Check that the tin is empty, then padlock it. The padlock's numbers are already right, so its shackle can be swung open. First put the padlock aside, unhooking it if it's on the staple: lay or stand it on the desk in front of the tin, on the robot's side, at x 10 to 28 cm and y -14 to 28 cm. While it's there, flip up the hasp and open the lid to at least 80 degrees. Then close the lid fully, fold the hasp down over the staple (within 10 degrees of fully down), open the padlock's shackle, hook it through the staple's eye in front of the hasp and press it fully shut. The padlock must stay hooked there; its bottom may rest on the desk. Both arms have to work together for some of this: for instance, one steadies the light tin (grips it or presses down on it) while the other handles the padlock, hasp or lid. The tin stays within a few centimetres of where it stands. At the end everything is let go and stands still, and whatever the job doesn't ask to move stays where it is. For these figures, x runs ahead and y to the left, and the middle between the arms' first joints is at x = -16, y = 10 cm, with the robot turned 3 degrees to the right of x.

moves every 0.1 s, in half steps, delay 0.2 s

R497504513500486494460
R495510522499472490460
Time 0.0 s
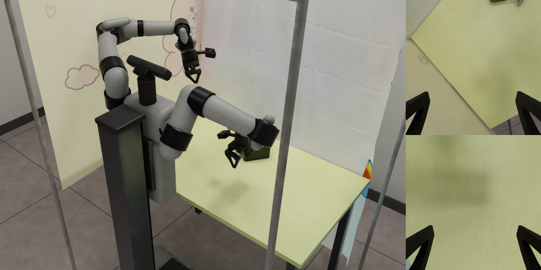C535 R536783608501600500563500577089e544695533 L488722681519596523515520403089e407663652

R487518540500454484465
R488518554502444477485
R486518561501438476500e503492560
R486518561501438476500e502488561
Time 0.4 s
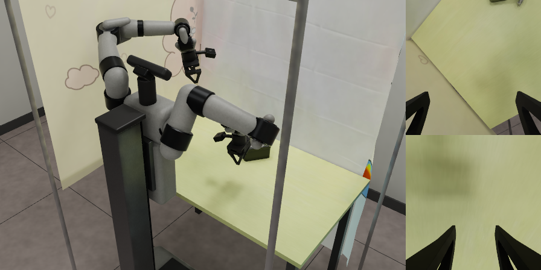C535 R535786614513599503540492592040e545696538 L488722681519596523515520403089e407663652

R494514565502438475500
R491512567505438475500
R488518560504438476500
R486520558504438476500
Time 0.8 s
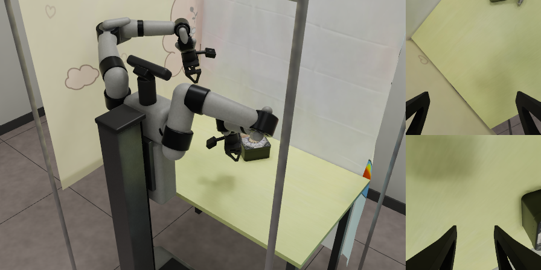C535 R533789625525596510502489599040e545696547 L488722681519596523515520403089e407663652

R489518561502438475500
R489518561502438475500
R487518563502438475500
R488520560501438476500
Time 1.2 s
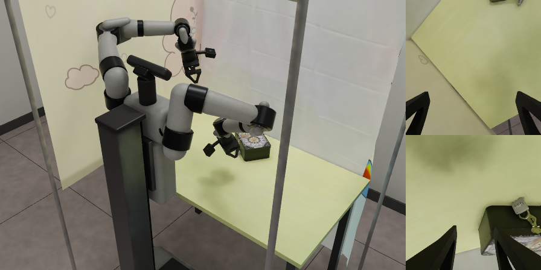C535 R531794638534590526453492588040e545696558 L488722681519596523515520403089e407663652

R486522558501438476500
R491520557502438475500
R502528553501460483500
R514536548500482494500
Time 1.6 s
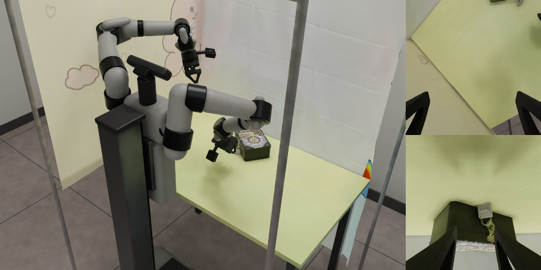C535 R528798649534584543420502560040e543698567 L488722681519596523515520403089e407663652

R518534537500494500500
R511532525
R502520512
R498508504
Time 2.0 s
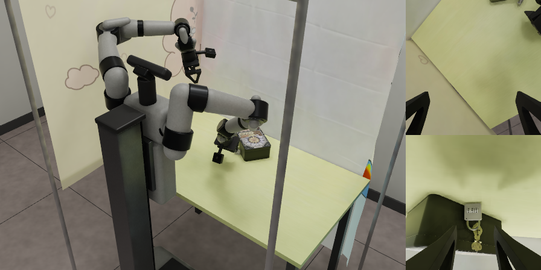C535 R532803657533583546416504554040e542701573 L488722681519596523515520403089e407663652

R497504500
R497504500
R497502500
R496504498
hold
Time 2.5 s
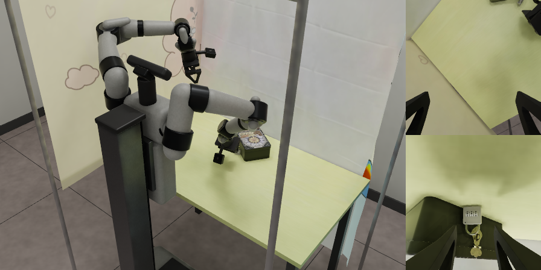C535 R532805658533583546416504554040e542703574 L488722681519596523515520403089e407663652

hold
hold
hold
hold
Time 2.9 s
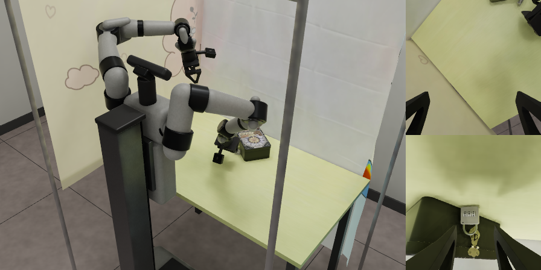C535 R532805658533583546415504553040e542703575 L488722681519596523515520403089e407663652

hold
R504508502500498500496
R509516505
R511522507500496500500
R506520508501494502500
R505514506
R504512505
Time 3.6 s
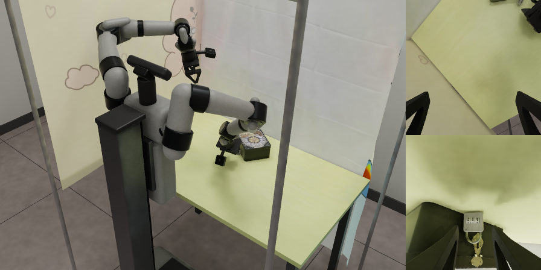C535 R534808659532583547414504551036e542704575 L488722681519596523515520403089e407663652

R502508506500498500500
R502506506
R504504507501498502500
R504506507
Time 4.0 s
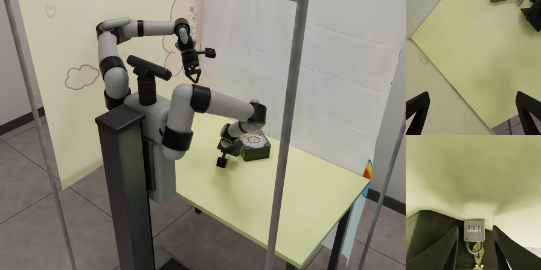C535 R535811659531583547413504549036e541706576 L488722681519596523515520403089e407663652

R504508505501498502500
R501506504
hold
R498498504
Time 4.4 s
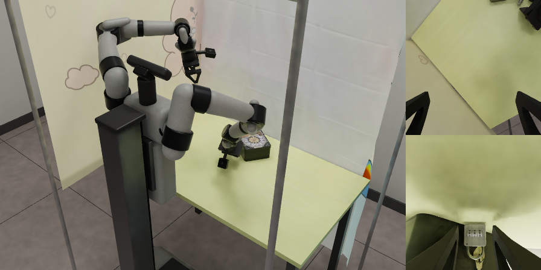C535 R536812660529583548412503548036e541707577 L488722681519596523515520403089e407663652

R498496504
R500496503
hold
hold
hold
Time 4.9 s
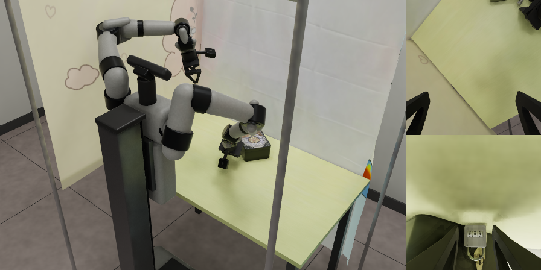C535 R536812660529583548412503548036e541708577 L488722681519596523515520403089e407663652

R502500506
R505502512
R502504509
R501504504
R500506506
R501504507
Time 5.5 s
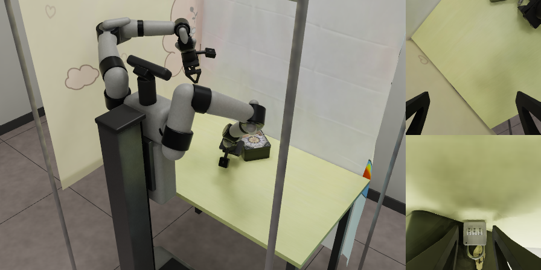C535 R536812662529583548412503548036e541708578 L488722681519596523515520403089e407663652

R501504510
R502506509
R502506506
R500504503
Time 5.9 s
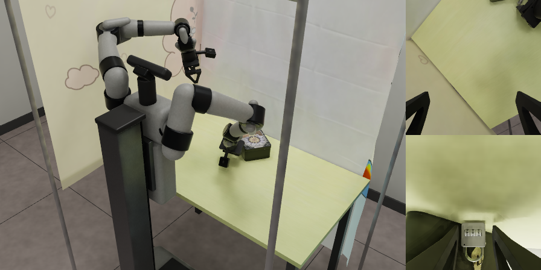C535 R537813663529583548412503548036e540709579 L488722681519596523515520403089e407663652

hold
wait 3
R499502498500500500494
R499502498500500500494
R500500500500500500488
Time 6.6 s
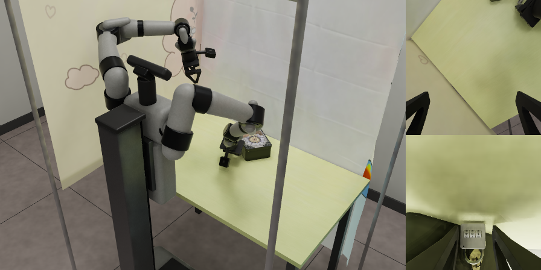C535 R537813664529583548412503548034e540709579 L488722681519596523515520403089e407663652

R500500500500500500488
R500500500500500500488
R500500500500500500494
R500500500500500500494
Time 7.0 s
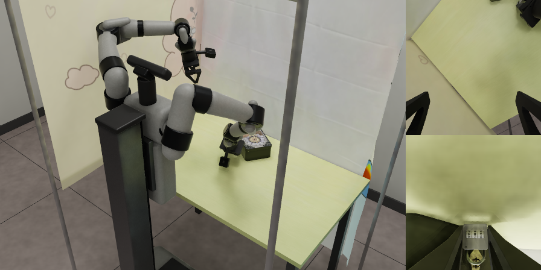C535 R537813664529583548412503548026e540709579 L488722681519596523515520403089e407663652

R500500500500500500494
R500500500500500500504
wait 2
R484482493498502501500
R467464486498504504500
R468466480490522522500
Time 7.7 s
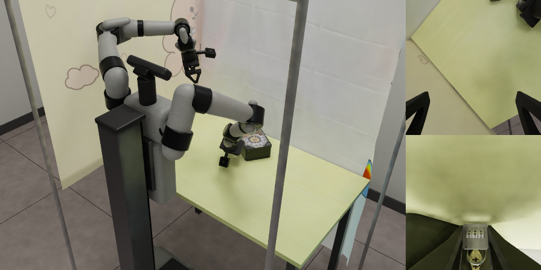C535 R536813663528583548412502548026e541708579 L488722681519596523515520403089e407663652

R488480476480540538500
R498494470475548542500
R488502463475546545500
R482510457473546546500
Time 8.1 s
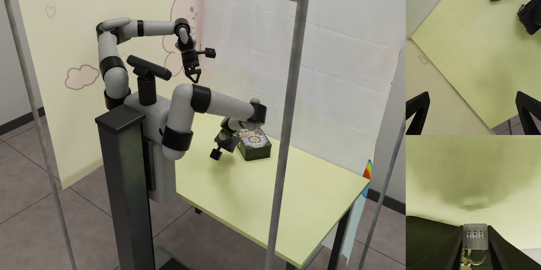C535 R529807661518591537422490562026e542706577 L488722681519596523515520403089e407663652

R487508456472546547500
R489504462473546546500
R486504462473546546500
R482508460473546546500
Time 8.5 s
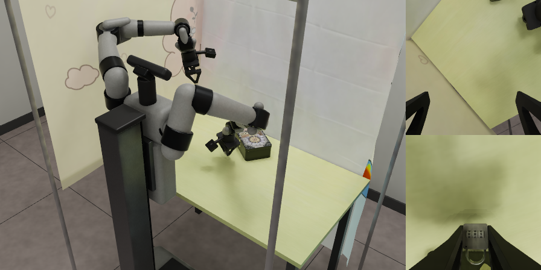C535 R524808655491598516456481588026e544709573 L488722681519596523515520403089e407663652

R482506460473546546500
R484504462472546547500
R485504463472544547500
R485506463473546546500
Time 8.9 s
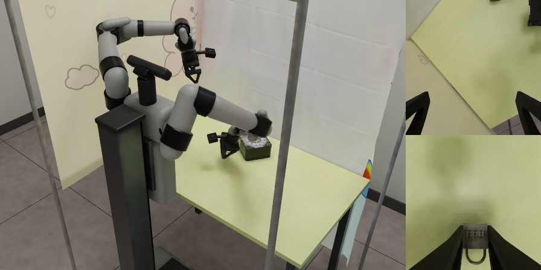C535 R519807648461592507491488599026e545714569 L488722681519596523515520403089e407663652

R482506460473546546500
R487516466478534536500
R494526474485524526500
R498528486492512512500
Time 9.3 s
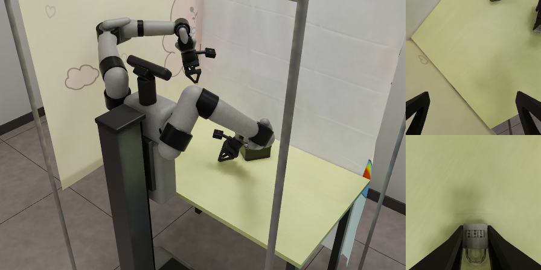C535 R516808643437577509521506598026e546719564 L488722681519596523515520403089e407663652

R498522491495502504500
R503514497
R500506500
R496502498
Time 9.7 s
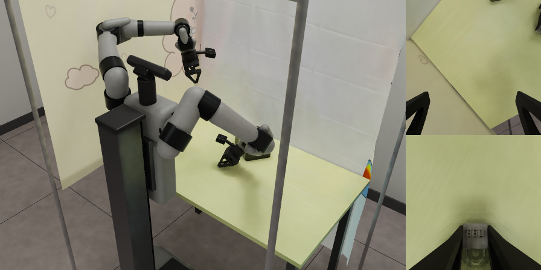C535 R516813641434574510527511596026e545723563 L488722681519596523515520403089e407663652

R497502497
R497500497498498501515
R499500496498498501515
R499500498500500500512
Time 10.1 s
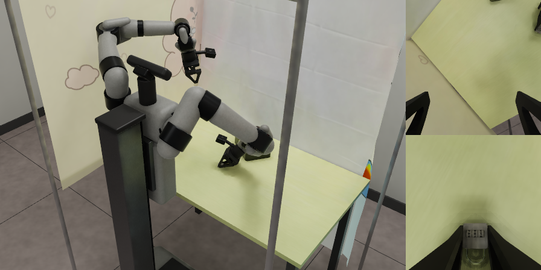C535 R516813641434574510527511596028e545723563 L488722681519596523515520403089e407663652

R500500500
R500500500
hold
hold
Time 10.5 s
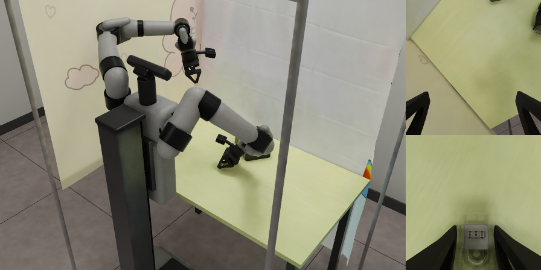C535 R516813641433574509526512596040e545722563 L488722681519596523515520403089e407663652

R501470502
R504438505
R514444520501490470500
R524470529502480443500
R521486540505476431500
R511486551506474432500
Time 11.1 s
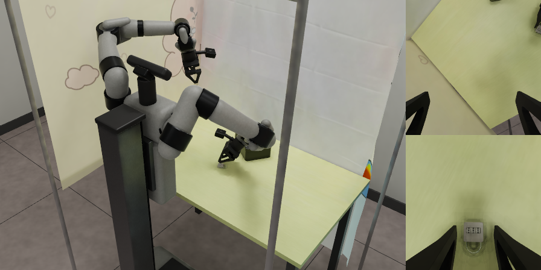C535 R519806643448585506523507597040e546715565 L488722681519596523515520403089e407663652

R515488552508474431500
R515488552506474432500
R512488552506474432500
R511488553506474432500
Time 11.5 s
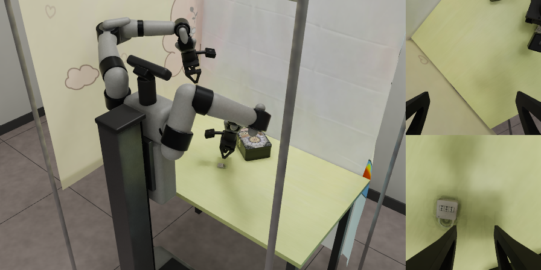C535 R523806651493600503507497600040e542708576 L488722681519596523515520403089e407663652

R511488553504474434500
R515488550503476432500
R517488548505476431500
R514490548505476431500
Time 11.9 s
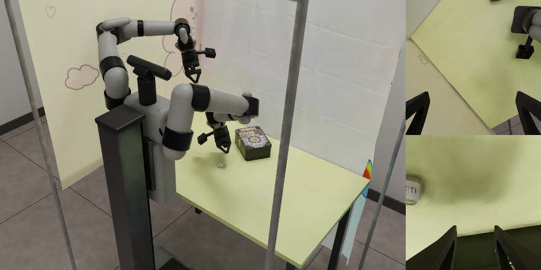C535 R525805660533594508490495599040e535706589 L488722681519596523515520403089e407663652

R521500540501484455500
R527508535500492479500
R535514520501498492500
R535518507
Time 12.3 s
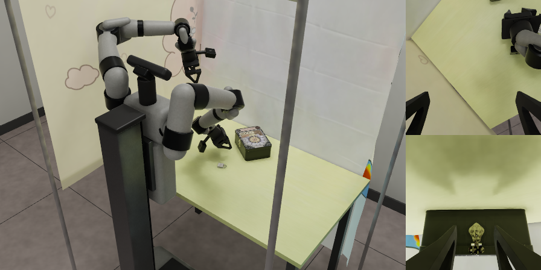C535 R530805669565574518475499597040e523708601 L488722681519596523515520403089e407663652

R514514501
R507506499
hold
hold
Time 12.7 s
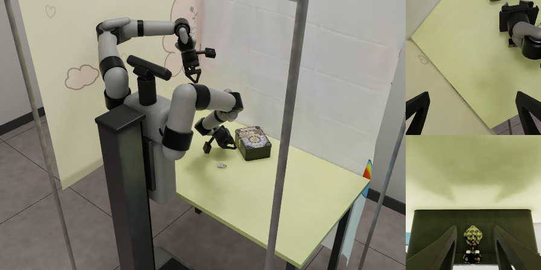C535 R534808670566573517475500597040e523710602 L488722681519596523515520403089e407663652

R507500499500498500495
R513502500500498500495
R520500499500498500495
R521500500
R521500500
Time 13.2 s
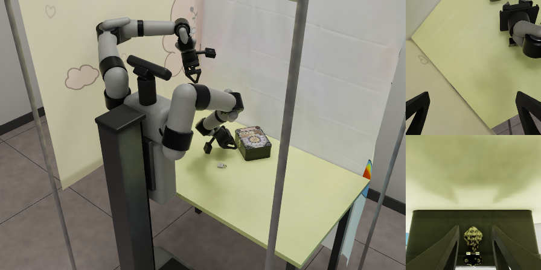C535 R536808670565574518473500596034e523710601 L488722681519596523515520403089e407663652

R520498502
R514500498
R512500498
R510500499
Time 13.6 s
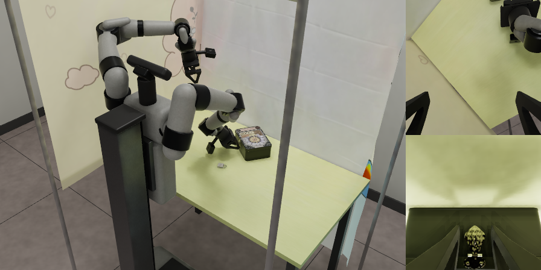C535 R538808670565573519473500596033e524710601 L488722681519596523515520403089e407663652

R510500502
R510500502
R508500501500500500495
R507500499500500500495
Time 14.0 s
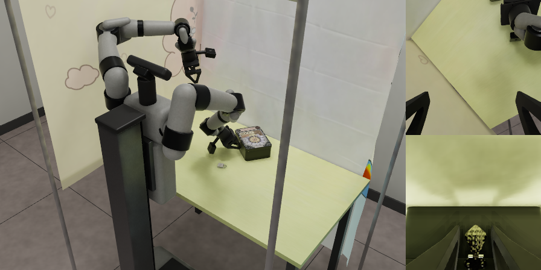C535 R540808671565573519473500596033e524710600 L488722681519596523515520403089e407663652

R507500499500500500492
R508498501500500500492
R507498499499500498492
R507500499499500498492
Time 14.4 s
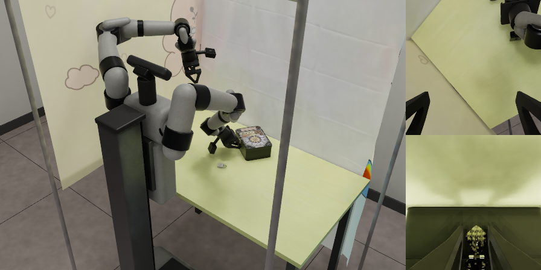C535 R540808671565574519473500596023e525710600 L488722681519596523515520403089e407663652

R506500498499500498495
R504498499500500500495
R502498499500500500506
hold
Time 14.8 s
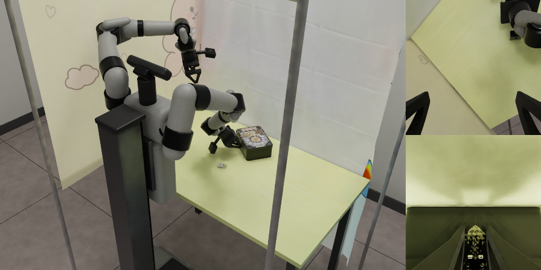C535 R541808671565574519473500596023e525710600 L488722681519596523515520403089e407663652

hold
hold
R497500497496500508500
R493500498494500518500
R489500496492500530500
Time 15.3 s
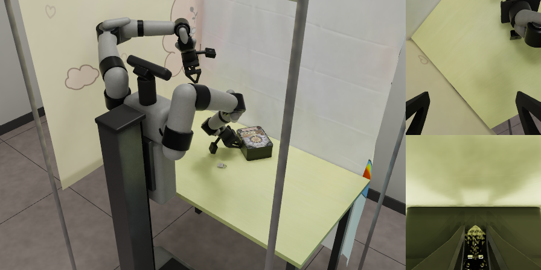C535 R541808671564574518473500596023e526709599 L488722681519596523515520403089e407663652

R485498494488500539500
R485498492486500543500
R486496493488502542500
R488496495488502542500
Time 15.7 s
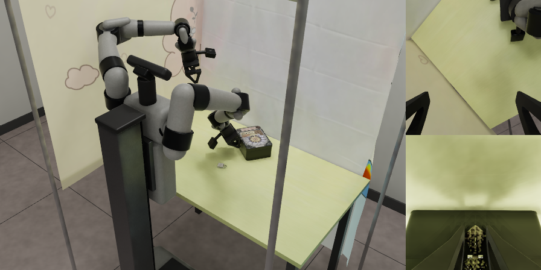C535 R539808670547587513472501596023e529707596 L488722681519596523515520403089e407663652

R491496495488502542500
R495498494490502532500
R495502491491502523500
R494504492493502514500
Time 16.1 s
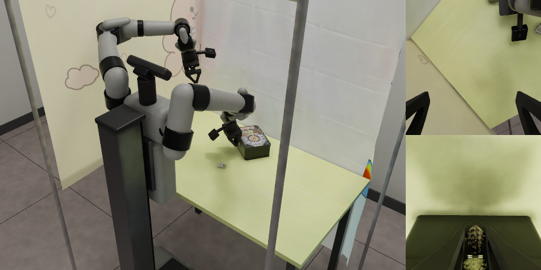C535 R536806670518598506471500596023e533705593 L488722681519596523515520403089e407663652

R498502494497502505500
R498504494
R499502496
R497502497
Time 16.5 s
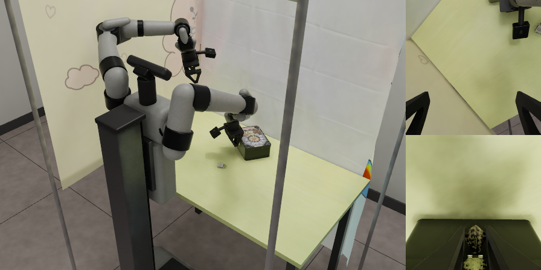C535 R535806670513599504472500596023e533706593 L488722681519596523515520403089e407663652

R496502498
R496502498
hold
hold
R498500501500500500516
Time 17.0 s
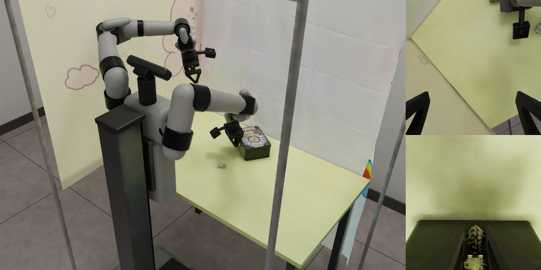C535 R535806669512599503472501596023e533706593 L488722681519596523515520403089e407663652

R500500500500500500516
R500500500500500500511
hold
hold
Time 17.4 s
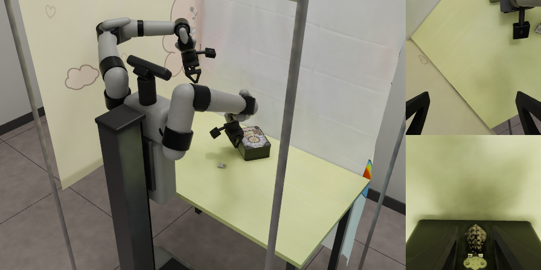C535 R535806669512599503472501596037e533706593 L488722681519596523515520403089e407663652

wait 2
R503500500506500485500
R507500502510500468500
R507500505514496454500
R510494512519496448500
R503492516522494445500
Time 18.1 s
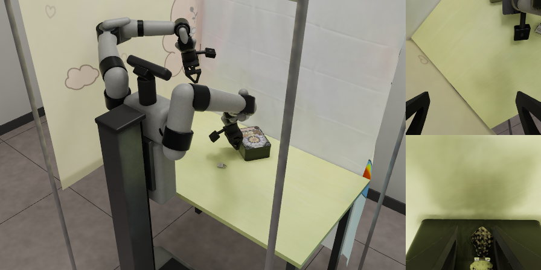C535 R537808667526596504474503597037e533706593 L488722681519596523515520403089e407663652

R500492513520494446500
R499494511517494452500
R496496511515496459500
R494500508508498478500
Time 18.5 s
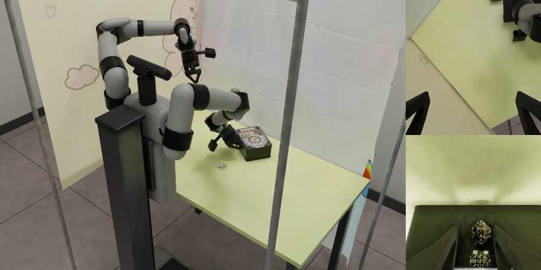C535 R540807669563576518472500596037e527708598 L488722681519596523515520403089e407663652

R495498507502498493500
R500494506
R504494505
R502494506
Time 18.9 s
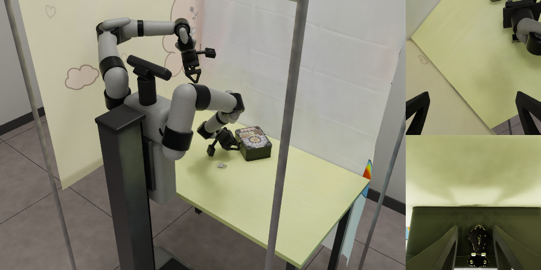C535 R539808668569569520472501596037e524711601 L488722681519596523515520403089e407663652

R502492506
R501494504
R500496503
hold
hold
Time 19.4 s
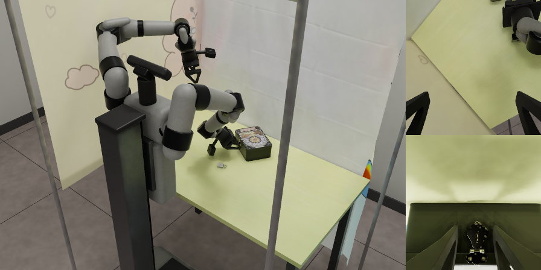C535 R539807669570569520471500596037e524710601 L488722681519596523515520403089e407663652

R500500500500498500495
R502500499500498500495
R503500500500498500492
R500502500501498502492
R500502500501498502492
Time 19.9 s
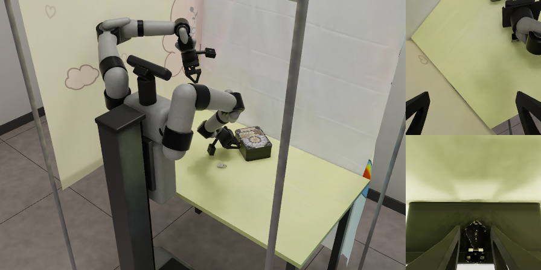C535 R539807669570569521471501596030e524710601 L488722681519596523515520403089e407663652

R498502501500498500492
R503500500502500499492
R502500499500500500495
R502500499500500500495
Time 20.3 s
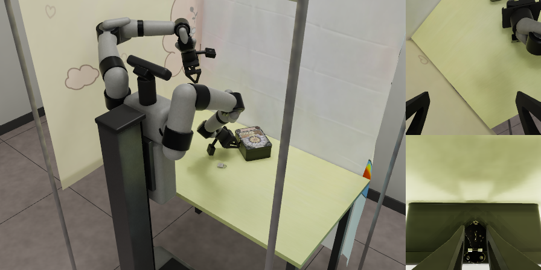C535 R539807670569569522470500595023e524710601 L488722681519596523515520403089e407663652

R499500498498500510506
R496500498495500519500
R495498497489502533500
R491496495486502543500
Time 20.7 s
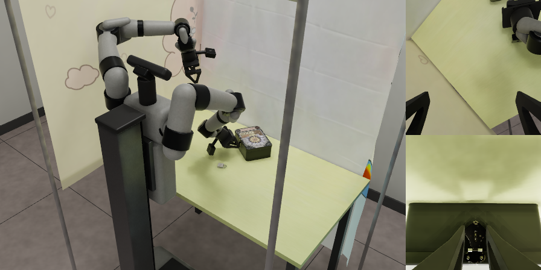C535 R538807670567571521469500595023e525709600 L488722681519596523515520403089e407663652

R492496491484502547500
R497496490486502546500
R498496491485502544500
R498494491483502545500
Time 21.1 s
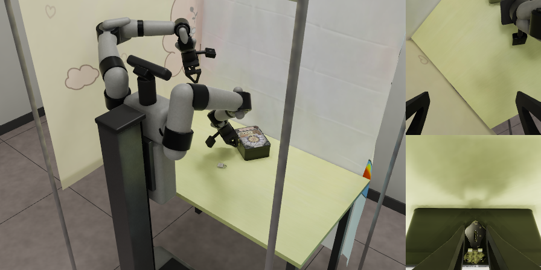C535 R535806670542590514469500595023e531705595 L488722681519596523515520403089e407663652

R499496493487502537500
R501502489489502527500
R498506488493502514500
R499504493497504505500
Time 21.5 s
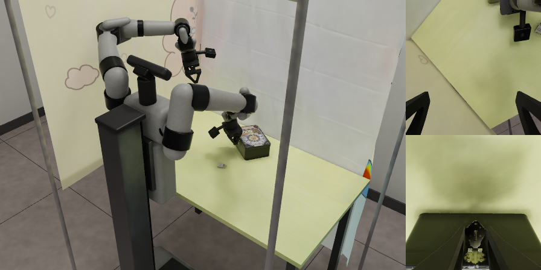C535 R534804670514599506468499595023e534704592 L488722681519596523515520403089e407663652

R499504496
R499504496
R499504496
R499502496
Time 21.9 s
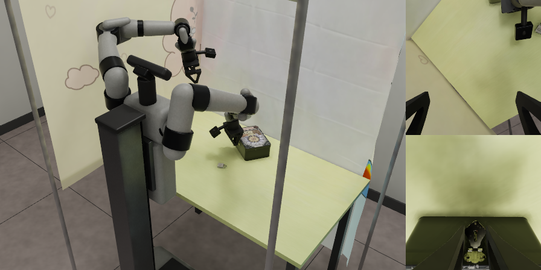C535 R534804669512599505469499595023e534705591 L488722681519596523515520403089e407663652

R500502497
hold
R500502497499500498516
R500500497500500500516
R500500500500500500511
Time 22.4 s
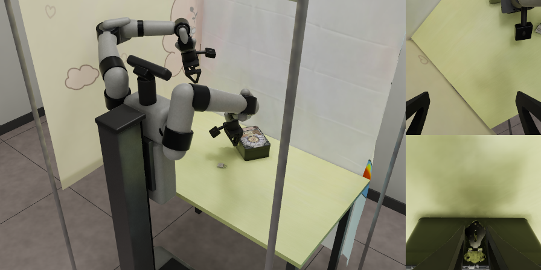C535 R534805669511599504470500595027e534705591 L488722681519596523515520403089e407663652

hold
hold
hold
hold
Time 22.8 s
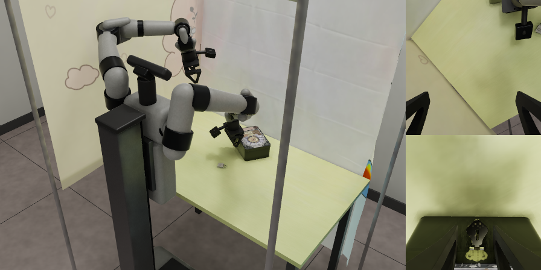C535 R535805669512599504470500595037e534705591 L488722681519596523515520403089e407663652

R501500502504498483500
R504500502510498465500
R500498503517496452500
R499490514522496445500
R497490515522496442500
R496492514519496442500
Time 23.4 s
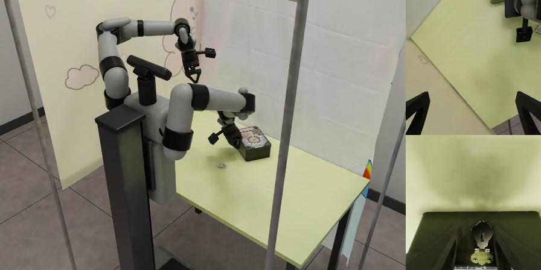C535 R537806667537592510472501596037e532704592 L488722681519596523515520403089e407663652

R492494512516496450500
R488498510515496459500
R494498508509498477500
R492500506502500493500
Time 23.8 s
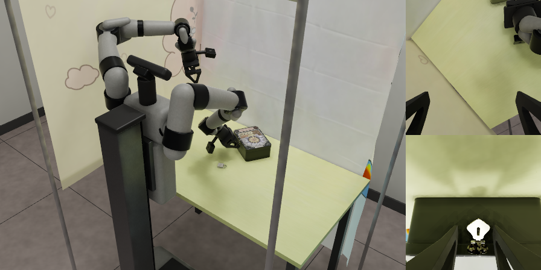C535 R538805668568570521470500596037e526707599 L488722681519596523515520403089e407663652

R496496508
R500494506
R498496504
R498496504
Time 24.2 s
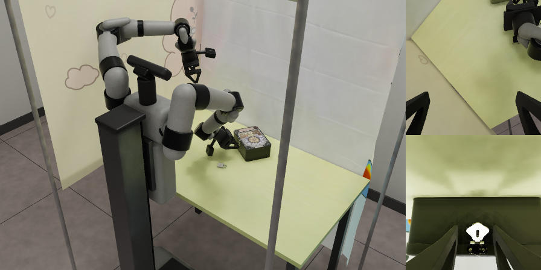C535 R537805668573565522471500596037e523710601 L488722681519596523515520403089e407663652

R498496504
R498498504
hold
hold
hold
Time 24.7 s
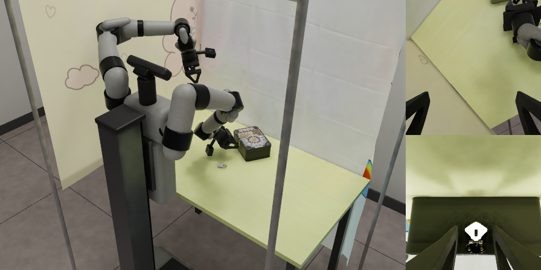C535 R537805669573565522471500596037e523710602 L488722681519596523515520403089e407663652

hold
R500500497500496500495
R497500497500492500495
R497500497500494500492
R502502496500498500492
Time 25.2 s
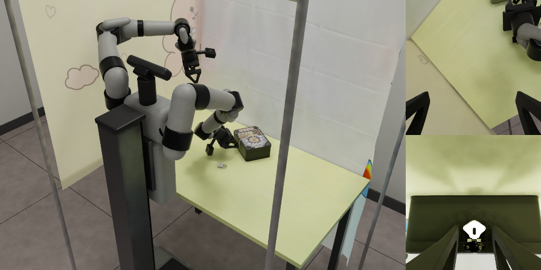C535 R537804669573565523470500595034e523710602 L488722681519596523515520403089e407663652

R502504496500498500492
R502502496500498500492
R500502497501498502492
R502502499501500502492
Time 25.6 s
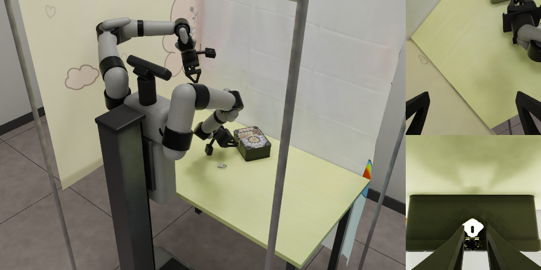C535 R536804669572565524468500595020e523709601 L488722681519596523515520403089e407663652

R500500500500500500493
R500502500500500500494
R500500500500500500495
R499500498500500500495
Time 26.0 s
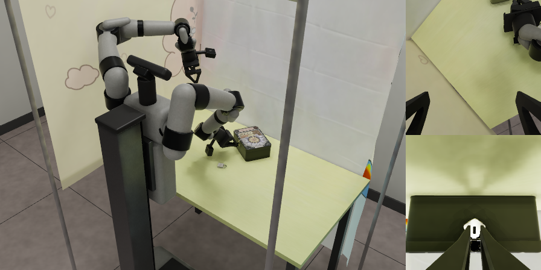C535 R536804669572565525468500595006e523709601 L488722681519596523515520403089e407663652

hold
hold
hold
hold
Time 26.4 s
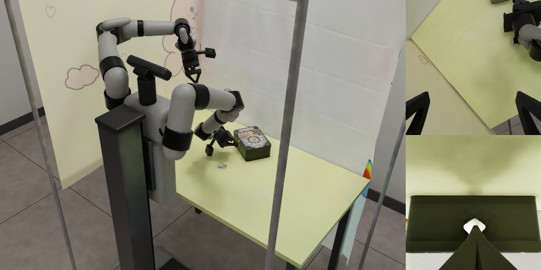C535 R536805669572565525468500595000e523709601 L488722681519596523515520403089e407663652

R500500500500500500506
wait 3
R500500500500500500533
R500500500500500500533
R500500500500500500523
R500500500500500500505
hold
hold
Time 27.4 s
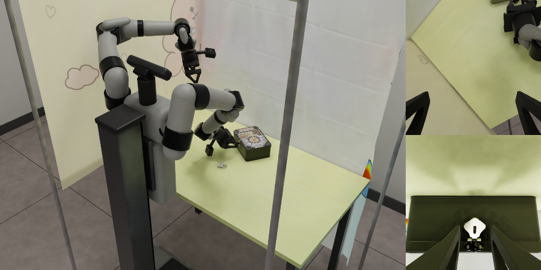C535 R536805669572565525468500595032e523709601 L488722681519596523515520403089e407663652

hold
R503504500500500503500
R504508499
R504508499
R506510500498500504500
R506512500497500505500
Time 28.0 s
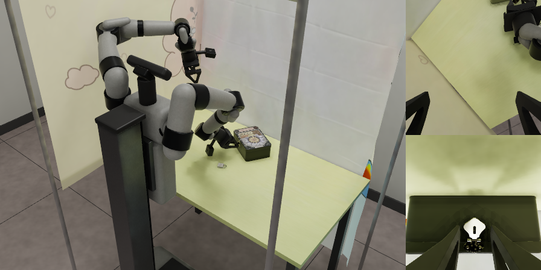C535 R537805669572565525467500594033e523709601 L488722681519596523515520403089e407663652

R507508499
R505506496500502503495e509510492
R503506497500502503495e509510492
R503506495498502501490
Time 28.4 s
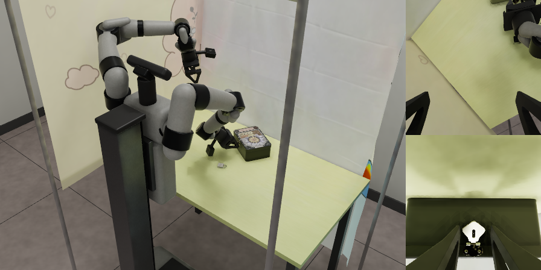C535 R537806669570567525467499594031e524710600 L488722681519596523515520403089e407663652

R499504496498502501490
R499502498500500500490
R500500500500500500490
R500502500500500500495
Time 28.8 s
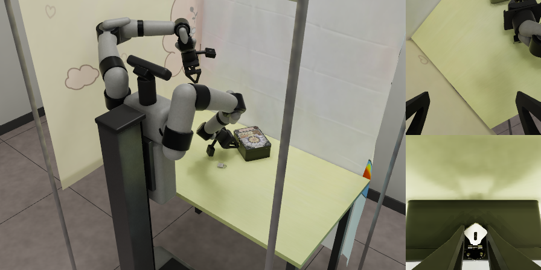C535 R538806669570567525467499594023e525710600 L488722681519596523515520403089e407663652

R500502500500500500495
R500502500500500500495
R499502498498500501505
hold
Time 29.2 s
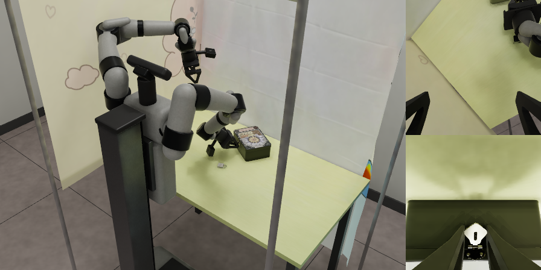C535 R538806669570567525467499594023e525710600 L488722681519596523515520403089e407663652

hold
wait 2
R499500498498500507500
R499498498494500515500
R497498497490500529500
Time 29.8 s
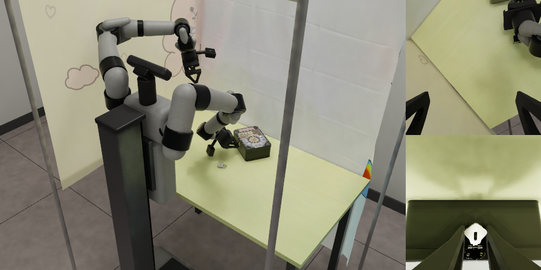C535 R538806669569568524467500594023e526710599 L488722681519596523515520403089e407663652

R496496498488500536500
R497496497488500539500
R499494498490500537500
R499494498488500539500
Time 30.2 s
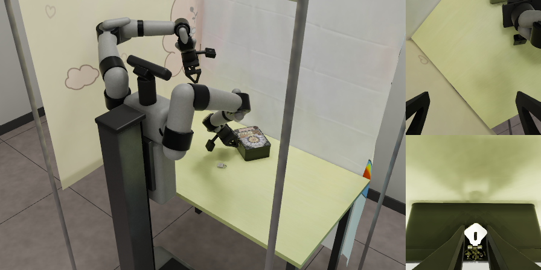C535 R537806669554582519468500595023e530707595 L488722681519596523515520403089e407663652

R500494500488500539500
R503494500490502537500
R504494499490502537500
R504496499492502530500
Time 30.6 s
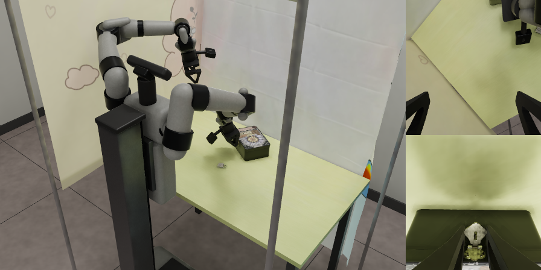C535 R535805669526596509466500594023e534704591 L488722681519596523515520403089e407663652

R506496500494504521500
R503498500496502511500
hold
hold
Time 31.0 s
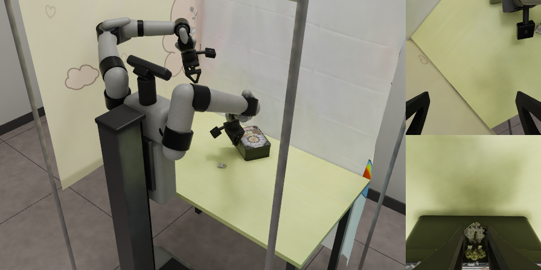C535 R535804669510599505467499594023e535705590 L488722681519596523515520403089e407663652

hold
hold
R501500502500502500514
R501500502502502499514
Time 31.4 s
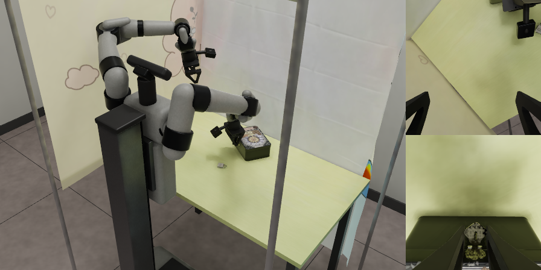C535 R535804669509599505467499594023e535706590 L488722681519596523515520403089e407663652

R500498500502500499510
R500496503
hold
hold
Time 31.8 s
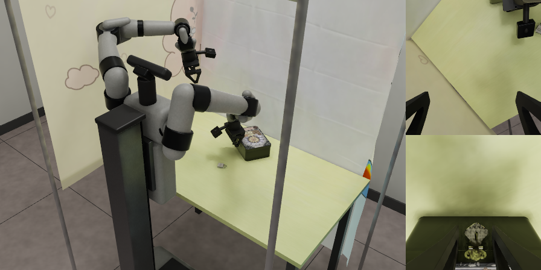C535 R535804668509599505468499595035e535706590 L488722681519596523515520403089e407663652

R501500502506500482500
R501500502512500464500
R495498504517498449500
R499494508519498442500
R489494512519496448500
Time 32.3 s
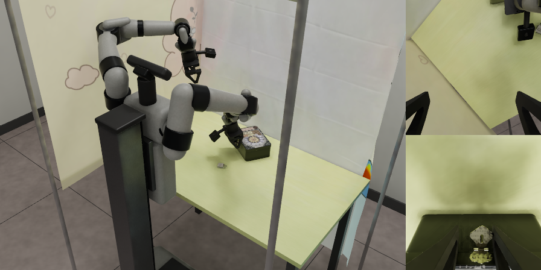C535 R538806667531594509470501595035e534705591 L488722681519596523515520403089e407663652

R488494510515498456500
R492494509509498474500
R491498508502498493500
R495498504
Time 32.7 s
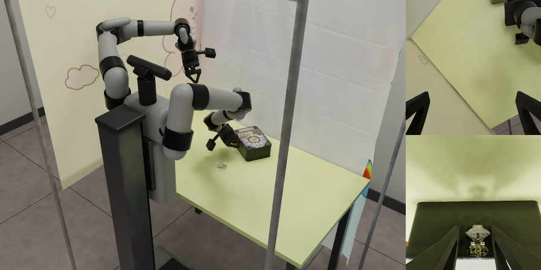C535 R536805668558579519469500595035e530705595 L488722681519596523515520403089e407663652

hold
hold
R502500499502500493500
R502502499504498489500
R503504497506496485500
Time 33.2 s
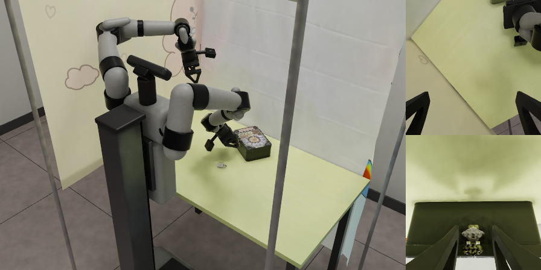C535 R536805668558579520468500595035e529706596 L488722681519596523515520403089e407663652

R502506499504496486500
R500504500504498492495
R498502501502500496495
R501500502502500499490
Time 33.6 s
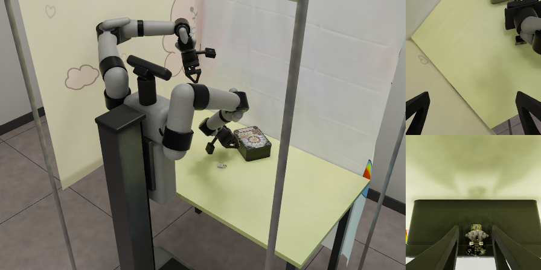C535 R537805668564573523467500594034e527707597 L488722681519596523515520403089e407663652

R500500500500500500490
R500500500500500500490
R500502500500500500490
R500500500500500500495
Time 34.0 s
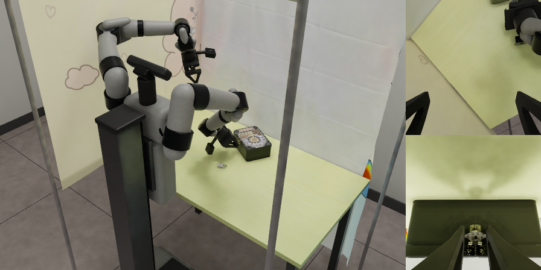C535 R537805668565572523467500594023e527708598 L488722681519596523515520403089e407663652

R500500500500500500495
R500500500500500500495
R500500500500500500505
hold
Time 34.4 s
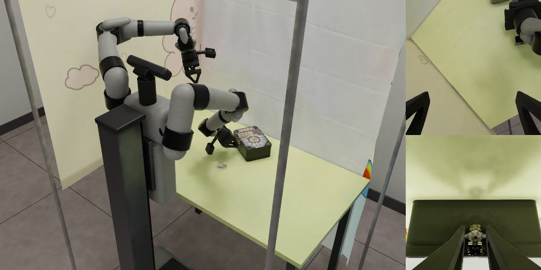C535 R537805668565572523467500594023e528707597 L488722681519596523515520403089e407663652

hold
R497498500493500516500
R494496500489500533500
R496494495486500543500
R505494493485500541500
R505494493485502541500
R503492495487502540500
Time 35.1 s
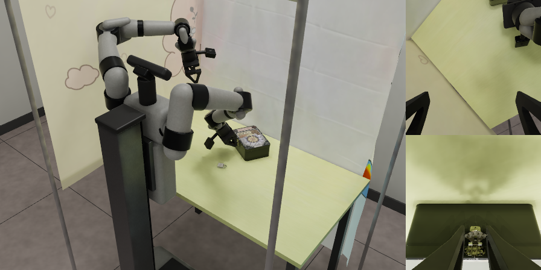C535 R534804668544589516466500594023e532704593 L488722681519596523515520403089e407663652

R509462498494502524500
R514434501498502507500
R522416508
R527410517
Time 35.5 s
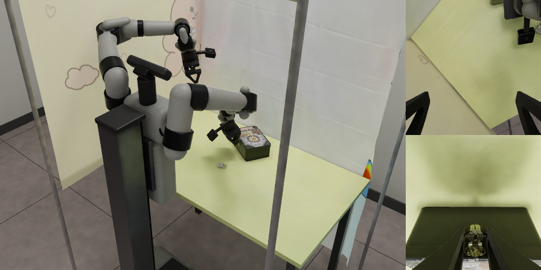C535 R535799667527596509467501594023e535700589 L488722681519596523515520403089e407663652

R540418513
R546426514
R554432518
R565436521
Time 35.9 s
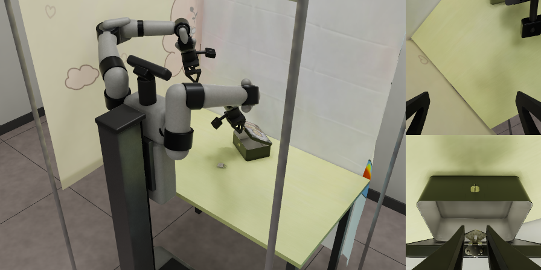C535 R541784670527596509466500594023e535692587 L488722681519596523515520403089e407663652

R570448522
R572458523
R575472524
R567482527
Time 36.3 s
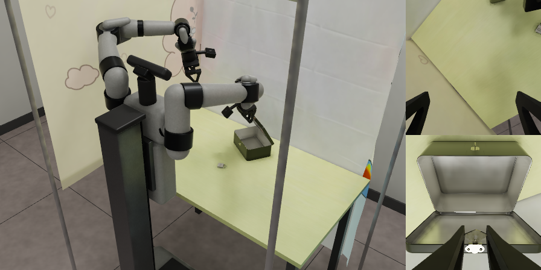C535 R556773674528596510468500595023e535690587 L488722681519596523515520403089e407663652

R533494517
R505498509
R490498506
R493500504
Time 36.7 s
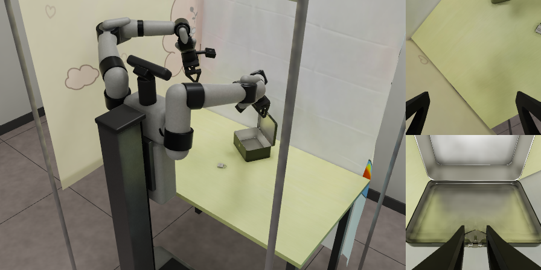C535 R566771677528596509468500595023e534691591 L488722681519596523515520403089e407663652

hold
R496498501
R496498501
R470506492
R442512481
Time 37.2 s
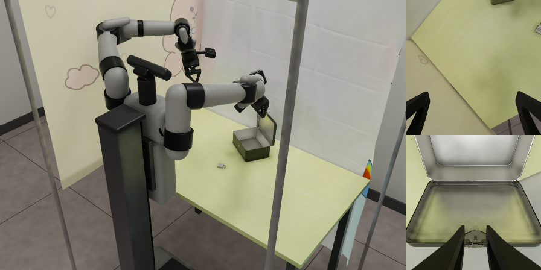C535 R565771678528596509468500595023e534691590 L488722681519596523515520403089e407663652

R438514479
R448520478
R455526478
R461526478
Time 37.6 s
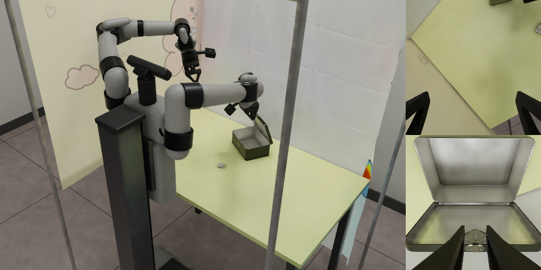C535 R551774675527596510465500594023e534689588 L488722681519596523515520403089e407663652

R459536482
R462544485
R463544487
R464556485
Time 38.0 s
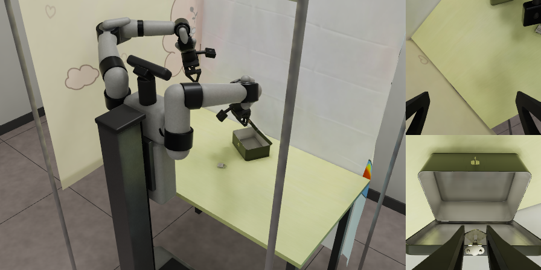C535 R543781671528595509467501594023e535690587 L488722681519596523515520403089e407663652

R468560490
R471560493
R482536497
R490528501
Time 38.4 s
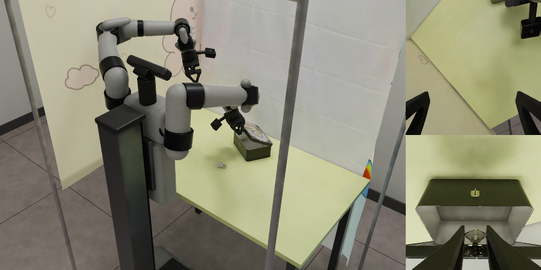C535 R537792668528596509467501594023e535694588 L488722681519596523515520403089e407663652

R497528503
R496534501
R496532498
R497524500
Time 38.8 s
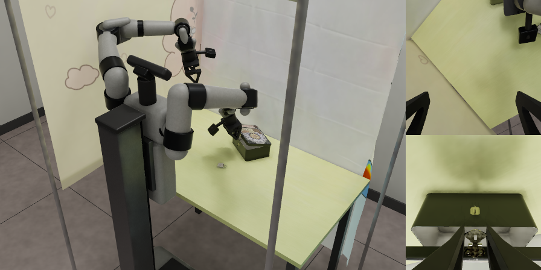C535 R535796668527596509467501594023e535698589 L488722681519596523515520403089e407663652

R501518502
R501514502
R501512502
R501512502
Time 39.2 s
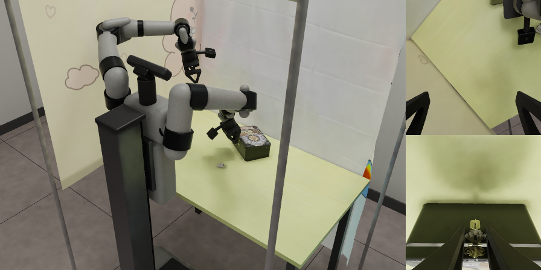C535 R535801668527596509467501594023e534701590 L488722681519596523515520403089e407663652

R501512502
R501514502
R501512502
R504508502
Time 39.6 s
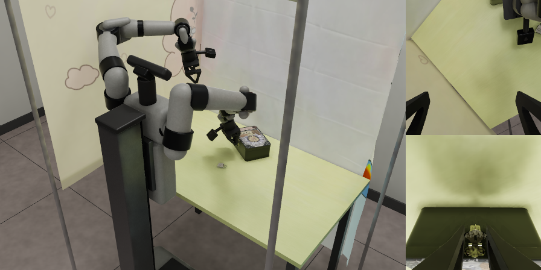C535 R534803668527596509467501594023e534702591 L488722681519596523515520403089e407663652

R504502502
R504500502503500500516
R504500502503500500516
R504500502503500500511
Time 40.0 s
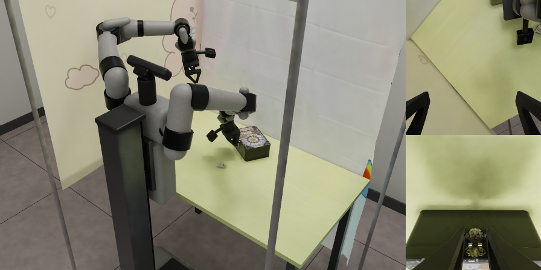C535 R534804668527596509467501594027e534703591 L488722681519596523515520403089e407663652

hold
hold
hold
hold
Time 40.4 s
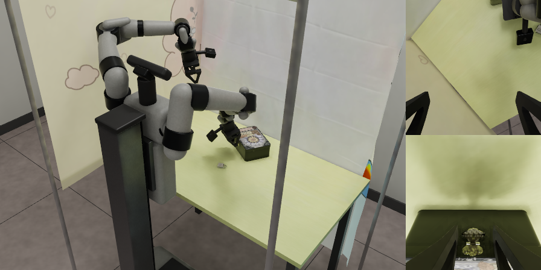C535 R534804668527596510466500594037e534703591 L488722681519596523515520403089e407663652

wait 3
R502494499504500486500
R503486500509500474500
R494480500510498468500
R495472507511498467500
R495474504510498468500
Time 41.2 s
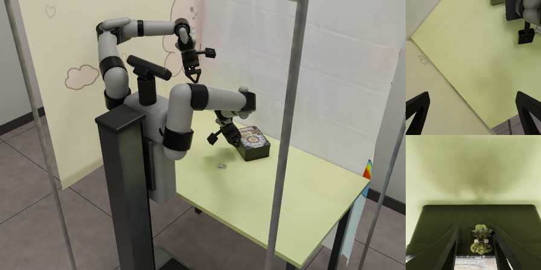C535 R536802667541590515468499595037e533702591 L488722681519596523515520403089e407663652

R496476501510500468500
R494484502506500482495
R490492503502498496495
R497496503499500498490
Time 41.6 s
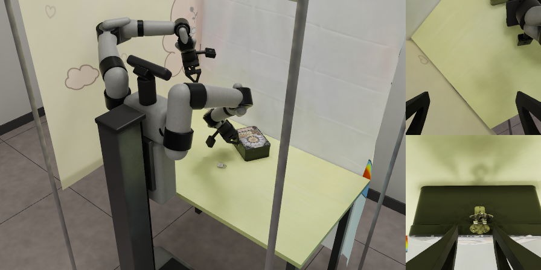C535 R536799667558579521467499594036e530700594 L488722681519596523515520403089e407663652

R498496501499500498490
R498498501498500501490
R497498500498500501490
R500498500497500500493
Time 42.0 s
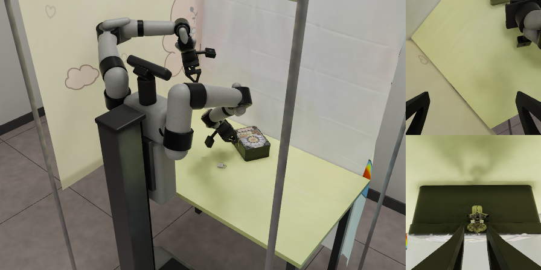C535 R536799668558579521467499594020e530700595 L488722681519596523515520403089e407663652

hold
hold
hold
hold
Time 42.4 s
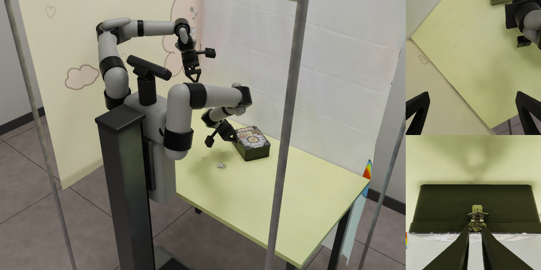C535 R536798668558579520467500594013e530700595 L488722681519596523515520403089e407663652

R501518502
R503532500
R502532499
R496530498
R497526503
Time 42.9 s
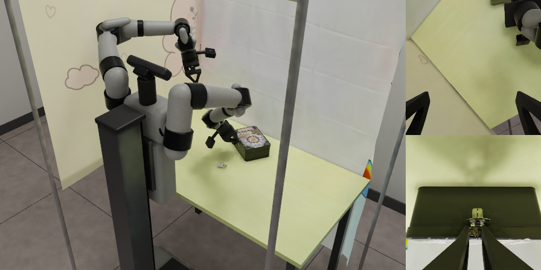C535 R537801668558579519468501595013e529702596 L488722681519596523515520403089e407663652

R497528500
R497526500
R497518500
R501512502
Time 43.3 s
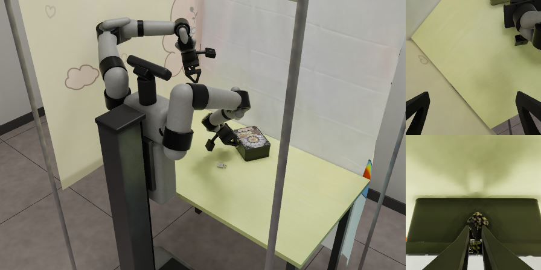C535 R537805668558579519468501595013e529705596 L488722681519596523515520403089e407663652

R504510505
R505512503
R505510503
R507506505
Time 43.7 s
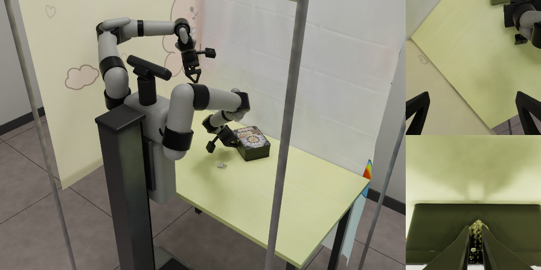C535 R538807668558579519468501595013e529707596 L488722681519596523515520403089e407663652

R507504505
R503504503
R500504503
R500504500
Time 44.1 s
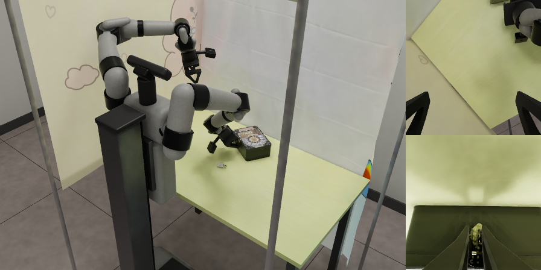C535 R539807668558579519467502594013e529707596 L488722681519596523515520403089e407663652

hold
hold
hold
hold
hold
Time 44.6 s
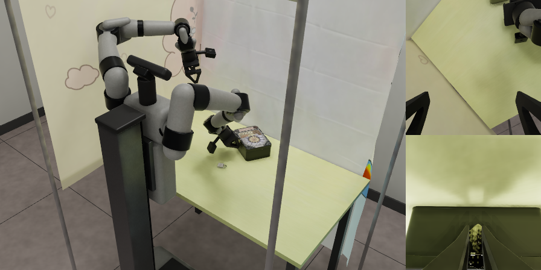C535 R538808669558579520467501594013e529707596 L488722681519596523515520403089e407663652

hold
R474492491503500500527
R449484480503500500527
R438488458497516518516
R452488446497532534500
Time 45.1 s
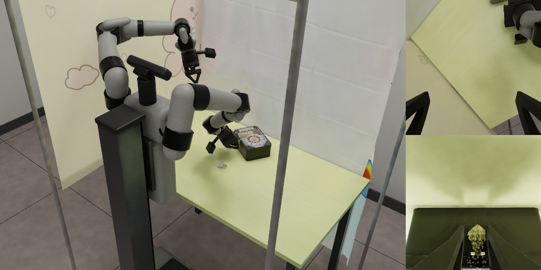C535 R533807667557579521466499594038e530707595 L488722681519596523515520403089e407663652

R470490436498544544500
R484498422494546546500
R480504420494546549500
R473504424497546549500
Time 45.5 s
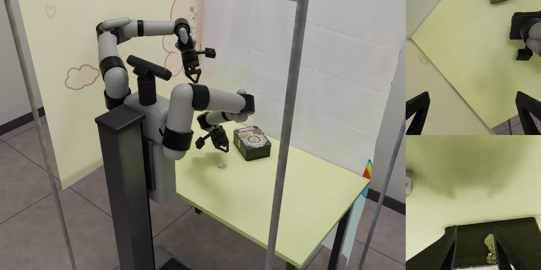C535 R524805658539591511487494599039e534706590 L488722681519596523515520403089e407663652

R474506428496546548500
R475510430496544545500
R488522455496526527500
R498532476496508508500
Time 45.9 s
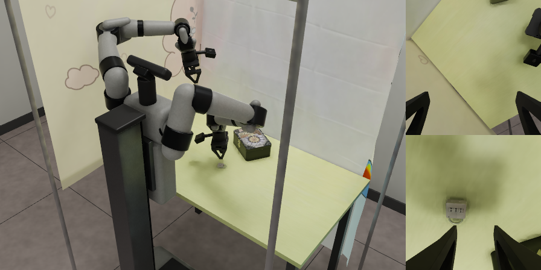C535 R517805644504600501522498597039e542709576 L488722681519596523515520403089e407663652

R498520494
R493504501
R496498501
hold
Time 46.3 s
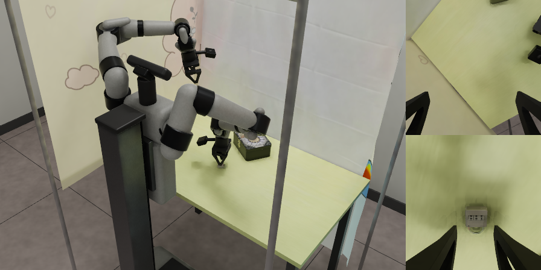C535 R518809640500600499527500596039e544712572 L488722681519596523515520403089e407663652

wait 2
R498506501
R498512501
R497516503
R499518498
R497516500
R500514500
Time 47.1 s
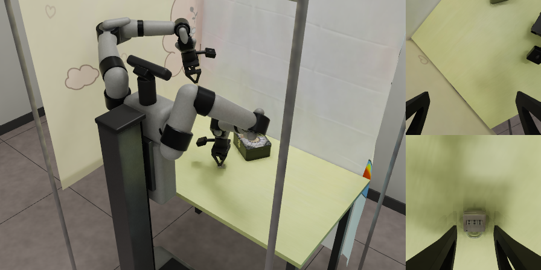C535 R517811641500600500527500596039e543714572 L488722681519596523515520403089e407663652

R497512500
R499512498
R499512498
R500512500
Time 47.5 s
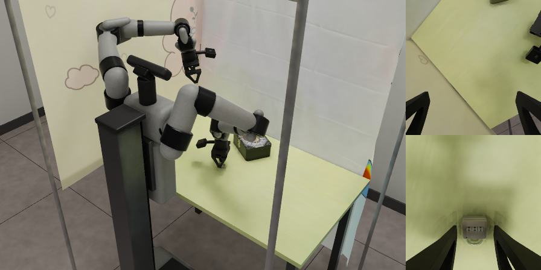C535 R517813641500600500527500596039e543715573 L488722681519596523515520403089e407663652

R499508498
R499504498
hold
hold
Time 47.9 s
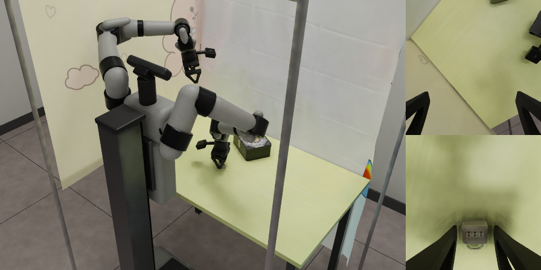C535 R517814641500600500527500596039e543716573 L488722681519596523515520403089e407663652

R500502500500500500461
R500502500500500500461
R500500500500500500475
R500500500500500500477
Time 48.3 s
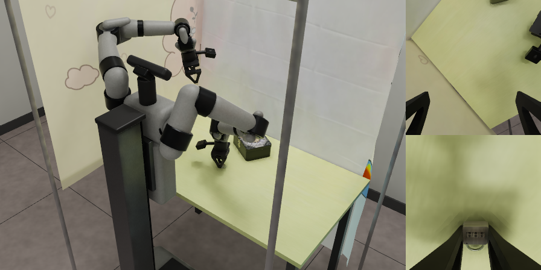C535 R517814641500600500527500596025e543716573 L488722681519596523515520403089e407663652

R500500500500502500477
R500500500500500500477
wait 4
R500470500
R500438500
R502422512507484486490 L523522496492504499460
R517428517515468472490 L546544493485510497460e539506512
R510448518520454462490 L579578486473516496460e564526530
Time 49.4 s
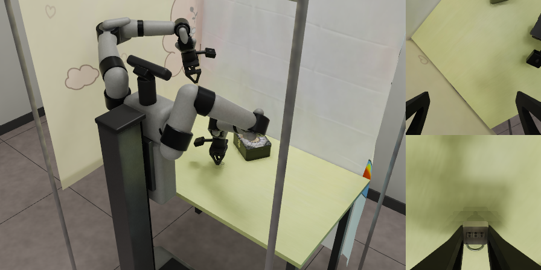C535 R515806642502600502522497598024e543711573 L490723681519596521514519403076e410664654

R506458523523448459490 L597592482468520496466
R506460529524446457490 L596598477457528492482
R498456535525442458490 L570608475450532493494
R500456534525444458490 L545606478441534492500
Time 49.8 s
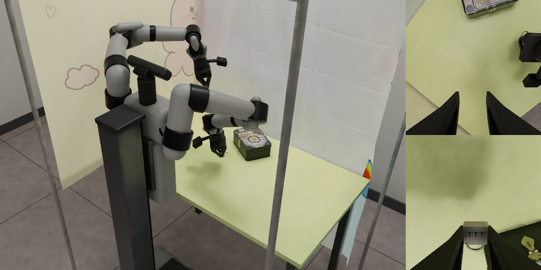C535 R518799645526594521486483597024e541700575 L507738678524597497500496400020e420672660

R501456533525444458490 L535598479438536492500
R499458533525444458490 L528588474441534492500
R500456534527444457490 L526588468445534491500
R499456533525446455490 L516574460468520496500
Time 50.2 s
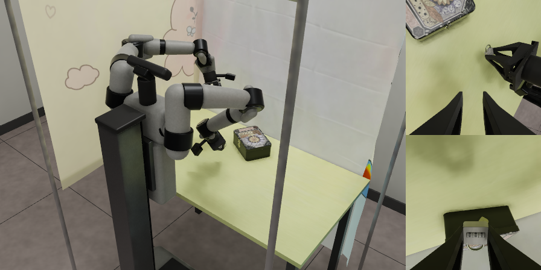C535 R517793649537581545448478582024e538692579 L514755675525587458479462410020e428685666

R504456533525446455490e486482512 L511560460490508501500
R500462531523454465490e497494497 L509540458
R507474518517468473490 L507536455
R514492501506488485490 L502536462
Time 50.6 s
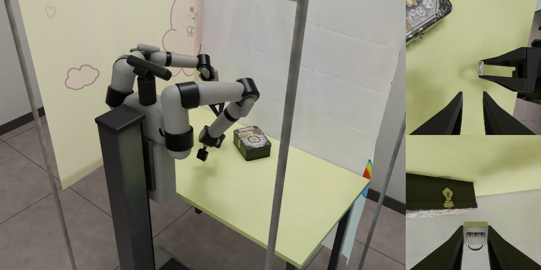C535 R515784657532557576413487547025e533687583 L517768668521577440467448421020e433696668

R509490505502498493490 L498532470
R501488510e513508481 L498516486
R504492505e515508480 L499506490
R510500497 L499502496
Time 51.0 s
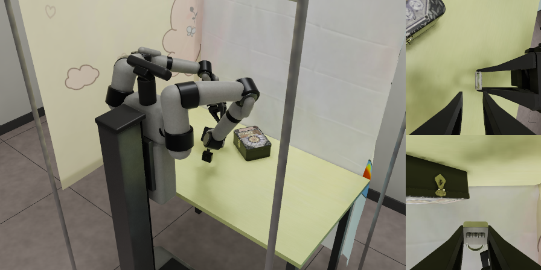C535 R516783657530553579409492540024e534687582 L518774663521577440467448421020e433698668

R508506491 L499502496
R501496502 L499502496
R503494503 L499502496
R500496503 L499502496
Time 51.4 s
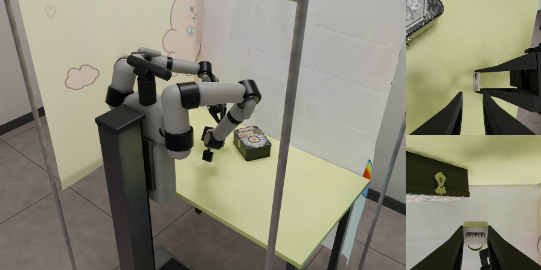C535 R517784656532554578409492542024e535688581 L518774663521577440467448421020e433698668

hold
hold
hold
hold
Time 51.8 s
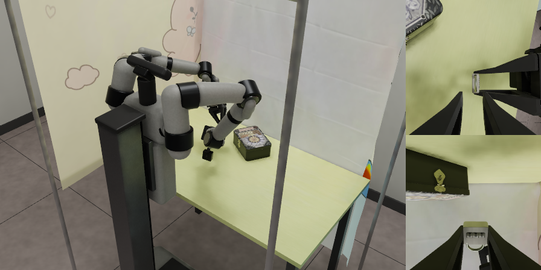C535 R517783657532553578410492542025e535688581 L518774663521577440467448421020e434699668

hold
L500508494498500501500
L499512490
L500514487497498500500
L498512491
L499510493498500501500
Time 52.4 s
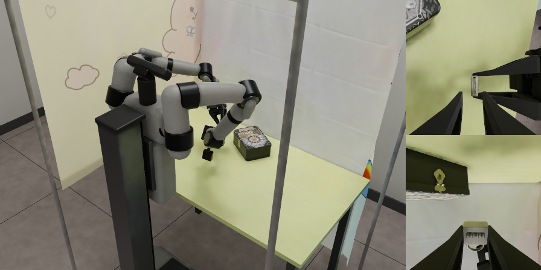C535 R517783657532553578410492542025e535688580 L518776660521576439467447422020e434700668

L499510496
L499508496
L499506496
L500504500
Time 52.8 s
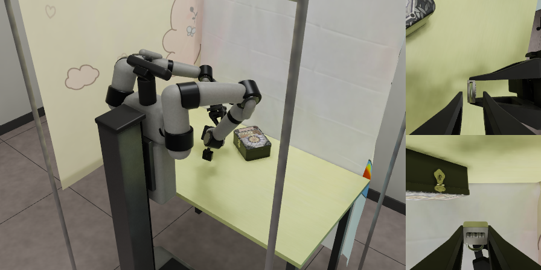C535 R517783657532553578410492542025e535688580 L518777659520576438467446423020e434701668

L500502500
L500504500
L500502500498500501495
L500502500497500500495
L500498500499500498492
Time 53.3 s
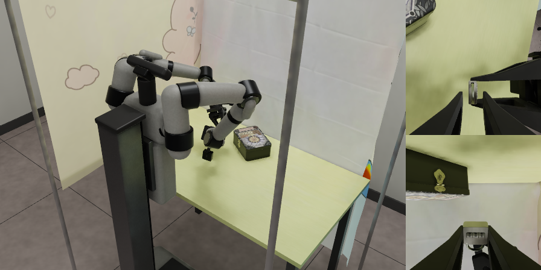C535 R517783657532553578410492542025e535688580 L518778658520576438468446422020e434701668

L500500503500500500493
L501498504500498500494
L501498502500500500495
L501498502500500500495
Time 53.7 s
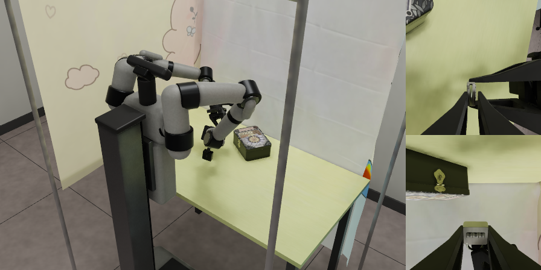C535 R517783657532553578410492542025e535688580 L518778658520576438468445423008e434702668

L501498502500500500495
hold
hold
hold
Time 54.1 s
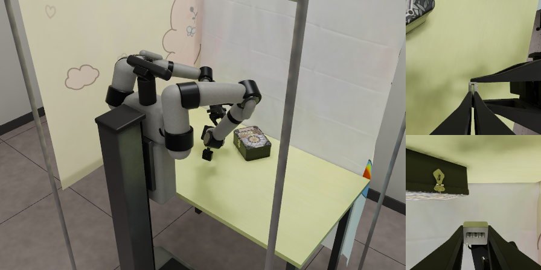C535 R517783657532553579410492542025e535687581 L518779658520576438468445423002e435701668

L502498499500500500506
L500498497
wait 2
R502502499495492488490 L501500502503504503500
R503502497491482476490 L501500502505508509500
R505502496487478469490e495482497 L504496499506510513500
R506502498489478468490e499486490 L504496499506510513500
R506502498488480471490 L506496498505510512500
R506502498487478469490 L506496498505510512500
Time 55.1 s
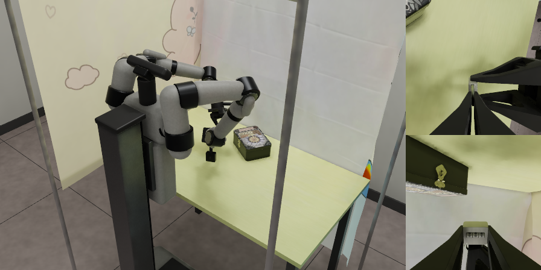C535 R517784656531553579405512530025e533685581 L518778658510579439468445423002e440700667

R506500498486478468490e495484497 L506496498506510510500
R506500498487478469490e501490489 L504496499507510512500
R507500496488480471490 L506496498505510512500
R506500498488478471490 L505498493505510512500
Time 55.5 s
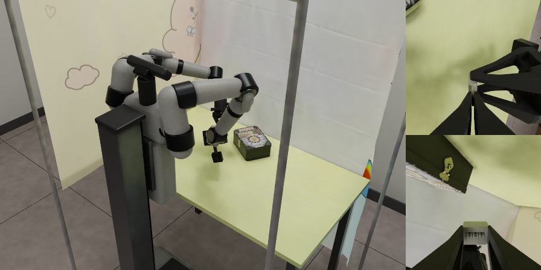C535 R518784656531553579406532516025e532682581 L518778658501581442468445423002e445698664

R507500496487478469490e494486500 L505498496506510513500
R504500499487476469490e500492494 L503498497506510513500
R503500500493488482490 L506496498504506507500
R500500500498496494490 L503498497
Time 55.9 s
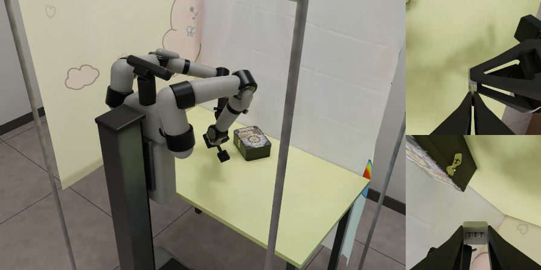C535 R519784655530554579414551498025e531679581 L518778658490583445468445423002e452696661

L499500498500502500516
L499500496500502500516
L500502500500500500511
hold
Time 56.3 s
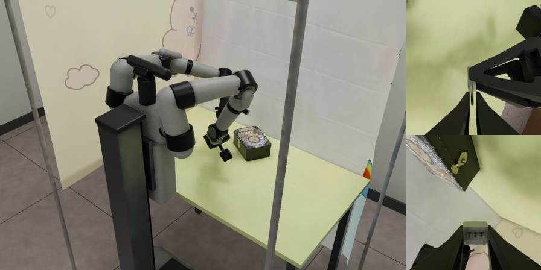C535 R520784655531553579417555495025e531679581 L519778658487583446468445423011e454696659

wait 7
L507478515502500499495
L516458531502500496495
Re519514479 L562476550512498474493
Re525520471 L606504555521494451495
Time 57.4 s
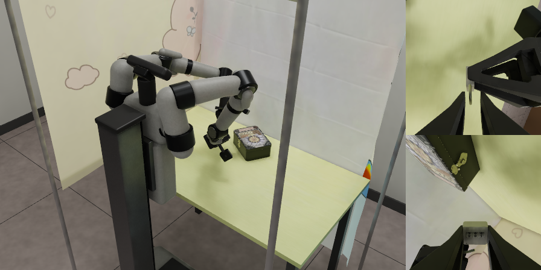C535 R520784655531553579417555495025e531679580 L519776659487583445469444423014e455696659

R506508500503516510490 L619530549525494443495
R510516499503528516490 L613540544521494444495
R506520508507546528490 L617536546521492444500
R507520515511558532490e537580479 L618534547522492442500
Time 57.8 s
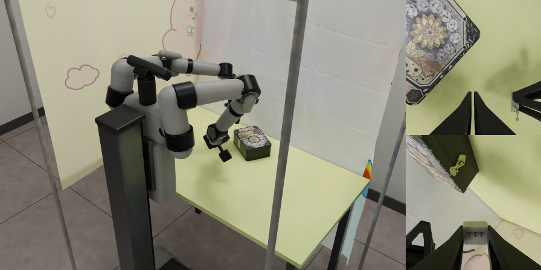C535 R519786655533555577415553499025e534683578 L539777670517589459457469415001e456699660

R508530509510562536490e537590479 L591544534518494456500
R510538499507562536490 L561558520510496471500
R512538498507562536490 L529554507504498486500
R511530509510560536490 L512542498
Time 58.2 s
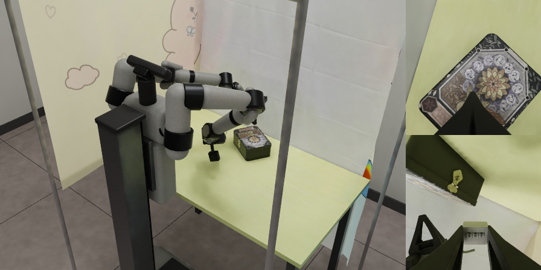C535 R520791657549560563413528541025e540698577 L560786679551582473456498410000e459711659

R513530510510562534490 L506518498
R511534504508562535490 L508500501
R505534506507560536490 L505494503
R506532508508560535490 L504494505
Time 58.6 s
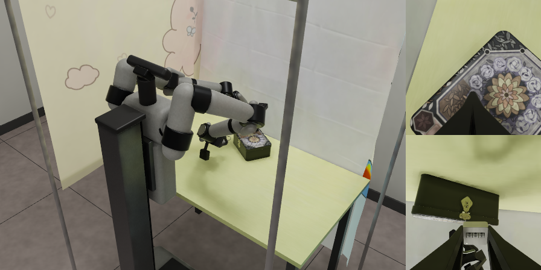C535 R522796659556570544435504576025e540711577 L562792679552581473456499410000e461716657

R509532508508560535490 L502494506
R507534505507560536490 L501496504
R511532507508560535490 L501496504
R514530507508560535490 L503496503
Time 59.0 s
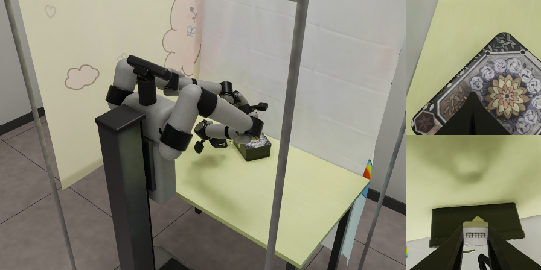C535 R523801661552582525474487596025e539723579 L562792679553581473456499410000e462716657

R527532514504534520490e488530507
R541532521500510506490e494512508
R545520525
R537508526
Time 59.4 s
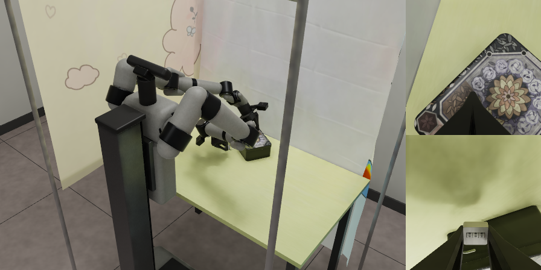C535 R527808663544589514502483598025e536731581 L562791679553581474456500410000e462716657

R523504515
R511506501
R507504499
R508502501
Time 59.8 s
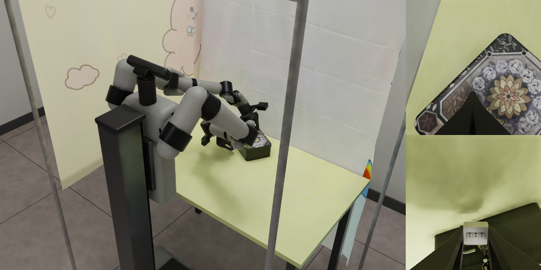C535 R531808667545588515502482598025e536731582 L562791679553581474456500410000e462716657

R508502501
R507502499
R507502499
R506500500
R506500500
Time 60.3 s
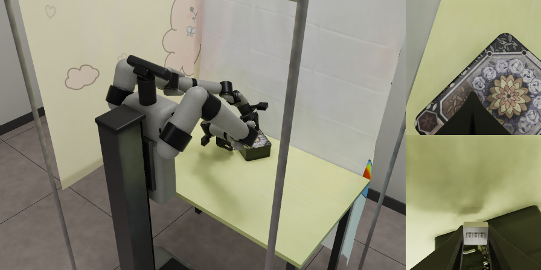C535 R531809667544589515502482598025e536731582 L562791679553581474456500410000e462716657

R506500500
hold
hold
hold
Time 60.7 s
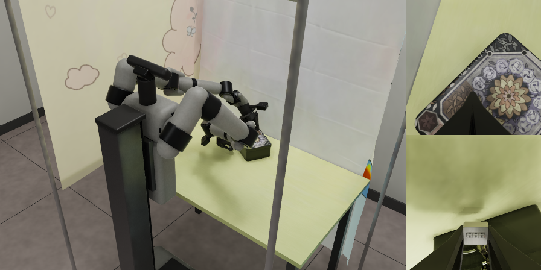C535 R531809667544588516502482598025e536732581 L562791679553581474456500410000e462716657

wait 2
R503500503
R506500508
R508500506
R506500508
R504500507
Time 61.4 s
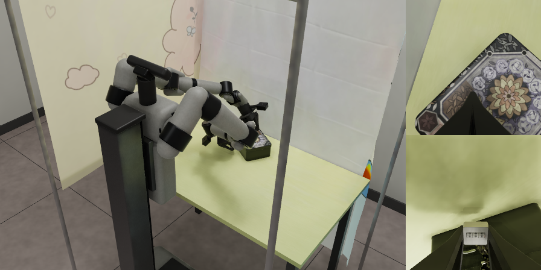C535 R533809668545588516502482598025e536732581 L562791679553581474456500410000e462716657

R505500509
R498500507
R495500504
R496500501
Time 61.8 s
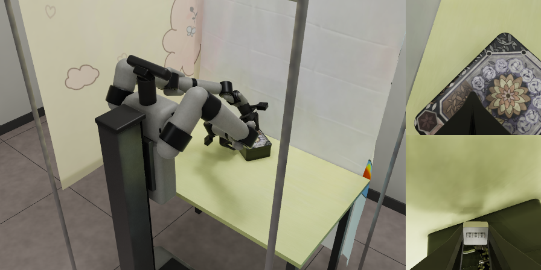C535 R535809669545588516502482598025e536732582 L562791679553581474456500410000e462716657

R496500501
R494500502
R496500501
hold
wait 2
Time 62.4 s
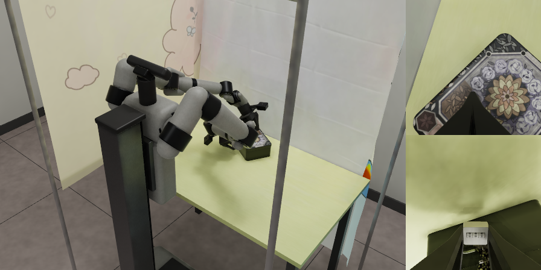C535 R534809669545588516502482598025e535732582 L562791679553581474456500410000e462716657

R497500505
R498500510
R497500513
R497500513
R496502511
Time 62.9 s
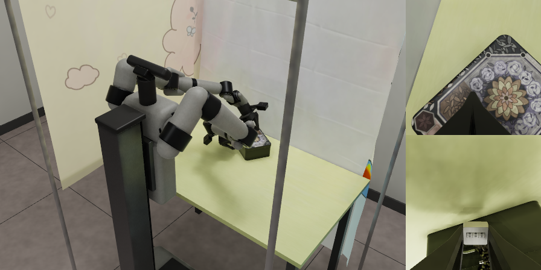C535 R534809670545588516502482598025e535732583 L562791679553581474456500410000e462716657

R495502509
R498502507
R496500508
R498500510
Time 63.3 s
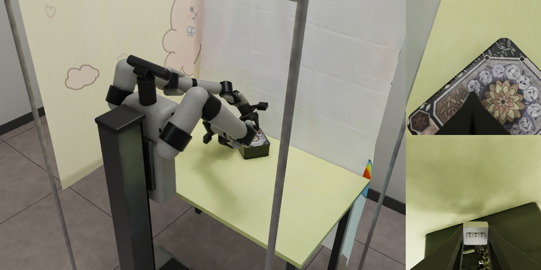C535 R533809672545588516502482598025e534732585 L562791679553581474456500410000e462716657

R498500507
hold
hold
hold
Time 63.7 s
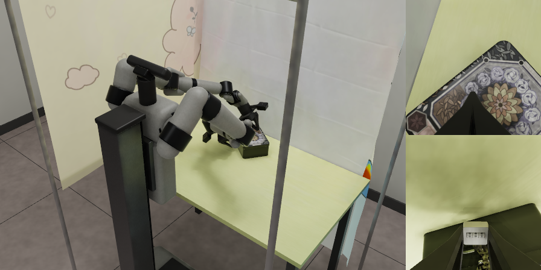C535 R533809674544588516502481598025e533733586 L562791679553581474456500410000e462716657

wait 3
R500500503
R499500508
R496500511
R496500511
R496500511
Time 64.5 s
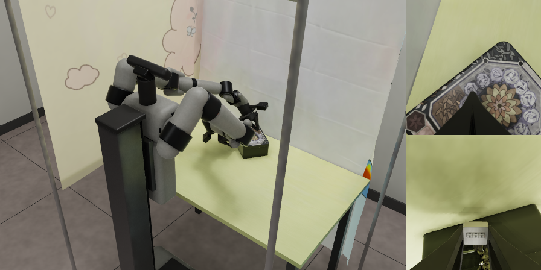C535 R533809675544588516502482598025e532733587 L562791679553581474456500410000e462716657

R497500513
R499500508
R496498508
R498500510
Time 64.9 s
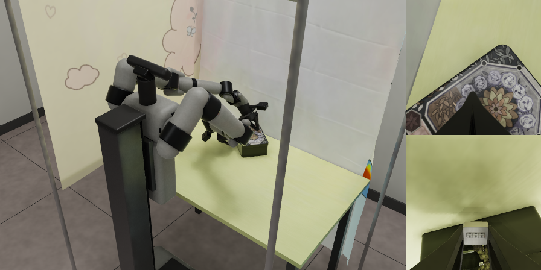C535 R532809677544588516502482598025e531733588 L562791679553581474456500410000e462716657

R498500507
hold
hold
hold
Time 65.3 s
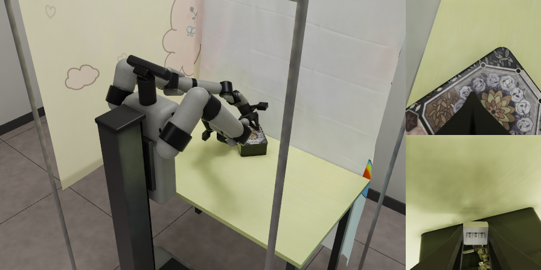C535 R532809678544588516502482598025e530733589 L562791679553581474456500410000e461717657

hold
Le486524509
Le475552513
L495508494e471570509
L487518497e475578498
L490510506e478584490
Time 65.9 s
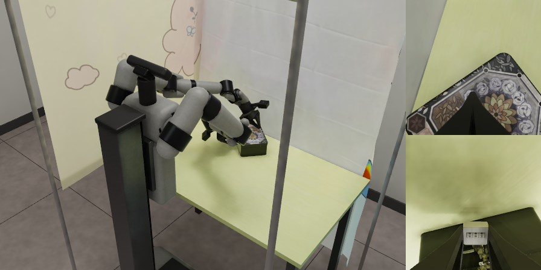C535 R532809678544588516502482598025e530733589 L563790678554580473454501411000e459722658

L496496511
L499492511
L499492514
L497494515
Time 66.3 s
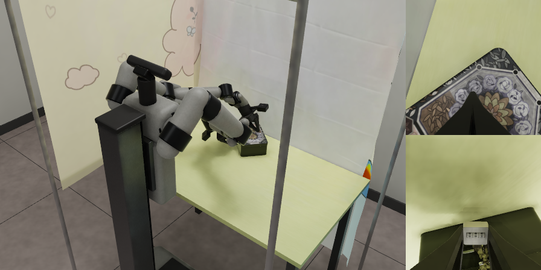C535 R532809678544588516502482598025e530733589 L562792678552581472454499411000e457730657

L495498512
L495500507
L496500508
L498500507
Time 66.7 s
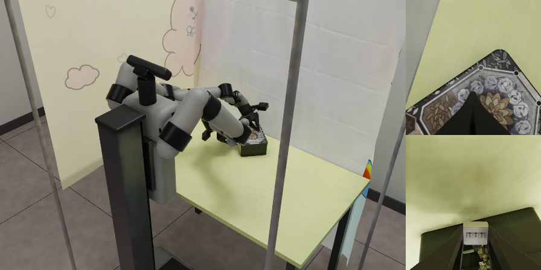C535 R532809678544588516502482598025e530733589 L562791678553580473455499411000e456732657

L498500504
hold
hold
hold
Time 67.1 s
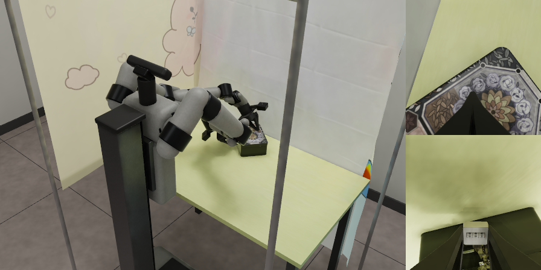C535 R532809678544588516502482598025e530733589 L562791679553580473456500410000e456733657

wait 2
R499498498 L496504514507506505540
R499500496 L492508528513512510540
R496498495 L493508535516516510540
R495498494 L500500528516516507527
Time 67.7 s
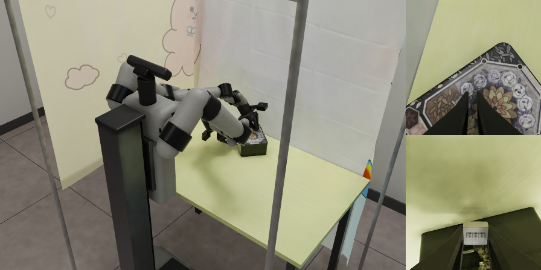C535 R532809678544588516502482598025e530733589 L560793683549584475453501412029e457731657

R494500492 L504502517512512505514
R491500492 L505504509508508504506
R484498493 L507508499503506500500
R482496494 L506508495
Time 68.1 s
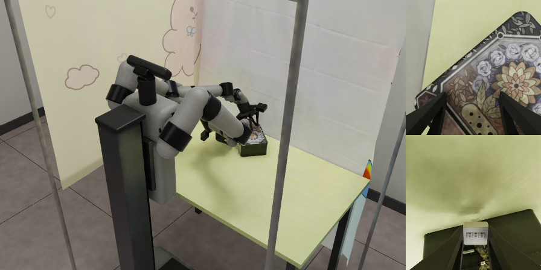C535 R530809677544588516501482598025e531733589 L559795688542588480447506415055e461727656

R489496496 L503508495
R497498500 L499510496
L496512495
L495516494
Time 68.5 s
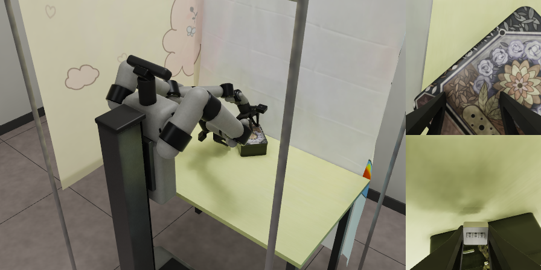C535 R527809676544588516501482598025e530734589 L559796688542588479446506416055e462727656

L492520496
L491522495
L491524495
L491524495
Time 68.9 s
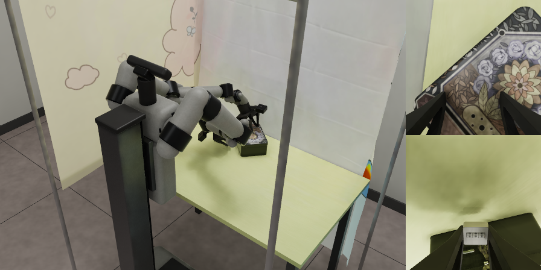C535 R527809676544588516501482598025e530734589 L559796688544588479446507416055e461727656

L491524495
L491522495
L491522495
L491524495
L489524493
L491522495
L491522495
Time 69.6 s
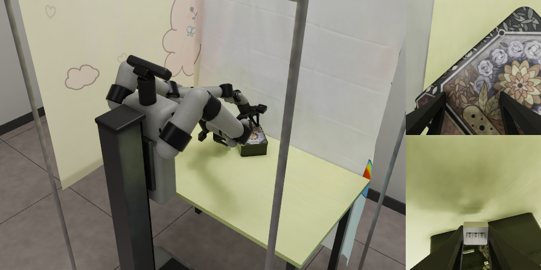C535 R528809676544588516502482598025e531734588 L559796688544587479445508417055e461728656

R500500494500502500490 L491522489500496503500
R504502489 L492522484500494503500
R506502485500506500490 L494522474497490503500
R507502481498508501490 L496524470497490503500
R504500486 L495522475497494503500
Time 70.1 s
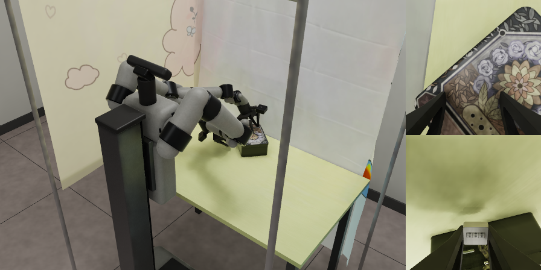C535 R528809675545588515504481598025e531734588 L560796686545587482449509415055e460729656

R503502487498504501490 L493522480497496503500
R504502486 L492522481498494504500
R503502485500504500490 L492522478498494504500
R504502486 L495522475497494503500
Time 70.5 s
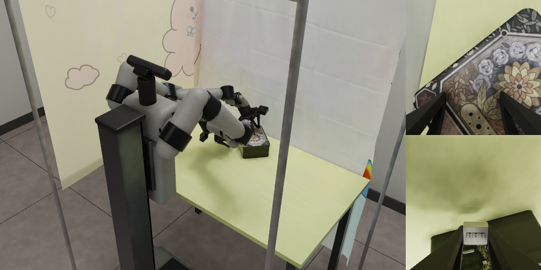C535 R529808673545588514506481598025e532733587 L560796684546587484452509413055e459730656

R504502489497504500490e503490503 L493522480497494503500
R502502490e503490503 L492522481498496504500
R502498493500504500490 L492522481498496504500
R503496497 L492522484
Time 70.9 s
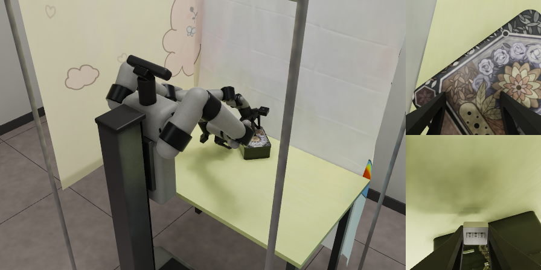C535 R530809670545588512509482598025e532733586 L561796681547587486456509411055e458732656

L491522486
L491522489
L491522489
L491522489
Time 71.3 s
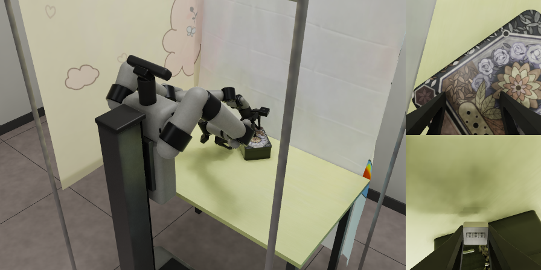C535 R530809670545588512510481598025e532733586 L561796681547587486457509410055e458732656

L491522489
L491522489
L491522489
R505500503498502501490 L491522489
R509500508498504501490 L491522489
R512500511500506500490 L491522489
R511502509499506498490 L491522489
R502502512 L491522489
R502500512500504500490 L491522489
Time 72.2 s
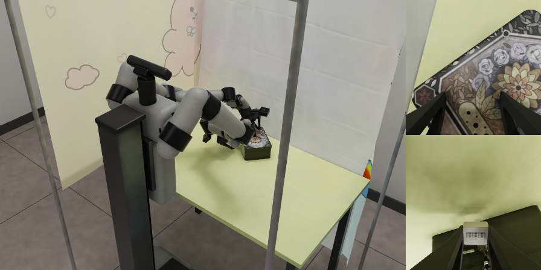C535 R533809670546588510514482597025e532732587 L561796681547587486457509410055e458732656

R505500509500506500490 L491522489
R505502509 L491522489
R501502507 L491522489
R498504501 L491522489
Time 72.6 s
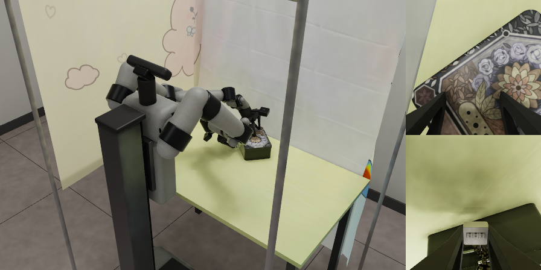C535 R535808672547588509516482597025e531732589 L561796681547587486457509410055e458732656

R496504501 L491522489
R496504501e498494507 L491522489
R496504501 L491522489
R498500504 L491522489
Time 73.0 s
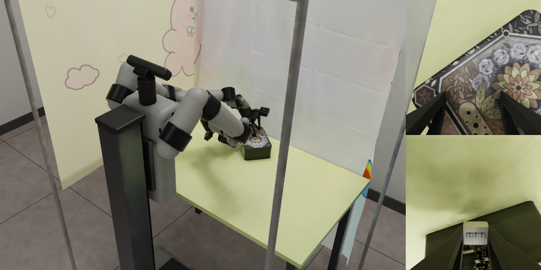C535 R535809672546588508517483597025e531732589 L561796681547587486457509410055e458732656

R501496507 L491522489
L491522489
L491522489
L491522489
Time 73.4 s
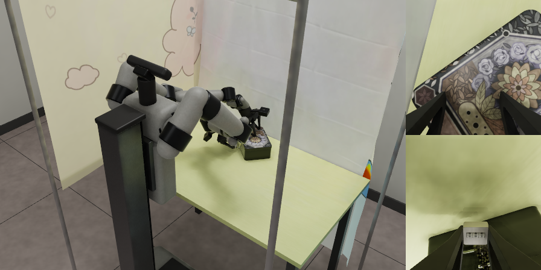C535 R534810672546588508517483597025e531732590 L561796681547587486457509410055e458732656

L491522489
L491522489
L491522489
L491522489
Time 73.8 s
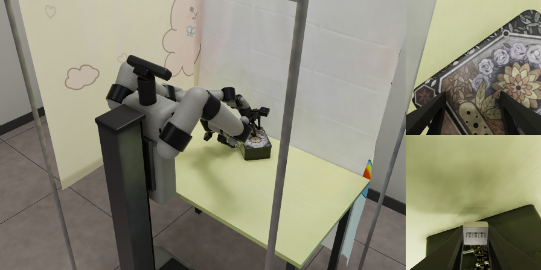C535 R534809673547588508517482597025e530732590 L561796681547587486457509410055e458732656

R504500502 L491522489
R507500505 L491522489
R504500505 L491522489
L491522489
L491522489
L491522489
L491522489
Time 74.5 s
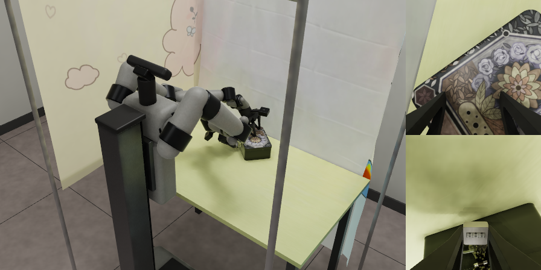C535 R535809673547588508518482597025e530732590 L561796681547587486457509410055e458732656

L491522489
L491522489
L491522489
L491522489
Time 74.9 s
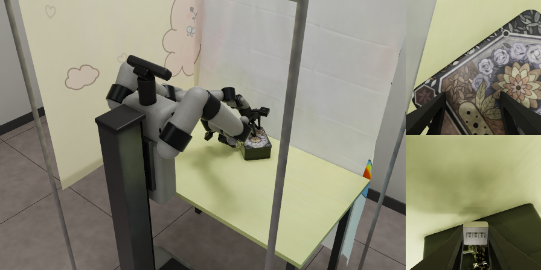C535 R535809673547588508517482597025e530732590 L561796681547587486457509410055e458732656

R500500503 L491522489
R500500506 L491522489
R498498510 L491522489
R498498510 L491522489
R499500508 L491522489
R498500507 L491522489
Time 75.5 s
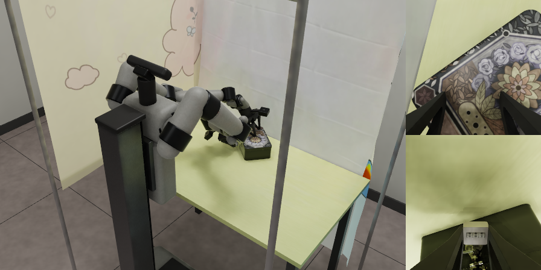C535 R535809675547588508517482597025e530732591 L561796681547587487457509410055e458732656

R498500504 L491522489
L491522489
L491522489
L491522489
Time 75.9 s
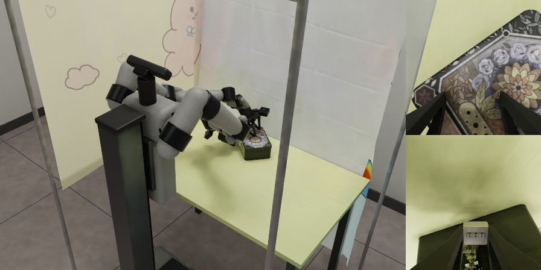C535 R535809676547588508517482597025e529732592 L561796681547587487457509410055e458732656

L491522489
L491522489
L491522489
L491522489
R497502500494492500490 L491522489
R497504500489480499490 L491522489
R499504498485474497490 L491522489
R500502497485476497490 L491522489
R500502494490486498490 L491522489
R502500496 L491522489
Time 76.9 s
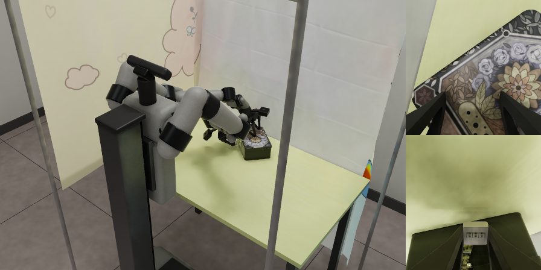C535 R534809677546588508501490600025e530730592 L561796681547587487457509410055e458732656

R502502496 L491522489
R502502496 L491522489
R502502496 L491522489
R503502495 L491522489
R502502496 L491522489
L491522489
L491522489
L494514492
L495508494
L497502497
L502496499
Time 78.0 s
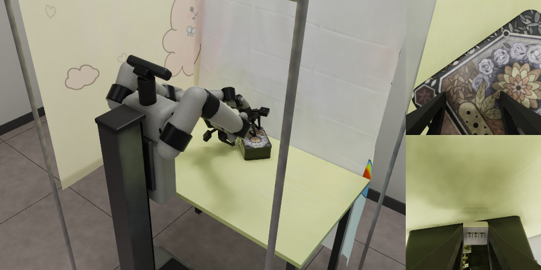C535 R534809676546588508499492600025e530729592 L561796681547587486457509410055e458732656

R499500496494486500490 L504496499497506503500
R499500493487472497490 L506498498498510501500
R504500489485466497490 L509498498500512500500
R504500492485468497490 L509498498500512500500
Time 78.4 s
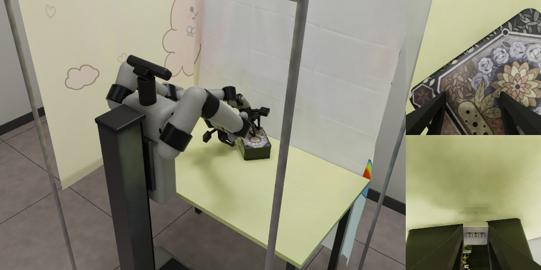C535 R533810676546588508493495600025e530728592 L561796681544588484456506411055e460731655

R504500492483468496490 L509498498500512500500
R502500496483466496490 L510496499500512497500
R502498496485466497490 L509498498500510497500
R503498495485468497490 L507498496500510500500
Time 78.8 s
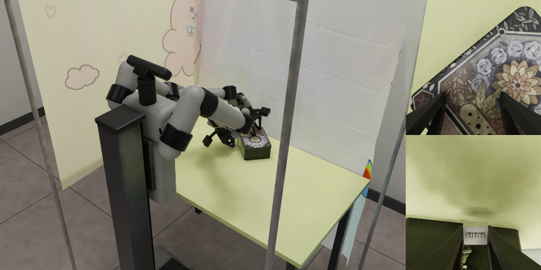C535 R532810674546588508469508595025e532724591 L561796681543588480449505414055e462728655

R505498493485468497490 L507500496500506500500
R505498493483466496490 L507500496
R505498496483466496490 L505500496
R505498496483466496490 L505502496
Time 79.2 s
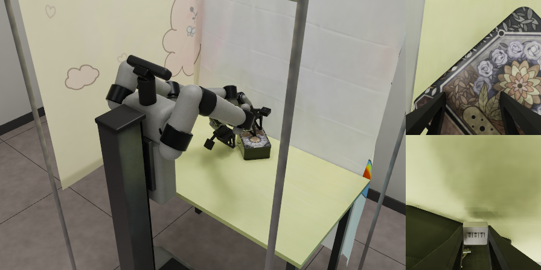C535 R532810672546589508447520583025e533720592 L562796681542588478446505416055e463727654

R505498496485466497490 L505502496
R503498497485466497490 L505502496
R505498496485466497490 L505504496
R503498497483466496490 L502506496
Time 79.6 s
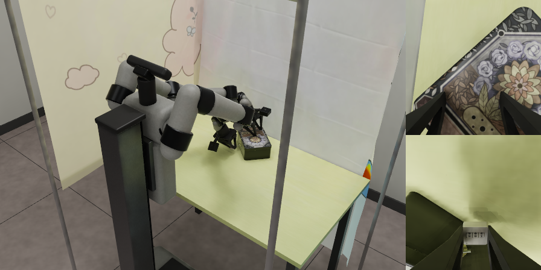C535 R534810670546589507428532562025e532716594 L562796681542588478446505416055e464727654

R500498500490480498490 L497512497
R498500504499494498490 L490518498
R498500504 L487524497
R500500506 L480532498
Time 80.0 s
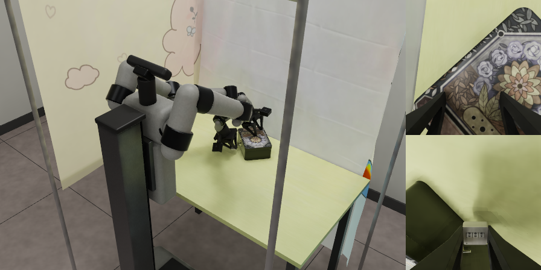C535 R534810669546589507421537548025e531714596 L563796681543588478445506417055e463727654

L476538499
R498500504 L472544500
L469550500
L467554499498498507500
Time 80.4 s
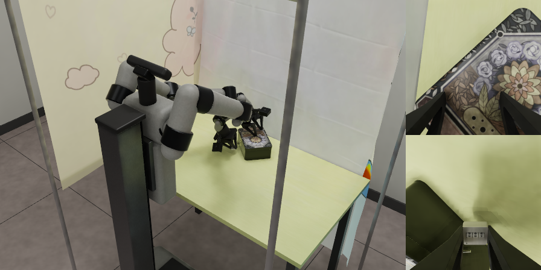C535 R534810669546588507421537548025e531714596 L563796681545587478445508417055e462729655

L465556498499498508500
L465556498499498508500
L462560498498498510500
L460564499498498510500
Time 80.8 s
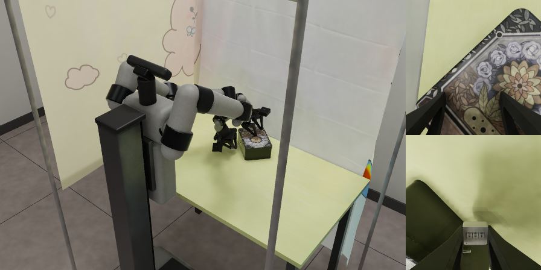C535 R534810669546588508421537548025e531714596 L563796681547586479444510418055e461729655

L457566499498498510500
L455570499497496513500
L455570499497496513500
L455570499497496513500
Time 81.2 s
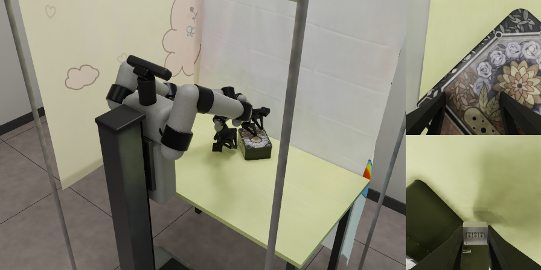C535 R534810669546588508421537548025e531714596 L563796681548585478444511418055e460730655

L455570499497496513500
L455570499497496513500
L455570499497496515500
L455570499497496515500
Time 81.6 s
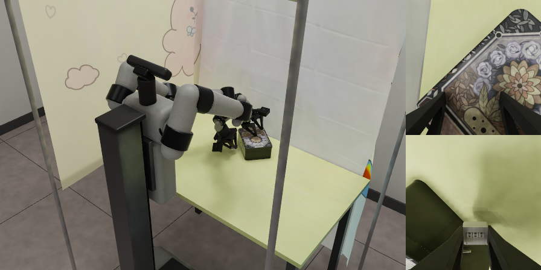C535 R534810669546588508421537548025e531714596 L563796681548585478444511418055e460730655

L455570499497496515500
L455570499497496515500
L455570499497496513500
R504498502 L455570499496496514500
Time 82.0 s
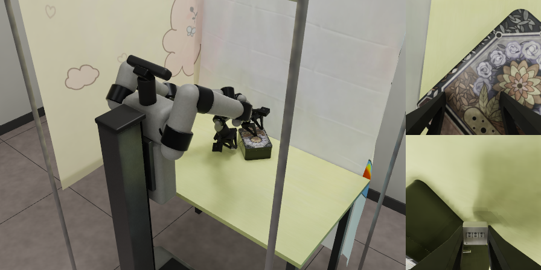C535 R534810669546588508421537548025e531714596 L563796681548585478444511418055e460730655

R510498502 L455570499497496515500
R513498503500502500490 L455570499497496515500
R514496504 L453570500497496515500
R513496503 L455570499497496515500
R517496501500504500490 L455570499497496515500
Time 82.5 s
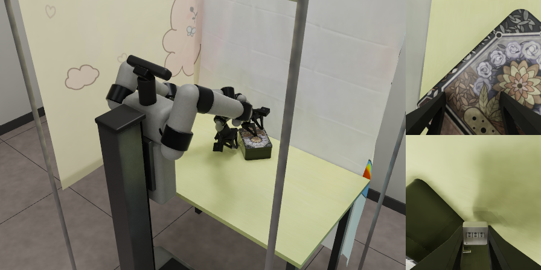C535 R535810670546589508421537549025e531714596 L564796681548585478444511418055e460730655

R520496496502506499490 L453570500497496515500
R520496493503508497490 L453570500496496514500
R522496492506512498490 L453570500496496514500
R526496491507516499490 L453570500496496514500
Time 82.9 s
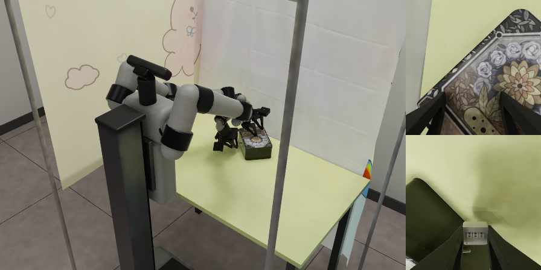C535 R535810670545589508421535550025e531714595 L564796681548585479444511418055e460730655

R527496488509522498490 L452570499496496514500
R532496486510528497490 L452570499497496515500
R531496487505520496490 L452570499497496515500
R534496487507524496490 L452570499497496515500
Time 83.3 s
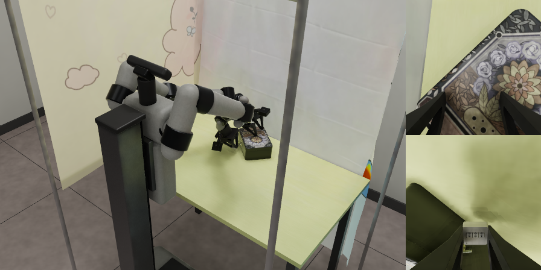C535 R535810670543590510425530560025e533714593 L564796681548585479444512418055e460730655

R538496486512532498490 L452570499497496515500
R541496487514538498490 L452570499496496517500
R544494487513538497490 L450570500494496515500
R542494485508526494490 L450570500494496515500
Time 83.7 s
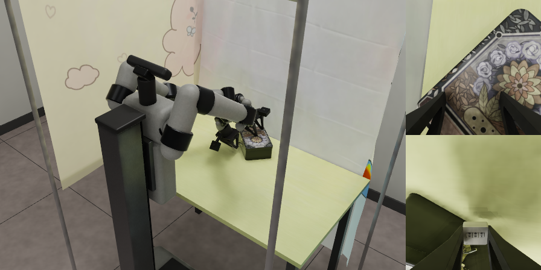C535 R535809670542590510437521575025e535716590 L564796681549585479444512418055e460730655

R541494487501514492490 L450570500496496517500
R534496490498508494490 L450570500496496517500
R528496493498506494490 L450570500494496515500
R528496493498506494490 L450570500496496517500
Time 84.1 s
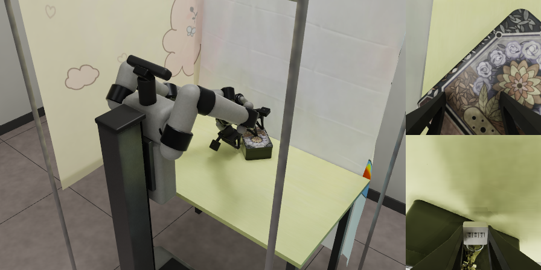C535 R537809669543590510444518581025e536717589 L564796681549585479444512418055e460730655

R526496491498504494490 L450570500496496517500
R526496491498504494490 L450570500496496517500
R526496491498504494490 L450570500496496517500
R519498495 L450570500496496517500
R512498495499502498490 L450570500496496517500
R506500498 L450570500496496517500
R498500501500500500490 L450570500496496517500
R500500500500500500521 L450570500496496517500
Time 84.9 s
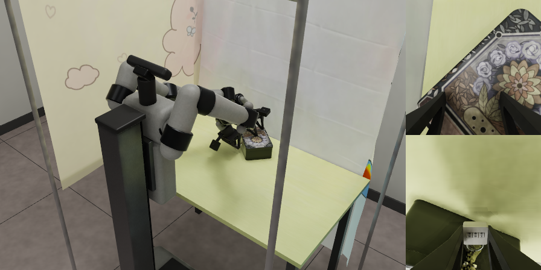C535 R538809669543590509445519581025e536717589 L564796681549585479444512418055e460730655

R500500500500500500521 L450570500496496517500
R501500502500500500519 L450570500494496515500
L450570500496496517500
L450570500496496517500
L450570500496496517500
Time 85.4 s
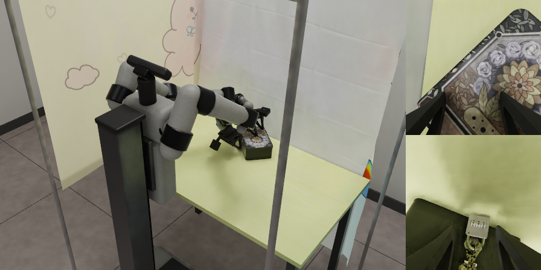C535 R538809669544589509445519581044e536717589 L564796681549585479444512418055e460730655

L450570500496496517500
R483482496503506500507 L457558499496496517500
R469464494507514499507 L463546500496496517500
R465470495513524500500 L470534499494496515500
R474488493514530498500 L476524499496496514500
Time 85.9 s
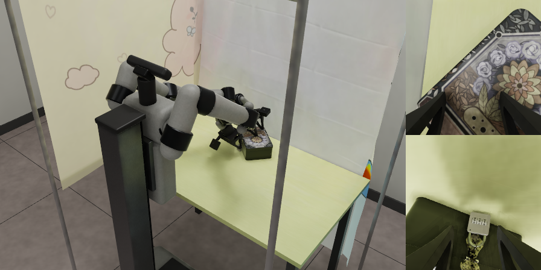C535 R536806669544589509449517584050e536717588 L564796681548585479444511418055e461729655

R478502487514534498500 L486512502496496511500
R473510483514534501500 L493500501499498508500
R474508491511524501500 L496486501500498506500
R482506494506514500500 L498474501
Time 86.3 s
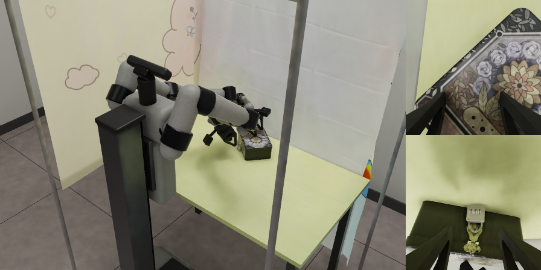C535 R532803668548587509471506595050e536718587 L563796680544587478445507417055e462728655

R483502499503508500500 L501470502
R485502497503506500500 L504470502
R486502496503506500500 L502478499
R488504495e495492509 L500484500
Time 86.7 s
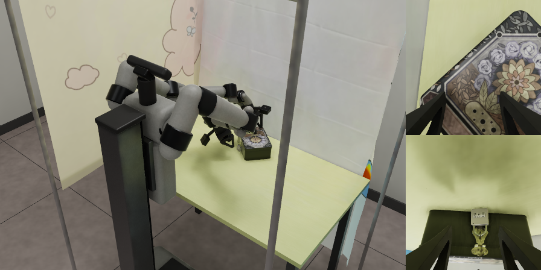C535 R530803668549587508479503598050e535720587 L563792681543588479445507417055e462727655

R489504499501504502500e493490511 L500486500
R491500502 L500486500
R498496507506504500500 L502484499
R497498503504504499500 L500486497
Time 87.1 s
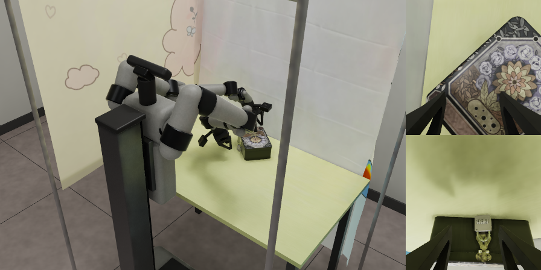C535 R528805666549587507481503598050e535720588 L563790681543588479445507417055e462726656

R494500502 L500488497
R493500501 L499492498
R494500502 L497496500
hold
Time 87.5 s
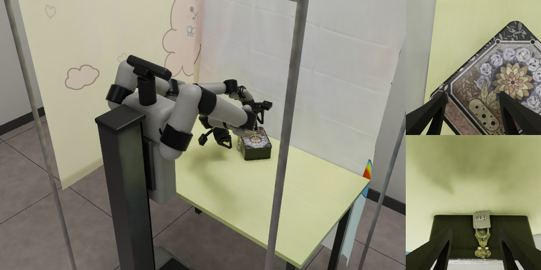C535 R528804667549587508484501599050e534720589 L563788681543588479445507417055e462725656

hold
hold
hold
hold
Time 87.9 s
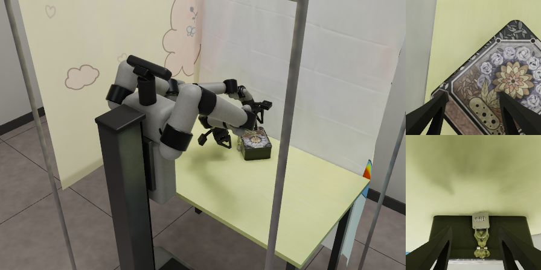C535 R528804667549587508484501599050e534720589 L563788681543588479445506417055e461725656

hold
hold
hold
hold
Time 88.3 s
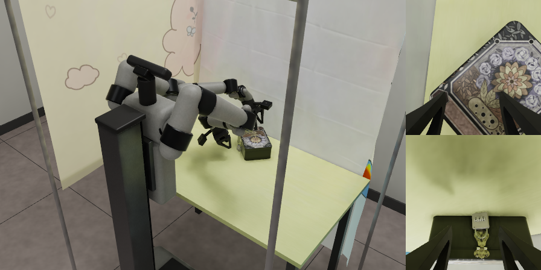C535 R528804667549587508484500599050e534720589 L563787681543588479445506417055e461725656

hold
hold
hold
hold
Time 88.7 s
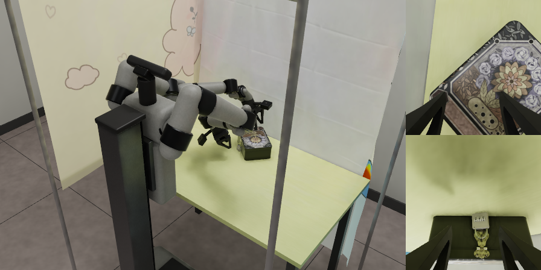C535 R528804667549587508484500599050e534720589 L563787681543588479445506417055e461725656

hold
hold
hold
hold
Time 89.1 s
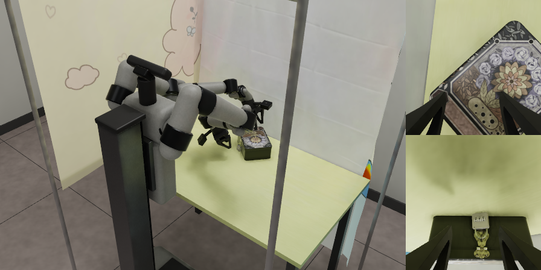C535 R528804667549587508484500599050e534720589 L563787681543588479445506417055e461725656

hold
hold
hold
hold
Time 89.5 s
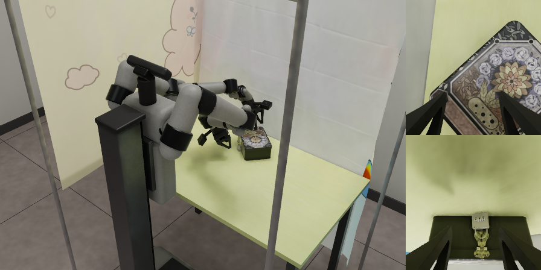C535 R528804667549587508484500599050e534720589 L563787681543588479445506417055e461725656

done
